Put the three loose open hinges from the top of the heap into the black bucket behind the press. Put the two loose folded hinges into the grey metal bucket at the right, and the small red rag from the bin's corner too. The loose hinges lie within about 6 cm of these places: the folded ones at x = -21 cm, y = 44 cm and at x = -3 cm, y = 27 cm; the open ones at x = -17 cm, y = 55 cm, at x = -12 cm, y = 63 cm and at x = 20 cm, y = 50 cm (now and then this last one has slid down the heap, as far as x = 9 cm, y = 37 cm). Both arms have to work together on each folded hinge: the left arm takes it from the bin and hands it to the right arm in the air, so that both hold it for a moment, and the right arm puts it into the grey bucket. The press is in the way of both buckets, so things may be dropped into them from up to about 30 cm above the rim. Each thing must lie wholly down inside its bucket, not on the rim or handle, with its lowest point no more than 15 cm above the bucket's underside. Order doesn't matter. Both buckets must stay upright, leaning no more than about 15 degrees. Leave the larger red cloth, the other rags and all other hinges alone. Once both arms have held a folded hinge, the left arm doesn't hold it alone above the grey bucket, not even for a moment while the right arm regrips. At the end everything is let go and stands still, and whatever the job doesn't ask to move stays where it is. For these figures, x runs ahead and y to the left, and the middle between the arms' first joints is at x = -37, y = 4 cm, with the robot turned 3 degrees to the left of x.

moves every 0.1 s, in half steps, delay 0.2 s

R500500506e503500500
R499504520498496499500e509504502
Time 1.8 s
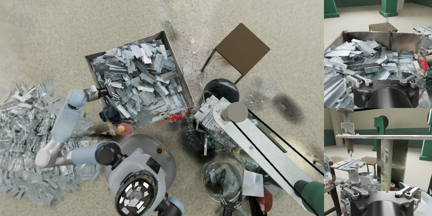C583 R606805166533527590594502465104e500825097 L443806318573558535542501409104e349773212

R496506544498490496500e520508507
R492506567500482494500e533512510
R487506589499478492500e542514512
R481508605496474489500e549514516
R474506620496470486500e557514520
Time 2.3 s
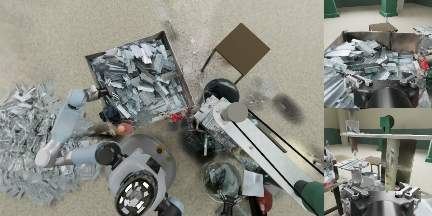C583 R605807178525526593597498474104e506827099 L443806318573558535542501409104e349773212

R462502631496466483500e566514522
R451502637496464480500e570512526
R441500639494462476500e576508528
R431500639491460474500e583504529
R418500635491458471500e586500532
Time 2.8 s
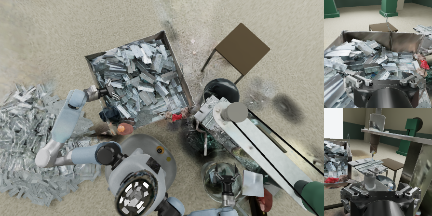C583 R596809210502529596598482503104e522830105 L443806318573558535542501409104e349773212

R408502626492456467500e586494532
R402508614492456464500e586488532
R398514600490456462500e586482532
R396520585489456461500e586476532
R399528569489458461500e583472529
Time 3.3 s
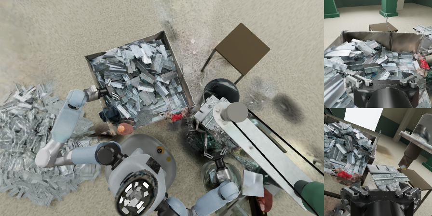C583 R573812240478541588581457540104e543828112 L443806318573558535542501409104e349773212

R405536553490460460500e579466528
R413544536490460460500e574462524
R422548523489462461500e571458524
R433552511487464463500e566458522
R443554499489466464500e558456518
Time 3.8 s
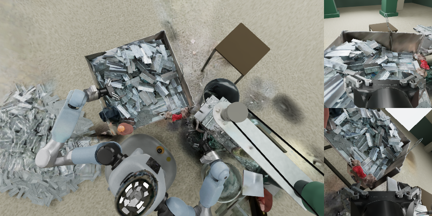C583 R551822252467560573543441568104e562820118 L443806318573558535542501409104e349773212

R455554491489470467500e552456513
R465552486489474470500e546458511
R473548482489476472500e539462510
R480544477491478477500e532466506
R487536478493482481500e526470504
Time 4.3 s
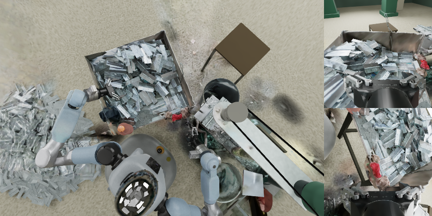C583 R541836250470576558507441580104e574810122 L443806318573558535542501409104e349773212

R492530482493486486500e521474503
R495522488495490490500e516482503
R499512492498494493500e507488501
R501504496e503496500
hold
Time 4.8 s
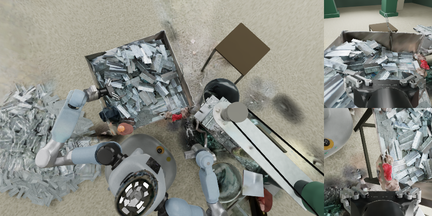C583 R539842246473582551491445583104e579805123 L443806318573558535542501409104e349773212

hold
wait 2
R492514525494500495460
R484530549488498490460
R479520543491496495465
R486520541490498494483e524486576
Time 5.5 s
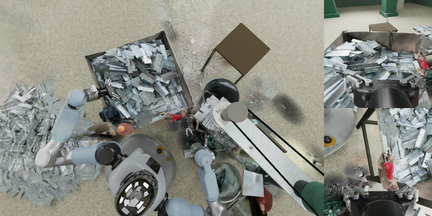C583 R538845250477585548488449585077e580805130 L443806318573558535542501409104e349773212

R487530552485498490495e529476598
R485524548489496491500
R488526548489498491500
R486534554486498488500e509476603
R481526547488498492500e515462590
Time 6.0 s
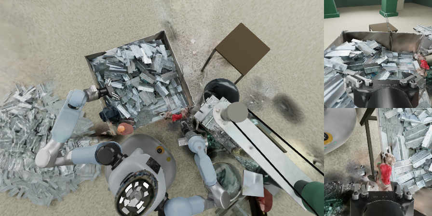C583 R535851261482590539483458589061e583805152 L443806318573558535542501409104e349773212

R494522537489498491500
R493524536491498492500
R488528532494498495500e503472555
R495530522495500496500e510464540
R504518511
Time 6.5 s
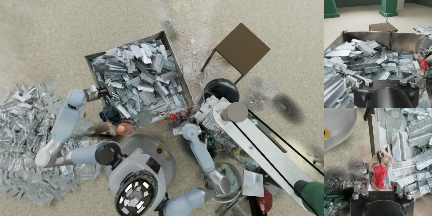C583 R530858271487594531479467592061e584800168 L443806318573558535542501409104e349773212

R498516506
R496518507e507482514
R495522506e508476515
R502512504
R502510501
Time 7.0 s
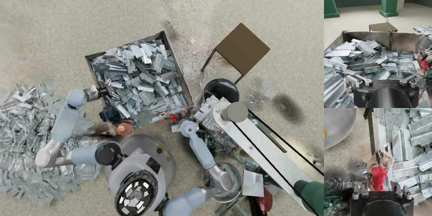C583 R530862273488595530478468592061e586796173 L443806318573558535542501409104e349773212

R499510502
R497512503e504484511
R496514502e505480512
R502510504
R500510503
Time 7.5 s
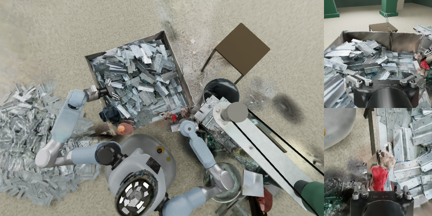C583 R530865273488595530478468592061e587793174 L443806318573558535542501409104e349773212

R499506502
R497504500
R497504500e501492508
R497504500e501492508
hold
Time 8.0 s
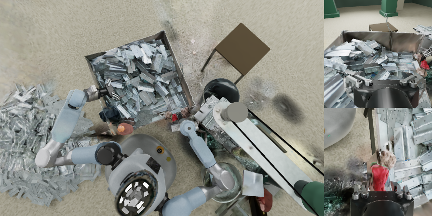C583 R530866274488595530479468592061e587792174 L443806318573558535542501409104e349773212

hold
hold
hold
R497500500497500500471
R499500502497500500471
R502498501500500500479
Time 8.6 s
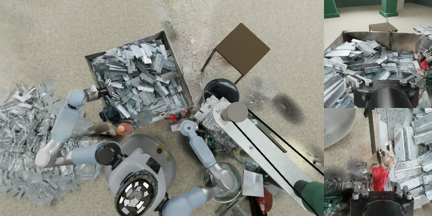C583 R530866274488595529479469593054e587791175 L443806318573558535542501409104e349773212

R501500498500500500494
hold
hold
hold
R500500500500500500467
R500500500500500500467
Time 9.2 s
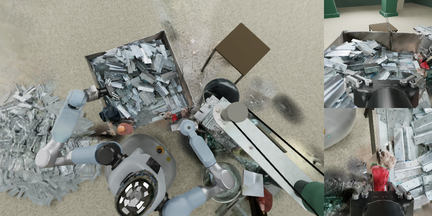C583 R530866274488595529479469593034e587791176 L443806318573558535542501409104e349773212

R500500500500500500470
R500500500500500500470
R500500500500500500470
R500484500
R500468500
R499454502511500499490
R500454500518498500490
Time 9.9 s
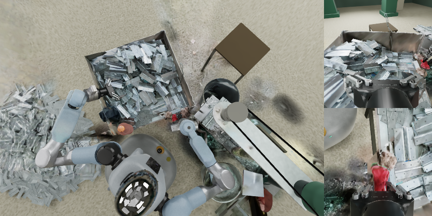C583 R529864273488595529478469593031e588790173 L443806318573558535542501409104e349773212

R493460489527494499490e522490440
R489462485535494499490e518496423
R482468472535494499490
R476470469534492500490
R476468466534492500490
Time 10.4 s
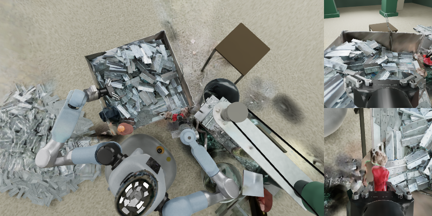C583 R530853272489585552475447581031e592788160 L443806318573558535542501409104e349773212

R476468464534494500490
R473468461534494500490
R471468460534492500490
R474468457534494500490
R474470457534494500490
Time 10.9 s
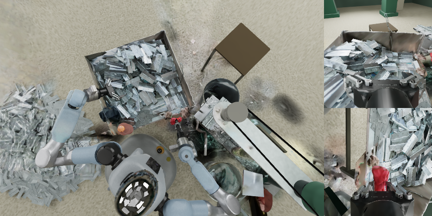C583 R525844265486564576470424558031e592788138 L443806318573558535542501409104e349773212

R472470455534494500490
R474470454534494500490e475492415
R479478461526496501490e478494434
R485486469517498502490
R492490485510498501490
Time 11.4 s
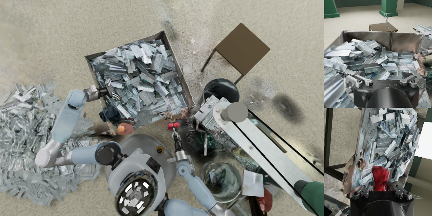C583 R520836256482538591467411531031e588786119 L443806318573558535542501409104e349773212

R497500492
hold
hold
hold
hold
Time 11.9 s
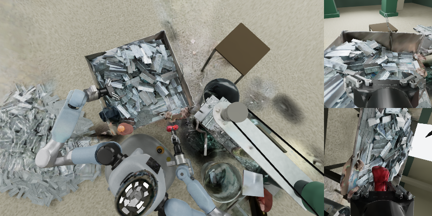C583 R519835254481534592467410527030e586783113 L443806318573558535542501409104e349773212

R512512492497500495490e499492492
R540542469489498482490e496474470
R584582433475498465490e490446444
R634612393462498449490e481420423
R676624350451498437490e471398411
R714618306439500429490e459382410
R736592271430500424490e447374418
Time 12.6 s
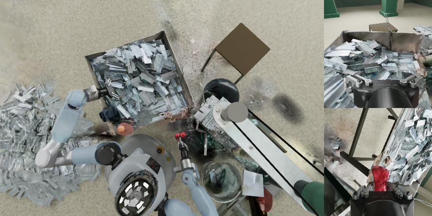C583 R543856232495561579438436546030e583771101 L443806318573558535542501409104e349773212

R645540358460500455490e465426454
R645512350458502456490e462426462
R679492298443500443490e449406459
R703464266436504437490e439394461
R648448321451502453490e451420477
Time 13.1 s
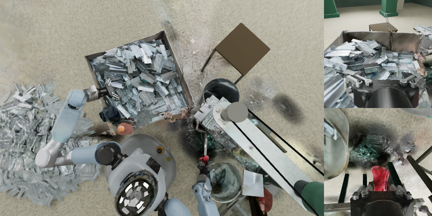C583 R585869189530583546420495560030e573749087 L443806318573558535542501409104e349773212

R586458394471502472490e469452487
R534482458488502490490e488482495
R507494495
R503498503
hold
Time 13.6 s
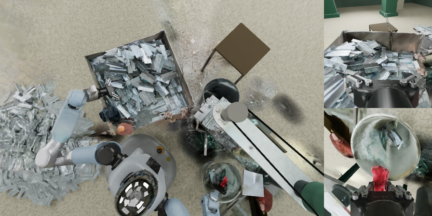C583 R612861157555581519426536557030e564733082 L443806318573558535542501409104e349773212

hold
R500498503500500500521
R499500502500500500521
R499500502500500500519
R499500502500500500507
hold
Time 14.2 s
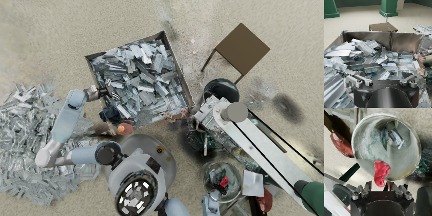C583 R612861157555581519426537557049e564734082 L443806318573558535542501409104e349773212

hold
hold
hold
hold
hold
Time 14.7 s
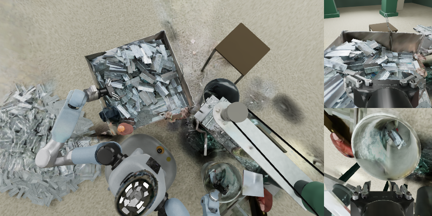C583 R612861158555581519426537557050e564734082 L443806318573558535542501409104e349773212

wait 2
L503498503e500500503
L509494511501500498500e499500510
L520486523502498494500e497498521
L531482535503496490500e497498531
L540478542503496490500e498496543
L548474549503494487500e498496554
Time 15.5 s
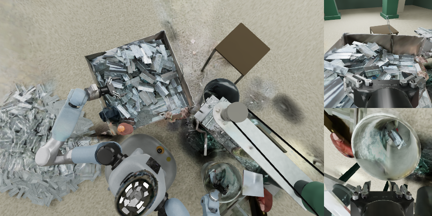C583 R612861158555581519426537557050e564734082 L447803322575555537543501410104e349772216

L554470557503492487500e500494561
L560470562502490486500e503492571
L565468566500490484500e506488576
L565474569497488485500e509486582
L566480570495484488500e515484587
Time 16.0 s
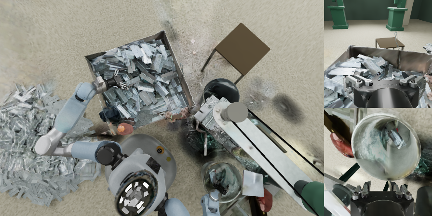C583 R612861158555581519426537557050e564734082 L461795337578544544551497414104e350770232

L568486569491482489500e521482589
L567492566489482491500e525480590
L564504563487480494500e531476590
L561516558484480497500e537474589
L558526549483480501500e542472589
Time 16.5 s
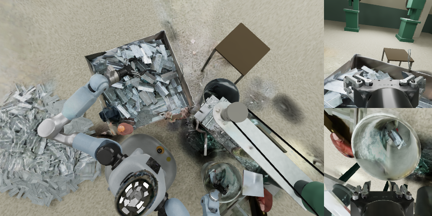C583 R612861158555581519426537557050e564734082 L477792355574541554564484425104e355765254

L550536543481478507500e548470586
L546546532480478511500e552468581
L540550524480478514500e556466577
L531556513480478517500e558466571
L523560504480478520500e560468565
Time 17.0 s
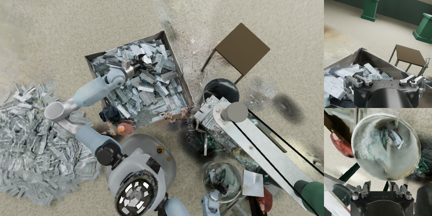C583 R612861158555581519426537557050e564734082 L489802365559556559579477443104e367758274

L515560495480480523500e561466558
L506552487481482526500e561464552
L499544483484484525500e559466545
L494540482486486525500e554470538
L489536480489486525500e551472533
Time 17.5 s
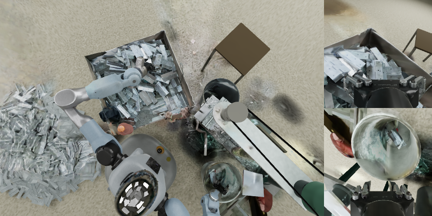C583 R612861158555581519426537557050e564734082 L492816363537574556591484461104e380750288

L487528478490488523500e546476526
L487522478490492521500e540480521
L489514485494494516500e531484516
L491510489495494512500e522488511
L494506492496496507500e515492507
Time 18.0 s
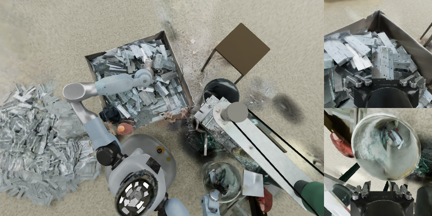C583 R612861158555581519426537557050e564734082 L489823357515585551596500471104e392744295

Le506496502
hold
hold
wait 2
L506508521500500500472
L512518542500502500472
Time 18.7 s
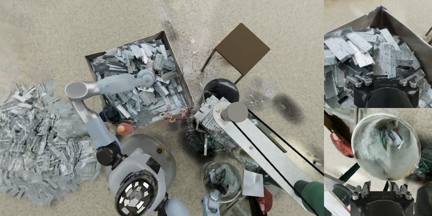C583 R612861158555581519426537557050e564734082 L488824356510586549596504473104e395743297

L513526553500500500479
L508524549500500500494
L504516535
L503516527
L506516524
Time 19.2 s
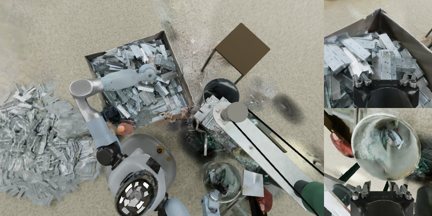C583 R612861158555581519426537557050e564734082 L491828366512586549596503472076e400743299

L503514515
L500514513
L502514510
L501514508
L500510506
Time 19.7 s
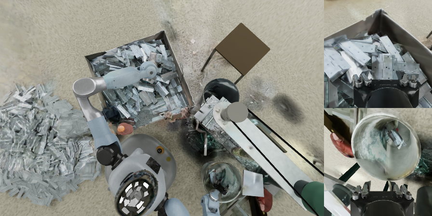C583 R612861158555581519426537557050e564734082 L492831370511586549596503472076e403743300

L499510504
L502510504
L502510504
L502510504
L500510506
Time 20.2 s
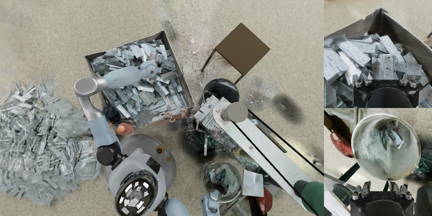C583 R612861158555581519426537557050e564734082 L493833371511586549596503472076e404743301

L500508503
L499504502
hold
hold
L500502500500500500484
L500502500500500500484
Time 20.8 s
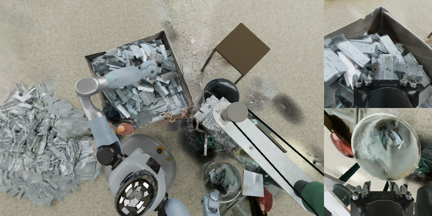C583 R612861158555581519426537557050e564734082 L493834372511586549596503472076e404743301

L500502500500500500488
hold
L496502502
L496502502
L496502502
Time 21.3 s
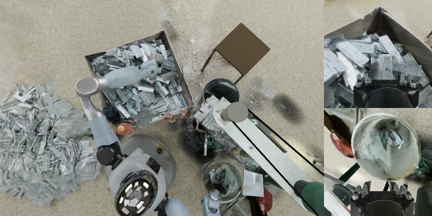C583 R612861158555581519426537557050e564734082 L493834372512586549596503472061e405743301

L496502502500500500460
L496502502500500500460
L493502502500498500460
L493502502500498500460
L493502502499498502460
L493488499
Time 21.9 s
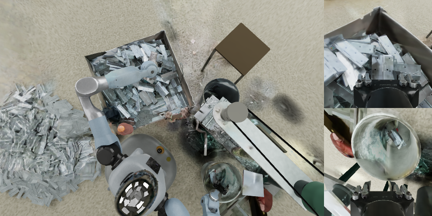C583 R612861158555581519426537557050e564734082 L494834371513586549596502472057e404743301

L490472497
L500442494503500497490
L518418492503502490490
L546400502506504484490
L565396513507504480490
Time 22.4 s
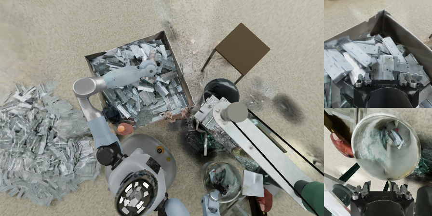C583 R612861158555581519426537557050e564734082 L491829371511586550596503473057e403742300

L577400527507504480490
L583404532506504481490
L585408536507502482490
L587410540507502482490
L573428531505502485490
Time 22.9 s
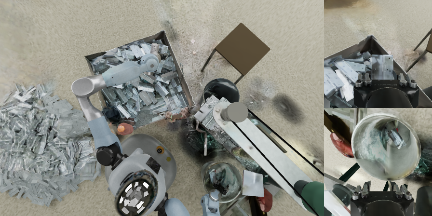C583 R612861158555581519426537557050e564734082 L505807377523581553596492472057e405738300

L556444524503502487490
L533468510501502493490
L518482500
L512490495
L512490495
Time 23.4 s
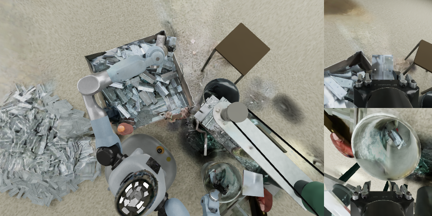C583 R612861158555581519426537557050e564734082 L516796383529578556595485471057e413735302

L514490493
L512492495
L507494498
L504496498
hold
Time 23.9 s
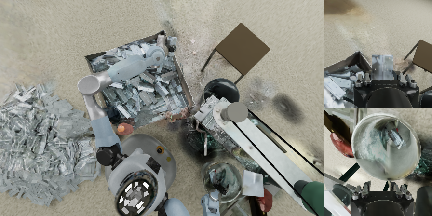C583 R612861158555581519426537557050e564734082 L517795383530578556594485471057e413734302

hold
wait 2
L517500502503504500490e509502502
L567500502508512497490e536504510
L634506497512522495490e579512518
L697522479514532493490e618526522
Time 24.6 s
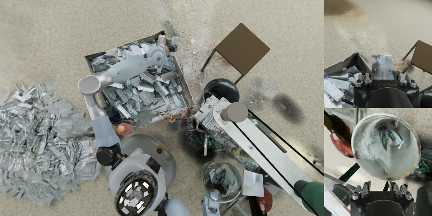C583 R612861158555581519426537557050e564734082 L521794383532576556593484468057e417735303

L741542449512542489490e643546517
L765568409509548487490e655568507
L765590372503550484490e660586492
L750608335496550483490e654598474
L713614322492544485490e636602461
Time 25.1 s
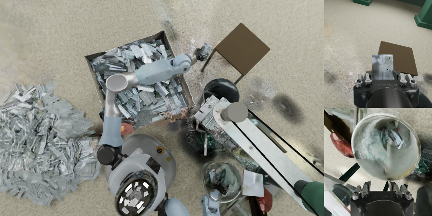C583 R612861158555581519426537557050e564734082 L585804365562564545570481431057e450747304

L666606328489538488490e611594453
L617584358489528491490e582576457
L563554417493514496490e546548471
L522524471e519520487
L502504501
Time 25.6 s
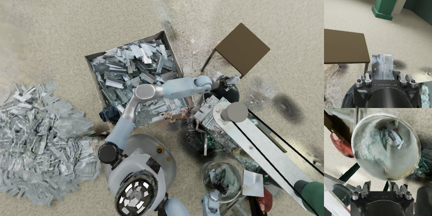C583 R612861158555581519426537557050e564734082 L624825326578560519544470415057e476765297

L499500507
L498500506
L499500504
hold
hold
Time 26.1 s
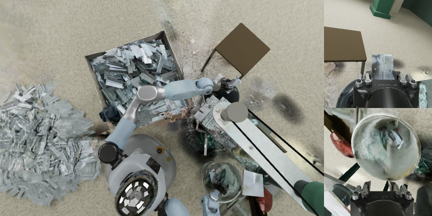C583 R612861158555581519426537557050e564734082 L624826326578560519544469416057e478767295

L499500502500500500520
L499500502500500500520
L499500502500500500518
L500502500500500500506
hold
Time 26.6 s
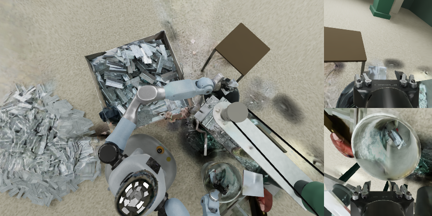C583 R612861158555581519426537557050e564734082 L624825326578560519544469415075e478767295

hold
hold
L491488498500500500466
L481474497501500498466
L463446497500498497475
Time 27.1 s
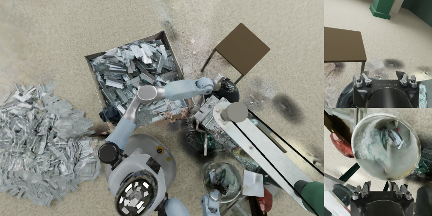C583 R612861158555581519426537557050e564734082 L623825326578560519544469416067e475766297

L451432492498498496492
L435416489500498494500e419450536
L422414486e410446534
L413414488503500497500
L412416485501498498500
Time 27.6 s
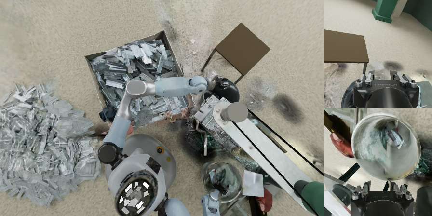C583 R612861158555581519426537557050e564734082 L609809327579558521546468417042e460759303

L414416484500498497500
L414412484
L408418490501500496500
L408416490
L407420489500498497500e407460492
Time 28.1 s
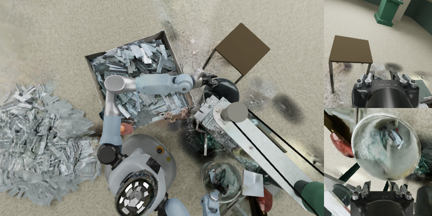C583 R612861158555581519426537557050e564734082 L588791326579556523548467419042e438751307

L408418490e410460486
L409420493503498497500
L407424494
L406422493503498497500
L406420496
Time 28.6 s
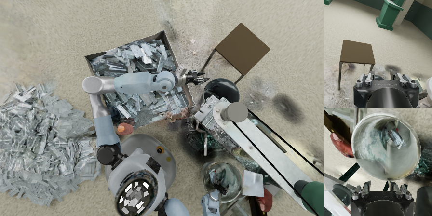C583 R612861158555581519426537557050e564734082 L564772325580555525549465420042e415744304

L426434494e434484472
L444448497503498497500e450484475
L471478497
L490494497
L498504496
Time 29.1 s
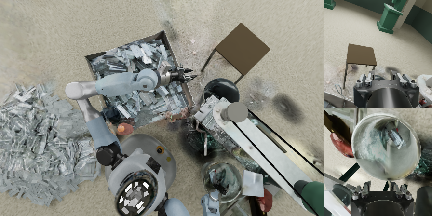C583 R612861158555581519426537557050e564734082 L546757325581553527549465420042e399742299

hold
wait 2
L502512494499502504500e504498501
L511546478498506511500e515492505
L522592453499510520500e529484509
L520638428498512530500e539478513
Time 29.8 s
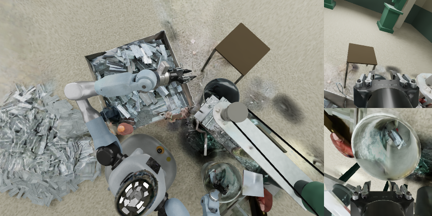C583 R612861158555581519426537557050e564734082 L546759323580554526549466420042e399741298

L509672410499516538500e552470513
L488696400501518545500e561464512
L459710397502520549500e567460510
L427712401504520554500e573458507
L395704413506518558500e575456504
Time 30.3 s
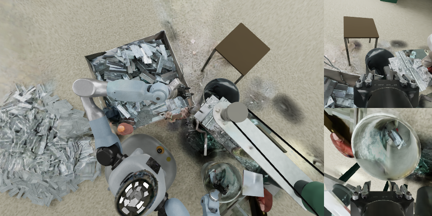C583 R612861158555581519426537557050e564734082 L547798304562577517548480414042e411734301

L370684428507516556500e575456499
L353660445507514553500e571458495
L343630462508512549500e563460491
L349598479509510545500e557464489
L367570489508508536500e549472489
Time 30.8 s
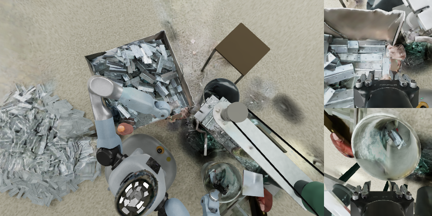C583 R612861158555581519426537557050e564734082 L514846285519597516538508408042e429724301

L399544495506506526500e538478490
L438524499504502517500e524488494
L477508502502500507500e511496496
L496502499
hold
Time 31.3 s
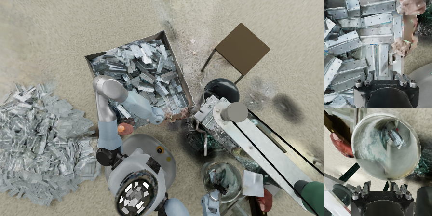C583 R612861158555581519426537557050e564734082 L492857284499598520532519407042e438719299

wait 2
L513520503
L525540508503502500500
L532550512
L528546508
L520530507e538510498
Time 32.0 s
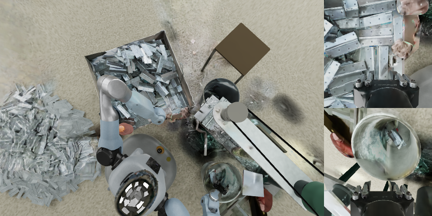C583 R612861158555581519426537557050e564734082 L496863285499598521531520407042e443722300

L516524506e532504496
L511522509
L506516505
L503516503
L503516503
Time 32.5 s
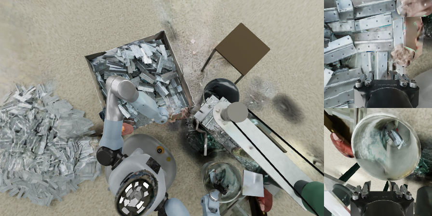C583 R612861158555581519426537557050e564734082 L499869286499598521531520407042e451725300

L502518504
L502510504
L502508504e511498496
L503510503e513498498
L503510505
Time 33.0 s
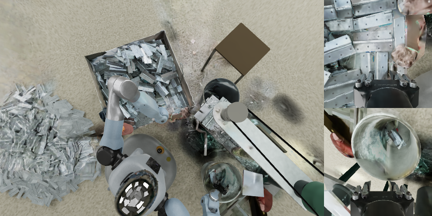C583 R612861158555581519426537557050e564734082 L499872287499598521531520407042e452728301

L502510504
L500510503
L502508501
L502504501
hold
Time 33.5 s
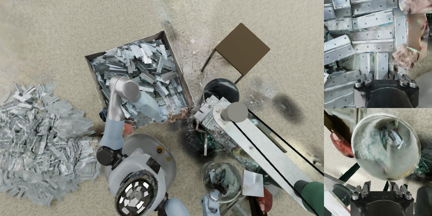C583 R612861158555581519426537557050e564734082 L499874287499598521531520407042e454728301

hold
hold
L502500501501500498488
L502500501501500498488
L498500499500500500492
hold
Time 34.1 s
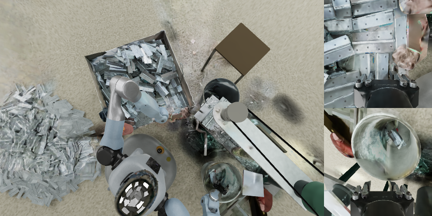C583 R612861158555581519426537557050e564734082 L500874288500598521531520407033e454728301

hold
hold
L498500499500500500468
L500500500500500500468
L500500500500500500469
hold
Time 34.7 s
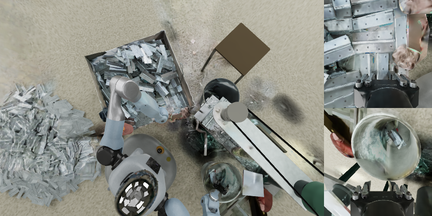C583 R612861158555581519426537557050e564734082 L499874288500598521531520407032e453728301

hold
L500486497
L500470497
L504452498500508497490
L507442498498514496490
L504446493495524493490
L502452491495532490490
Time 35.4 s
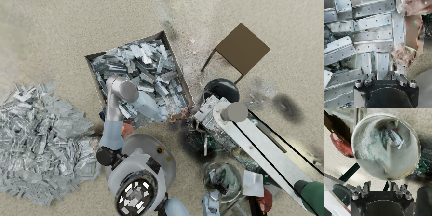C583 R612861158555581519426537557050e564734082 L499867286501598520526519405032e449722299

L496456489495532490490e460444476
L496458486497532492490e471436470
L494456492498534493490
L492458488495534493490
L495458488495532490490e466446466
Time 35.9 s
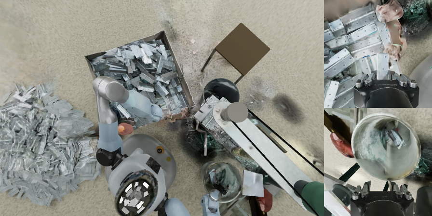C583 R612861158555581519426537557050e564734082 L499856283513598513497513401032e438711295

L496460486495532490490e480438456
L491458489498534493490
L492460488497532492490
L496458483495532490490
L496458483495532490490e469462463
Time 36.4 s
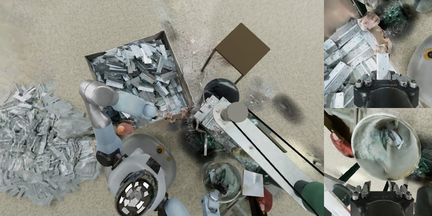C583 R612861158555581519426537557050e564734082 L497847278523597502468510406032e428700287

L496458483495534490490e472464462
L490458487498534493490
L493466489497526495490
L498474490497518495490
L503486500500508497490
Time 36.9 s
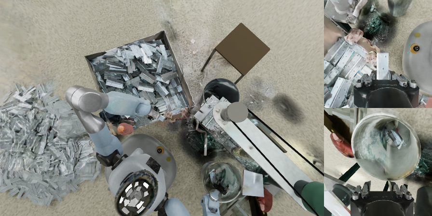C583 R612861158555581519426537557050e564734082 L495837272528595490443508419032e419694281

L503492505
L502496504
L502498504
L502498504
L502498504
L502498504
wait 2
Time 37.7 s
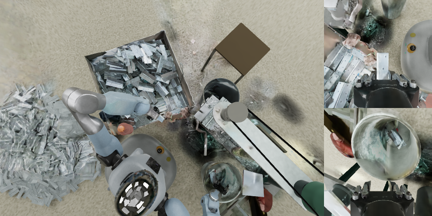C583 R612861158555581519426537557050e565735082 L495836272529595488440508420032e417693279

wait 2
R486510517506500505500e504508501
R444534565519500521500e519532506
R388558631534498543500e539564515
R333558694550494559500e555592531
R293532736558492571500e565610548
R261488757563490580500e569620570
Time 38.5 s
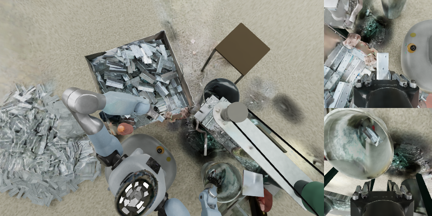C583 R595869177537586535421509560050e569742085 L495836273529595489440509421032e417693279

R360476654538494545500e542572546
R356446643538492545500e539568559
R303402681549490569500e549586590
R354422630535488546500e537564571
R383414603528490538500e528552572
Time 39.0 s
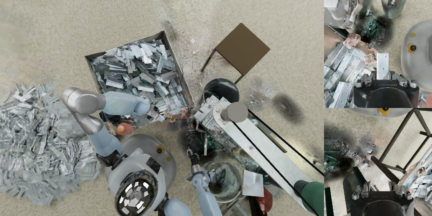C583 R539859233480562575438432539050e583767101 L495836273529595489440509421032e417693279

R354382615534492553500e531558595
R340360613537488555500e531560611
R392396571524490539500e519538585
R442438540515494523500e511520552
R480478514505498510500e503506521
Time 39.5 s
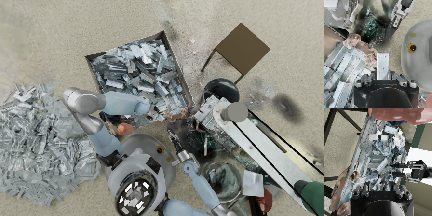C583 R507832257455528585468406514050e591781121 L495836273529595489440509421032e417693279

hold
hold
hold
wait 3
R493506518500500500478
R485510532498500499478
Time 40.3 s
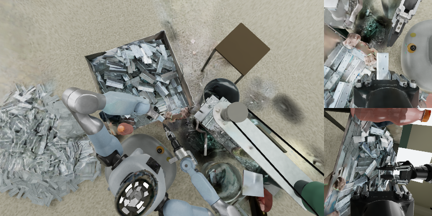C583 R504829259453524585472405511050e592783128 L495836273529595489440509421032e417693279

R487508531500500497484
R491504526501500498495
R492506522
R492504519
R497504513
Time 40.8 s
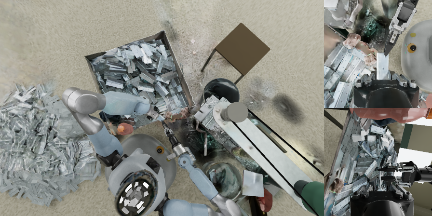C583 R501831266453524585471405511029e592787134 L495836273529595489440509421032e417693279

R497504510
R497504510
R494502510
R495502509
R495502509
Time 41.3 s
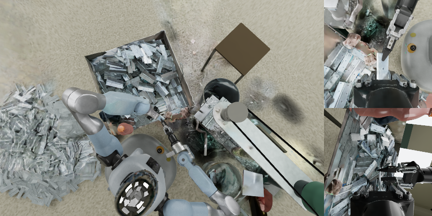C583 R500832268453524585471405511029e592789138 L495836273529595489440509421032e417693279

R497504510
R496502507
R500502503500500500484
R500500500500500500484
R500500500500500500488
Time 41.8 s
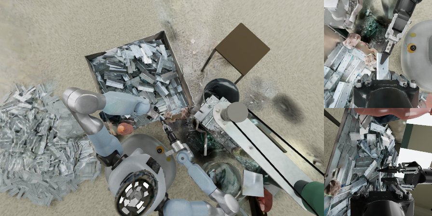C583 R499832270453524585471405511025e592790140 L495836273529595489440509421032e417693279

hold
hold
hold
hold
R500500500500500500487
R500500500500500500487
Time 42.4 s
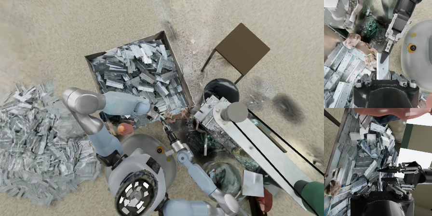C583 R499832270453524585471405511013e592790140 L495836273529595489440509421032e417693279

R500500500500500500493
hold
hold
hold
hold
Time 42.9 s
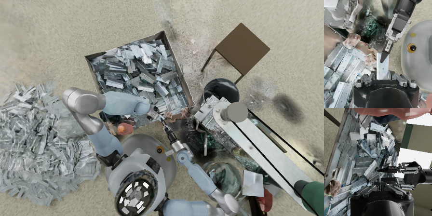C583 R499832270453524585471405511004e592790140 L495836272529595488440509421032e417693279

hold
hold
hold
L500500500500500500521
L500500500500500500521
L500500500500500500519
L500500500500500500506
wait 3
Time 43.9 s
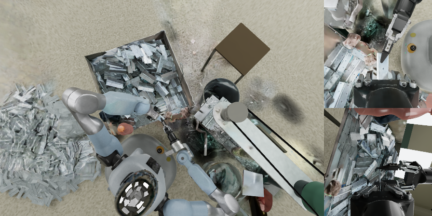C583 R499832270453525585471405511004e592790140 L495836272529595488440509421051e416692277

L496482502
L489462504
L486452507
L485452505
L493472502
L498490499
L498500496
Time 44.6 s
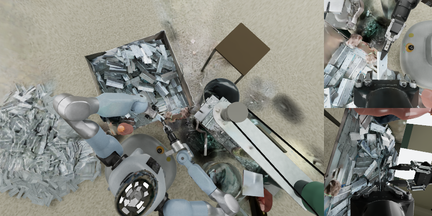C583 R499832270453524585471405511004e592790140 L492826274529595489440509421051e411689272

L498500496
L498500496
L498500496
hold
hold
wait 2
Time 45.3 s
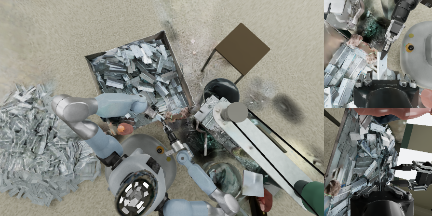C583 R499832270453524585471405511004e591790138 L492826274529595489440509421051e410689271

R501504496497500503497e500500494
R503514481494502510497e499500483
R508528462487504521497e497496463
R514542444481506531497e494492445
R523548430476508540497e490488431
R535548419474514549497e488480419
R551544412473524556497e483472412
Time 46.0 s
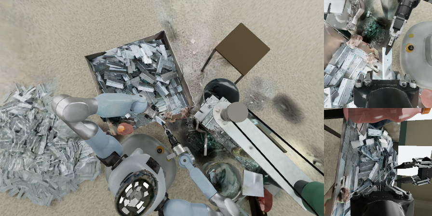C583 R501838260450523584493403523004e590787129 L492826274529595489440509421051e409689271

R571542408474534562497e479462408
R595540405475544563497e474452407
R624542398476554561497e473442408
R650546386477564557497e469432413
R676552369477574551497e467424422
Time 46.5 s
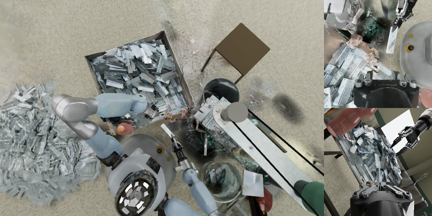C583 R523846238470518594554422532004e585777108 L492826274529595489440509421051e409689271

R691556345479580543497e468418433
R695554319478584531497e469414444
R689548296479584521497e470414456
R672532281480578514497e473416467
R649518280479572506497e477422478
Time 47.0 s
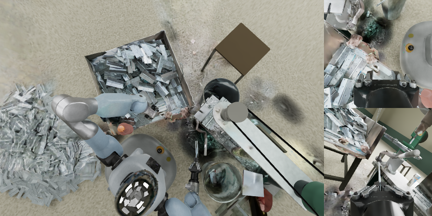C583 R568857203526530592586449493004e578760092 L492826274529595489440509421051e409689271

R624502290480564499497e479432485
R590492322484552497497e482448490
R562488363490538497497e488460495
R532492417494520498497e493478499
R512498468496508499497e497490500
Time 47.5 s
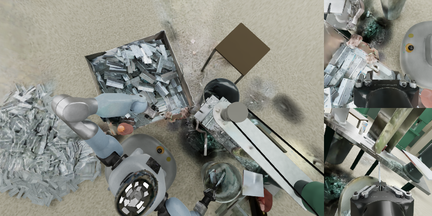C583 R603858150571543556569446452004e573743087 L492826274529595489440509421051e409689271

R502500491
hold
hold
hold
R500500500500500500537
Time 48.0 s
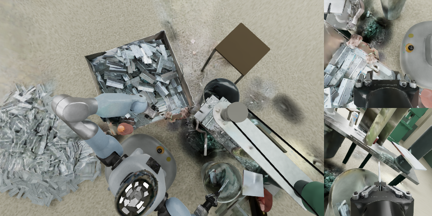C583 R604858146573543552567445451004e572741087 L492826274529595489440509421051e409689271

R500498500500500500537
R500500500500500500531
R498500499500498500512
hold
hold
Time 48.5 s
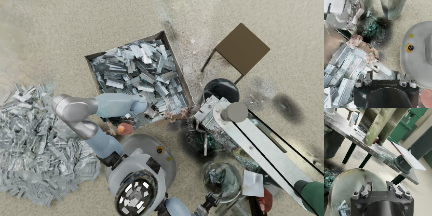C583 R604857146573543553568445451039e572740087 L492826274529595489440509421051e409689271

hold
hold
hold
hold
hold
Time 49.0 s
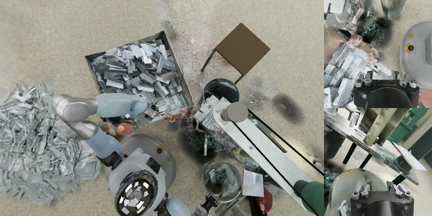C583 R604857146573543553568445451039e572740087 L492826274529595489440509421051e409689270

hold
L493504508e497500500
L472514523504502501500e495498496
L441524547509504505500e493494489
L408532564511504509500e492490482
L379538570511506515500e493488478
L355538565510506516500e491486477
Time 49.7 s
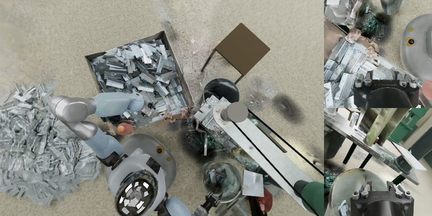C583 R604858146573543553568445451039e572740087 L484830279527596491437511423051e408688269

L338534551507508519500e489486472
L329530533503508521500e489488472
L335522514499506520500e490488475
L352514500498504517500e491490477
L383508495497504513500e493492481
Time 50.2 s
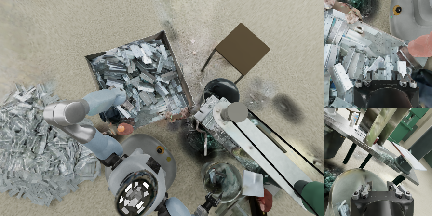C583 R604858146573543553568445451039e572740087 L442839291509599494428503431051e406685263

L430504495498502509500e496496489
L470500501e498498496
L493498502
hold
hold
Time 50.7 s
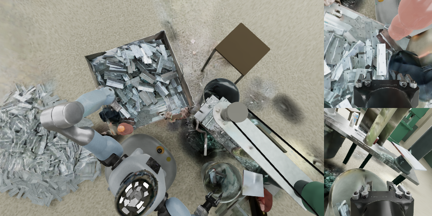C583 R604858146573543553568445451039e572740087 L427840290503600493426497432051e404685262

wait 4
L509520489499498502495
L520540480496498505495
L530550468493498502500
L526546472493498502500
L518532479
L515526486
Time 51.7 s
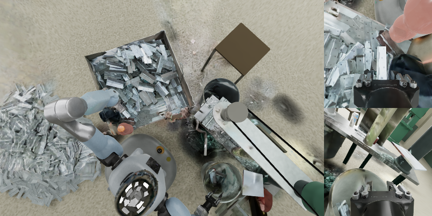C583 R604858146573543553568445451039e572740087 L429847287500600491428494431047e405689268

L512524489
L508518491
L505516494499500502500
L505518497
L505518497
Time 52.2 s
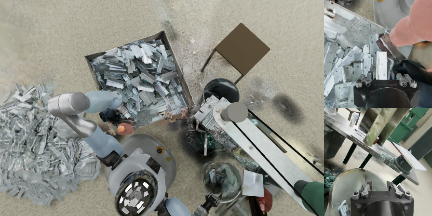C583 R604858146573543553568445451039e572740087 L432853284499599490428492431047e405694274

L503510500
L503508500
L503510500
L503512500
L502512501
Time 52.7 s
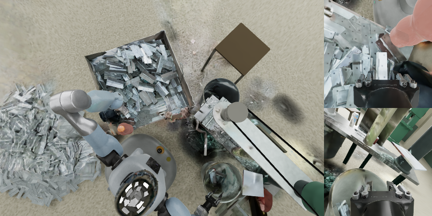C583 R604858146573543553568445451039e572740087 L432856283498599489428491431047e405696277

L502512501
L503508500
L503504500
L504502501
hold
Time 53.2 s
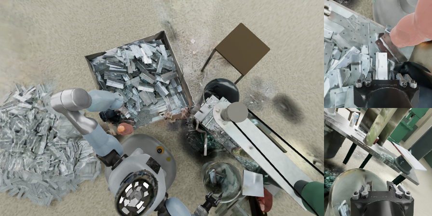C583 R604858146573543553568445451039e572740087 L432858283498599489428491431047e405698279

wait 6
L500500500500500500484
L500500500500500500484
L500500500500500500488
hold
hold
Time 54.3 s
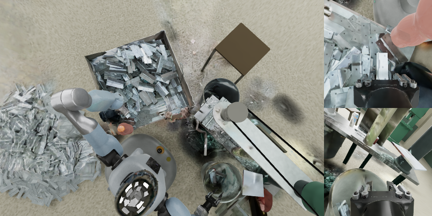C583 R604858146573543553568445451039e572740087 L432858283499599489428492431032e405698279

hold
hold
L500500500500500500468
L500500500500500500468
L500500500500500500469
hold
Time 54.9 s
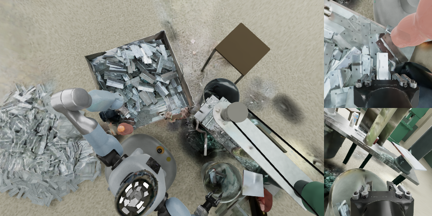C583 R604858146573543553568445451039e572740087 L432858283499599489428492431032e405697278

hold
L499484502
L499468502
L508444499494496500490
L516430493489492504490
L541420493485488505490
L561416484482486506490
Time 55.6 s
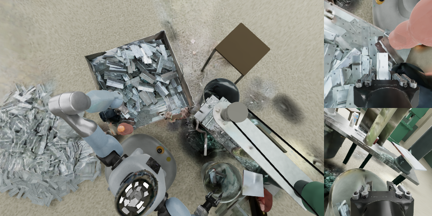C583 R604858146573543553568445451039e572740087 L433850281498599485430488429032e406693274

L574418482482486506490
L574424479482488506490
L578428477483488504490
L577430474485488505490
L576430473485490505490
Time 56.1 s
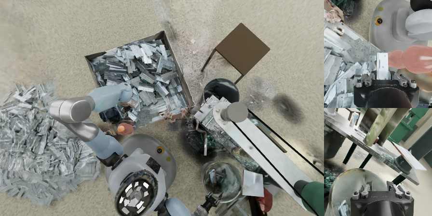C583 R604858146573543553568445451039e572740087 L450828274496594465443469424032e413685267

L577432471485490505490
L562448480489492504490
L547462485493496502490
L522480493
L508494499
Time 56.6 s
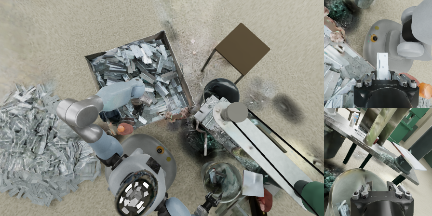C583 R604858146573543553568445451039e572740087 L467814267496589454452458423032e420682265

hold
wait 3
R492504525504496501500e503508500
R464512591513478506500e510530503
R419514681525456511500e519560508
R371498748535436509500e527588518
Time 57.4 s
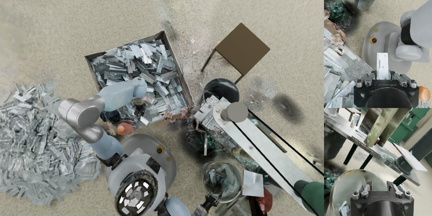C583 R601859153569543559572448454039e573744088 L468813267496588454452458423032e421682265

R322470787542420507500e531610529
R384472675526452504500e517570520
R366444672531448498500e518576531
R283414709542420488500e524608552
R343426655533442492500e517584541
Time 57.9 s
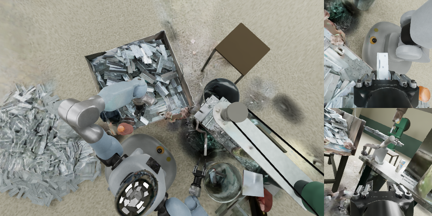C583 R566854206523524594591459488039e578764094 L468813267496588454452458423032e421682265

R349418621533446483500e514576549
R286396630540428469500e514600573
R255366635552422461500e512618600
R294384592549436455500e506600600
R334408568543450456500e502582596
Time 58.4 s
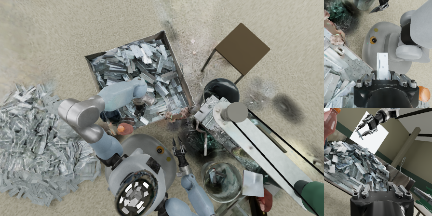C583 R511830243460492591573437527039e582787109 L468813267496588454452458423032e421682265

R375428551538464462500e496564584
R412446538529476469500e495546567
R452470525517488483500e496526541
R482482511508496494500e498510517
R497496503
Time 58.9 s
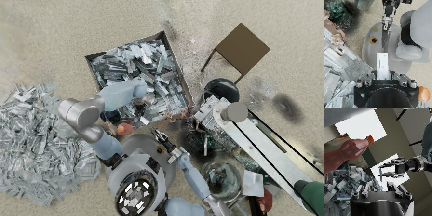C583 R483816254432487572543413524039e582802126 L468813267496588454452458423032e421682265

R500496503
R499496502
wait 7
R485496514500500500489
R475494526500500500489
R476492525502500501491
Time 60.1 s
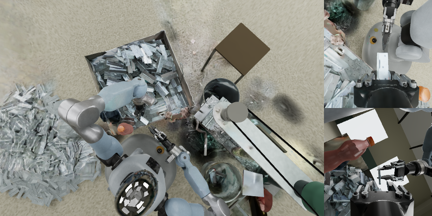C583 R480814256431487571540411523037e581804130 L468813267496588454452458423032e421682265

R485498521
R486500517
R487500515
R492500512
R495502509
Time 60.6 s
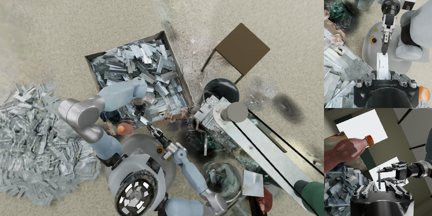C583 R475813261431486571541411522029e580808135 L468813267496588454452458423032e421682265

R495502509
R493500508
R493500508
R493500508
R495502509
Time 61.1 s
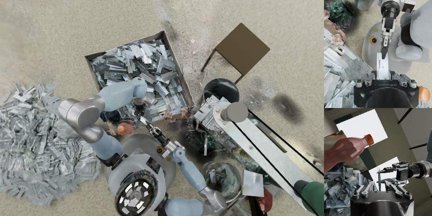C583 R473812263431486571541411522029e579810138 L468813267496588454452458423032e421682265

R498502506
R500502503498500499484
R502502501498500499484
R502500501500500500488
hold
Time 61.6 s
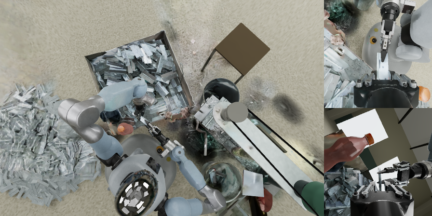C583 R472812264431486571540411522021e579811139 L468813267496588454452458423032e421682265

hold
hold
hold
R500500500499500502487
R500500500500500500487
R500500500500500500493
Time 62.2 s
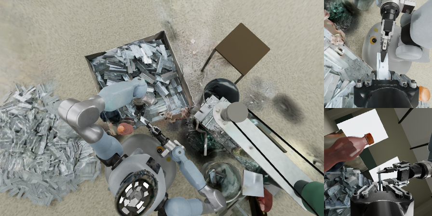C583 R473812264431486571540411522011e579811139 L468813267496588454452458423032e421682265

R500500500500500500493
R500500500500500500494
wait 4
L499500502500500500521
L499500502500500500521
L500500500500500500519
L500500500500500500506
hold
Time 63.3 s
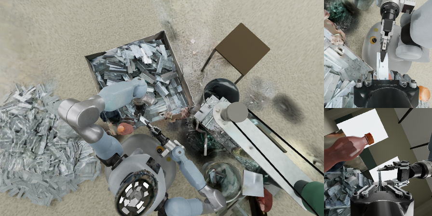C583 R473812264431486571541411522008e579811139 L468813267496588454451458423048e421682265

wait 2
L502482510
L503464518
L505456528
L505456528
L503474518
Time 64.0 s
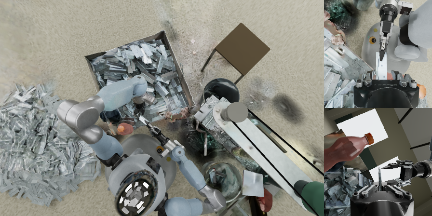C583 R473812264431486571541411522008e579811139 L468809269496588453452457424051e421681263

L502492510
hold
hold
R504506495499500502494e502496494
R522526487490502505494e512482484
R550556472481506507494e523460464
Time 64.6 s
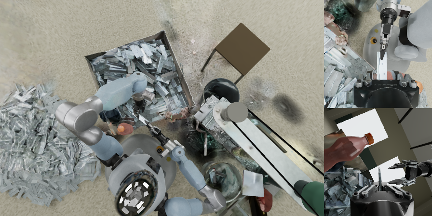C583 R473812264431486571541412522008e580808137 L469804272496588454452458423051e420680261

R579580460472512511494e533440446
R611596448464518514494e535422432
R643610435460528516494e531408421
R681614424457540519494e524394410
R712616403456552520494e511386404
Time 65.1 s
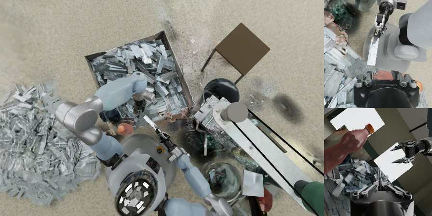C583 R492828255440495580554423535008e585797127 L469804272496589454451458423051e420680261

R742608381456566518494e495380398
R758598350459576515494e478380397
R758578319466582513494e463386399
R750562285468586510494e449394406
R724544263472586505494e438404415
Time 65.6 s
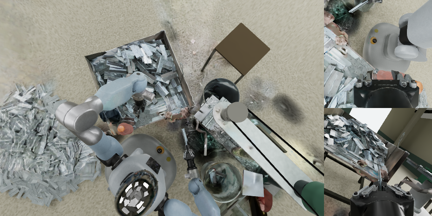C583 R551854226491521597583447519008e584769103 L469804272496588454451458423051e420680261

R690524254477584502494e433418427
R643512259482576500494e434434438
R602500289486564498494e438452449
R564494339490548497494e452466464
R532496401494526498494e470482480
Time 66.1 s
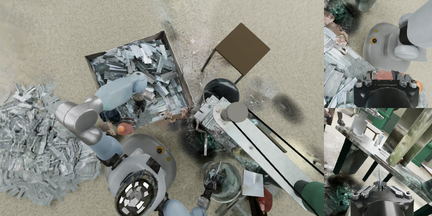C583 R600862167556540573580449467008e570748084 L469804272496588454451458423051e420680261

R511498462498510499494e487494491
R505500491
hold
hold
hold
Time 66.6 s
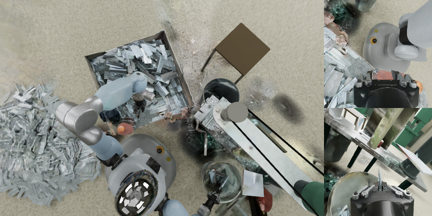C583 R607861150568542560572447456008e564744079 L469804272496588454451458423051e420680261

hold
R500500500500500500534
R500500500500500500534
R498500499500500500528
R498500499500500500510
hold
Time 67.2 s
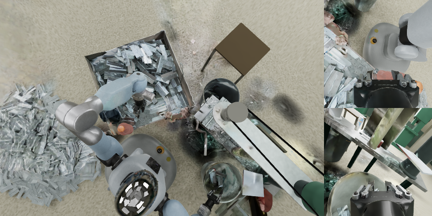C583 R607861150568542560572447455039e564744079 L469804272496588454451458423051e420680261

hold
hold
hold
hold
hold
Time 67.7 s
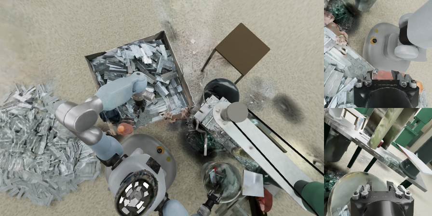C583 R607861150568542560572447455040e564744079 L469804272496588454451458423051e420680261

hold
hold
L491504513504498501500e494500498
L470516551517492502500e477500490
L438530600534484500500e449502480
L404538636547478501500e427506472
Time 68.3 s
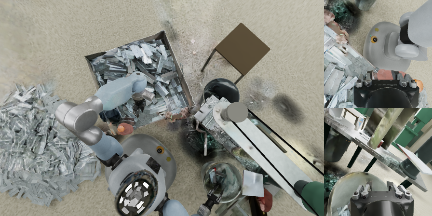C583 R607861150568542560572447455040e564744079 L466806276496591459453462420051e416680260

L374540653554476502500e412512464
L354538654557476501500e403520462
L345536641554478502500e402528461
L350532619550484503500e408534466
L370530594544488504500e417538471
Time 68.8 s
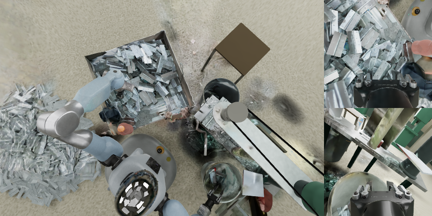C583 R607861150568542560572447455040e564744079 L437815312497600501468500405051e400683254

L396528569536492502500e429536476
L427524542526496501500e446532483
L459516523516498500500e469520490
L488508505e487510497
hold
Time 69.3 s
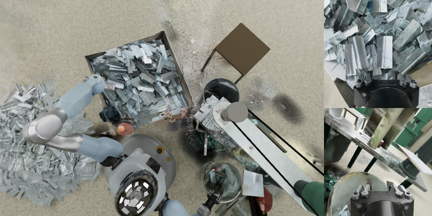C583 R607861150568542560572447455040e564744079 L409821333493594534474531409051e383691248

hold
hold
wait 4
L515520497497500500520
L532540496496500499520
L543550492496500499514
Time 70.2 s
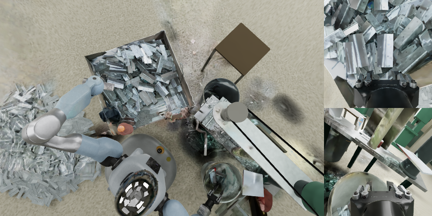C583 R607861150568542560572447455040e564744079 L409823333493594535474532409056e382693249

L538546493
L529534494497500497500
L522528495e516504530
L518524500e522500530
L513518498
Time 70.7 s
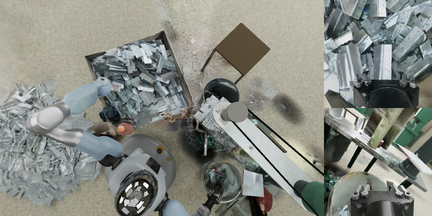C583 R607861150568542560572447455040e564744079 L418833332494594532475530408070e381698258

L508518499497500500500
L506518502
L502516504e518498518
L502508504e524488512
L499506504
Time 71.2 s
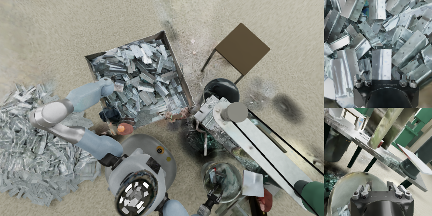C583 R607861150568542560572447455040e564744079 L420838332494595531475529408070e384699263

L499506504
L500508506
L500510506e516496512
L500510506e521494513
L497506503
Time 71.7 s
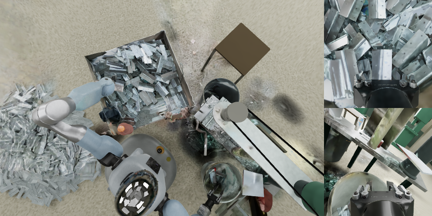C583 R607861150568542560572447455040e564744079 L420840332494595531475529408070e386698265

hold
hold
hold
hold
L498502499500500500484
L498502499500500500484
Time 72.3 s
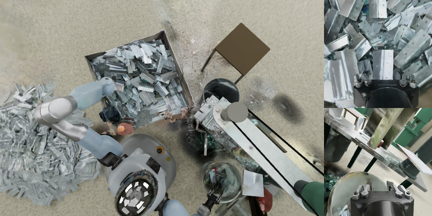C583 R607861150568542560572447455040e564744079 L420840333494595532475529408071e388698266

L498502496497500500488
L496506489496500502495
L495508488
L495508488
L496508486
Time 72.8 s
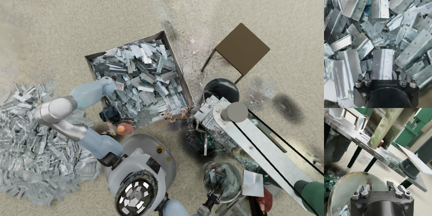C583 R607861150568542560572447455040e564744079 L420839335494594533474531408057e389697266

L496508486497500500460
L495508488497500500460
L493510481494498500460
L488516468490496502468
L489514470490496502468
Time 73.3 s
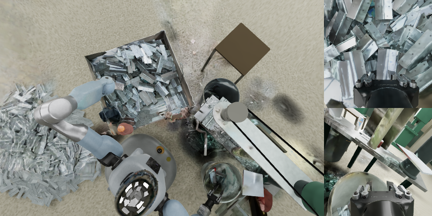C583 R607861150568542560572447455040e564744079 L421837337496593535474533409032e389697266

L488514471490496502468
L488516471490498502490
L489500470492498503490
L490486468492498503490
L498460472490496497490
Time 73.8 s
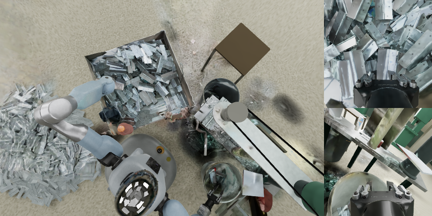C583 R607861150568542560572447455040e564744079 L421837336495594535474532409032e389696264

L510440482491496489490
L534422516493496484490
L553412543494496479490
L563410559497498479490
L564414560497496482490
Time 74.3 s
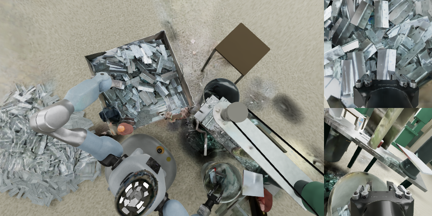C583 R607861150568542560572447455040e564744079 L426823334504597524480525405032e389691258

L567418560497496482490
L570422560496498480490
L570424560496498483490
L570426563496496483490
L556440551498498487490
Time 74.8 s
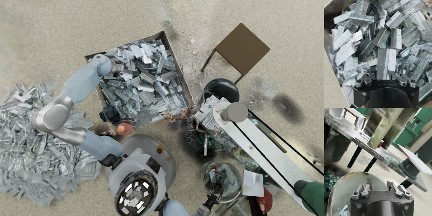C583 R607861150568542560572447455040e564744079 L443804346519596519487522403032e390692261

L540454542499498492490
L523476522
L509490511
hold
L503496500
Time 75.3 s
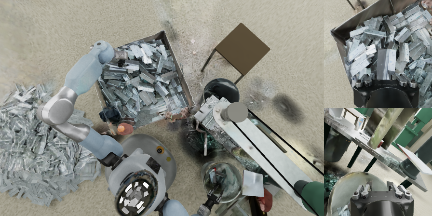C583 R607861150568542560572447455040e564744079 L451796354525595518489521403032e394693266

L503496500
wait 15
L508496507501500498490e503500503
L531486522504498495490e516496509
L567472542511498491490e537490518
L607460560516498487490e557488525
L644456568517498483490e577490537
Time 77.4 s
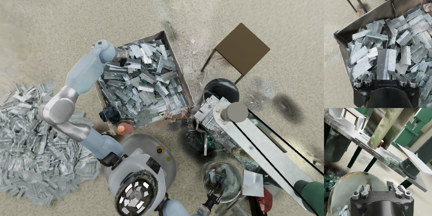C583 R607861150568542560572447455040e564744079 L459792358528594521492524403032e399693268

L681456568517498480490e593494545
L716462559515498476490e608504553
L747474541510498469490e621516556
L768492516506498466490e628532560
L779516491497496463490e635550561
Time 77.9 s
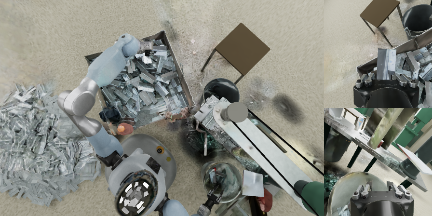C583 R607861150568542560572447455040e564744079 L508781372547582534502538407032e421694278

L782538460486494461490e639568559
L768562437476490464490e636586553
L745584417469486465490e627600546
L717600404461482469490e616612536
L683612394454480474490e604618526
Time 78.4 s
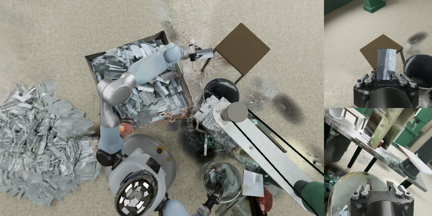C583 R607861150568542560572447455040e564744079 L576790361569566529521521404032e453710290

L649616394452478480490e589618516
L617616400452476485490e576612507
L588606410455478491490e561600500
L561590423461482493490e545584497
L540568444471486497490e530564496
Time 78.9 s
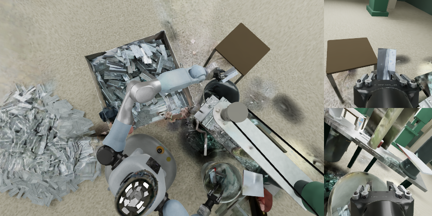C583 R607861150568542560572447455040e564744079 L612817335575563517540476411032e474734295

L522542471483490498490e518540497
L509516489493496499490e507516498
L500504506
L499500507
L499502504
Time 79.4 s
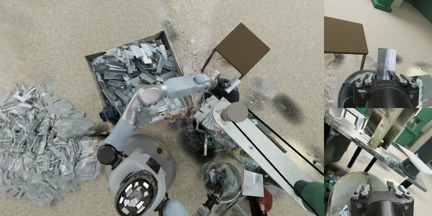C583 R607861150568542560572447455040e564744079 L617826326575564513545464418032e480745294

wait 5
L499500502500500500533
L499500502500500500533
L499500502500500500530
L499500502500500500512
hold
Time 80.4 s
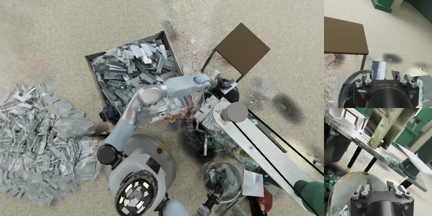C583 R607861150568542560572447455040e564744079 L617827327575564513545464418062e480745294

hold
hold
hold
L493488499505500497500
L489476498510502495500
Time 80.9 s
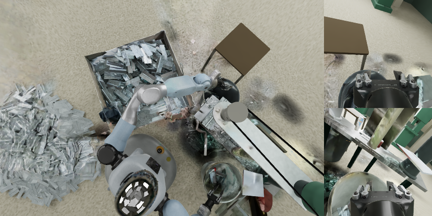C583 R607861150568542560572447455040e564744079 L617827327576564513545464418064e478744295

L471464491518504492500
L459454489523504488500
L436444479526506485500e414456529
L426434473530506484500e404456526
L415432470530506484500
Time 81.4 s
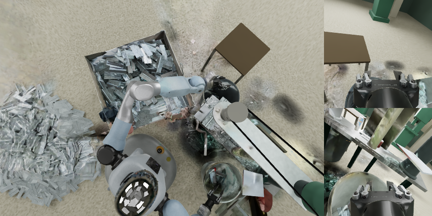C583 R607861150568542560572447455040e564744079 L609815328582553523540475412064e467737298

L413432463530508484500
L407432470530508484500
L407434470529506485500
L424448475522504490500
L443462477514504493500
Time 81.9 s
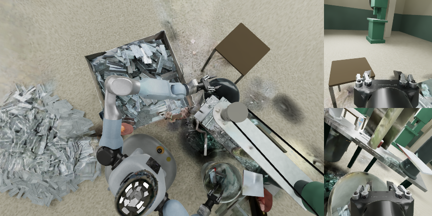C583 R607861150568542560572447455040e564744079 L587796324590531531534496406064e445727302

L471480488507502495500
L490496497
L500502497
hold
hold
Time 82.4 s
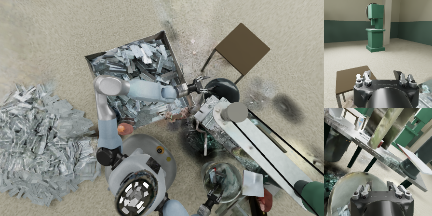C583 R607861150568542560572447455040e564744079 L580791321591525532532500405064e435723301

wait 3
L498502499502502501500e498496499
L493500496507504504500e495488496
L484496497515510507500e489476491
L473496498522514511500e483466486
L458500503527516515500e476456479
L442504506531518519500e470450474
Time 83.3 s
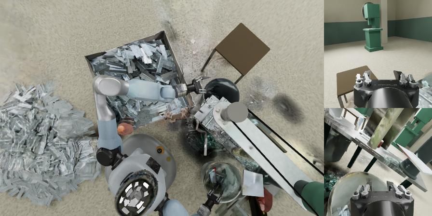C583 R607861150568542560572447455040e564744079 L577791321592527528526511404064e433719299

L427510511534520524500e462444467
L410516515536520528500e456442462
L391522523538520533500e450440454
L372528527537518537500e444440449
L351534533536516538500e436444442
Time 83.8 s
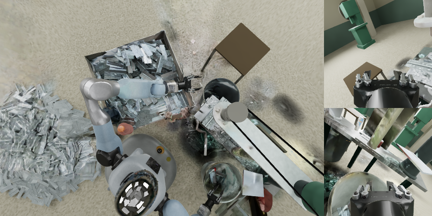C583 R607861150568542560572447455040e564744079 L558795322589540521501544410064e424707291

L333538536531514540500e431448439
L314544536528510545500e427454432
L303542534525506545500e424462429
L293542526520504544500e422470425
L290544515515502544500e422480425
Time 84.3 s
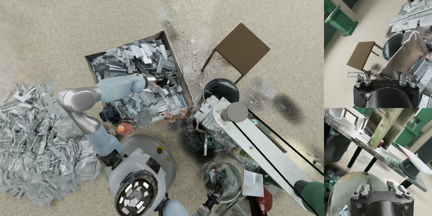C583 R607861150568542560572447455040e564744079 L516806330572565524469561428064e408695276

L292544503509500542500e421488427
L298544490507498538500e422498428
L308546478504496535500e425506431
L326548464500496531500e430512434
L346546458498498527500e436518440
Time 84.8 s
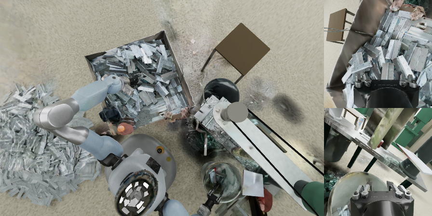C583 R607861150568542560572447455040e564744079 L464818329543585530445551434064e389692258

L364546452495498525500e439522445
L385542449496496520500e447526452
L407538452496498517500e454526458
L428536454494500513500e463524466
L446528464495500509500e470522474
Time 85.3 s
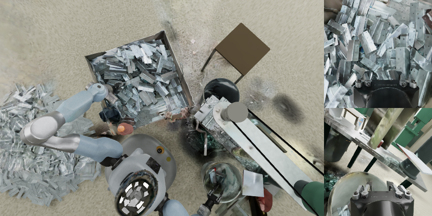C583 R607861150568542560572447455040e564744079 L430830318523593528436536432064e376696245

L462522473498498506500e477516480
L479512485e486510488
L494506492e494506498
hold
hold
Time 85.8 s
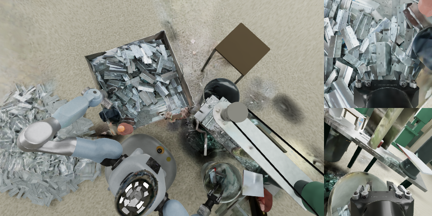C583 R607861150568542560572447455040e564744079 L422834312518595527435532431064e371700241

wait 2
L508522494505500497500
L518542489511498491500
L524554478510496488500
L518548482509496489500
L513534485505498494500
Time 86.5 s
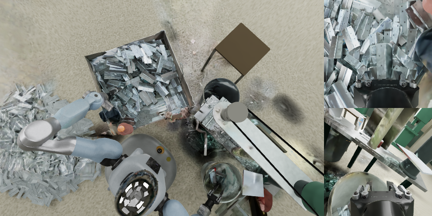C583 R607861150568542560572447455040e564744079 L424840312523591534437540433064e369702242

L508526491504498495500
L510522498
L505516497
L504514501501500498500
L500516506
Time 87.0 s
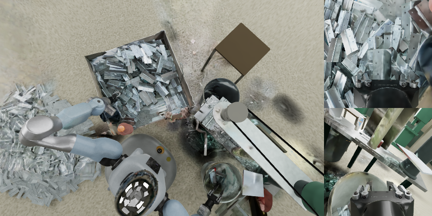C583 R607861150568542560572447455040e564744079 L427847310526589537440545434064e367707247

L502516504
L499508504
L499508504
L500508506
L500510506
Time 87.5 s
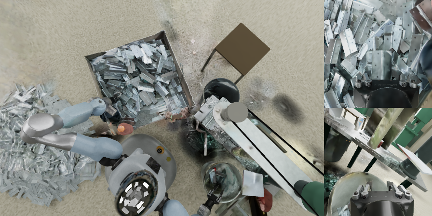C583 R607861150568542560572447455040e564744079 L428849310526589537440545434064e367709249

L500510506
L499510507
L499506504
L497502503
hold
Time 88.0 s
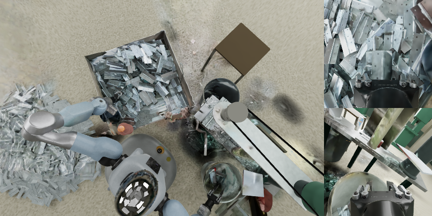C583 R607861150568542560572447455040e564744079 L428851311526589537440545434064e366711251

hold
L499500502502500501490
L499500502502500501490
L501500498500500500493
hold
hold
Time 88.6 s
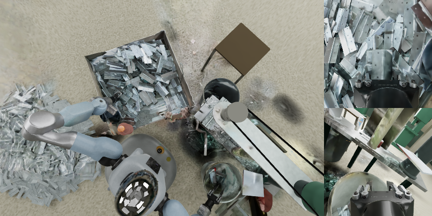C583 R607861150568542560572447455040e564744079 L428851312526589538440546435056e366711252

hold
L501502498500500500460
L501502498500500500460
L501502498500500500460
hold
hold
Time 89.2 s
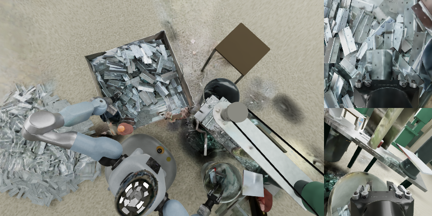C583 R607861150568542560572447455040e564744079 L428851312526589538440546434055e367710250

L498484496
L498468493
L502444494495506503490
L509430492489512507490
L529420494485518511490
L547418485483522514490
L567414484481526516490
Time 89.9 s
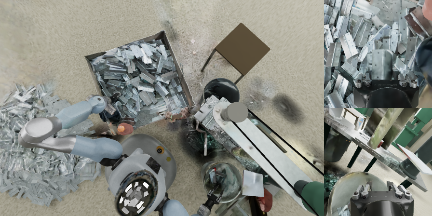C583 R607861150568542560572447455040e564744079 L430840306523594526433535434055e369704245

L572414483480526517490
L584416482480526514490
L585418481480524514490
L589418479481522513490
L591420480482522511490
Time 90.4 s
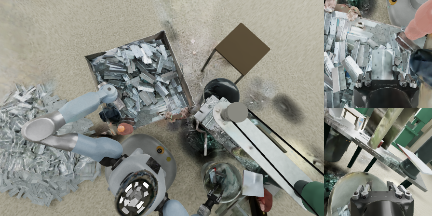C583 R607861150568542560572447455040e564744079 L447820297511599500417510446055e374702252

L575438486487518510490
L557454491491512508490
L528476498496504505490e543468511
L510490506e521478497
L500498506
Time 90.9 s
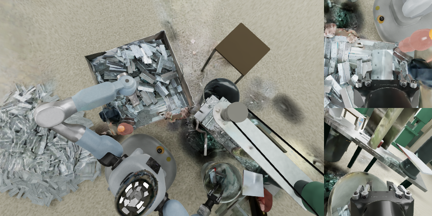C583 R607861150568542560572447455040e564744079 L463806292503599487410497456055e384701265

L502498504
L502498504
L502498504
L502498504
L502498504
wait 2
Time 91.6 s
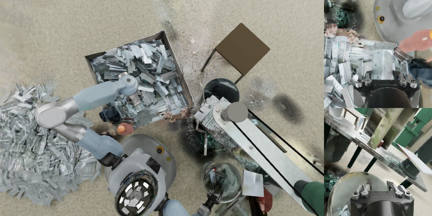C583 R607861150568542560572447455040e564744079 L462806293503599488410497456055e386699265

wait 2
L506500502500500497490e502500501
L525494511500494494490e510496506
L550488525501488490490e526488512
L581480541500484484490e543482521
L609474554501478480490e557482528
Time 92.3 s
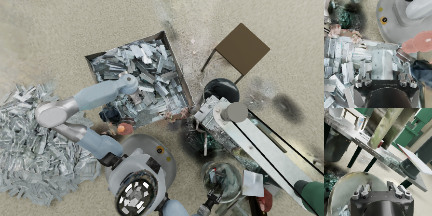C583 R607861150568542560572447455040e564744079 L466805294506599487412500453055e388698266

L636470566502474476490e572482536
L663466571501472472490e585486542
L686462575499470467490e600492549
L709462576496468465490e611504555
L724464571494466464490e619516558
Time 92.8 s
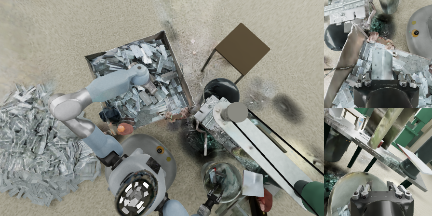C583 R607861150568542560572447455040e564744079 L505797310534594492428520433055e408695275

L736470563490464462490e625532560
L739476550484464460490e629548558
L734488540477462462490e629566555
L720502533472460465490e627582551
L703518524466458469490e623596545
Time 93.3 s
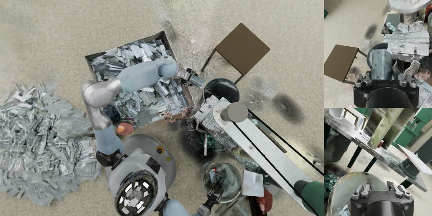C583 R607861150568542560572447455040e564744079 L565789324565576499464529411055e438703288

L680538517460456473490e615606535
L654558511454456479490e604614526
L625578507452456485490e592620516
L598590505451458490490e577618508
L575600499450462494490e567612499
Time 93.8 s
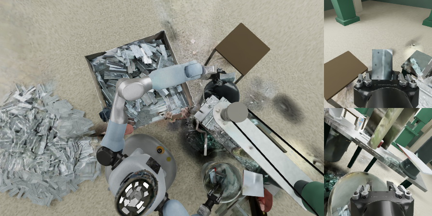C583 R607861150568542560572447455040e564744079 L608799327580560504506497400055e465727296

L554602496454464498490e553604493
L536598494459470502490e542590491
L522584490466476503490e530574489
L512564495475482502490e521554491
L507536495484490500490e511532493
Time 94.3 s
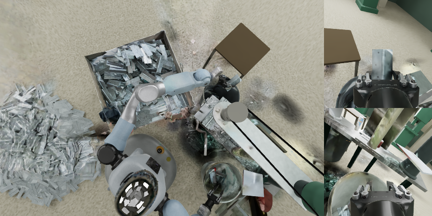C583 R607861150568542560572447455040e564744079 L621823325579561504534461414055e478750296

L503514500494496500490e505512497
hold
hold
hold
hold
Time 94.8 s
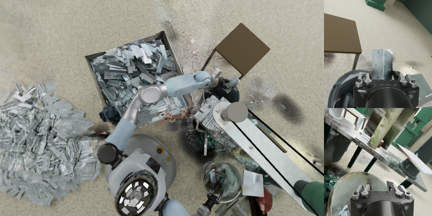C583 R607861150568542560572447455040e564744079 L622828325579562503538456419055e480756295

hold
L500498500500500500520
L500498500500500500520
L500498500500500500518
L500500500500500500506
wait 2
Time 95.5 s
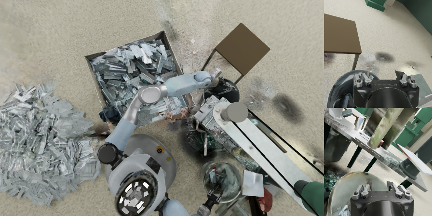C583 R607861150568542560572447455040e564744079 L622828325579561503538456419074e480756295

hold
hold
L486482504
L474464506
L461442511
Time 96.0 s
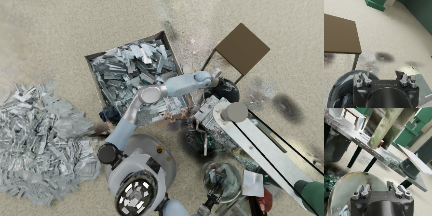C583 R607861150568542560572447455040e564744079 L621827324579562503538456419074e478754296

L458434506
L462442504
L469452502
L483476498
L494490498e496484499
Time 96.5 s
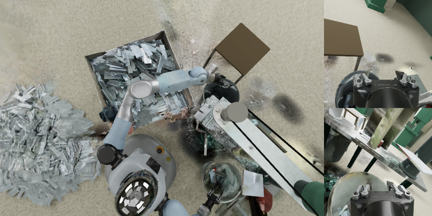C583 R607861150568542560572447455040e564744079 L612814327579562504538456419074e469747300

Le503490497
hold
hold
hold
hold
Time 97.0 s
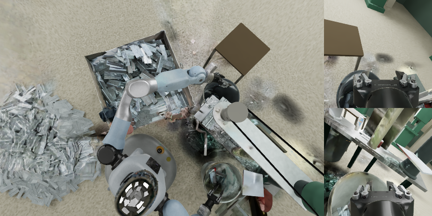C583 R607861150568542560572447455040e564744079 L611813327579562503538456419074e467744300

hold
hold
hold
hold
hold
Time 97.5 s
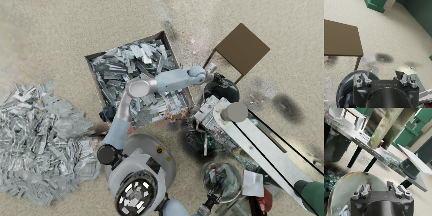C583 R607861150568542560572447455040e564744079 L611813327579561503538456419074e467744300

hold
hold
hold
hold
hold
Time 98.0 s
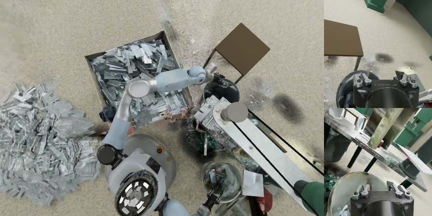C583 R607861150568542560572447455040e564744079 L611813327579561503538456419074e467744300

done
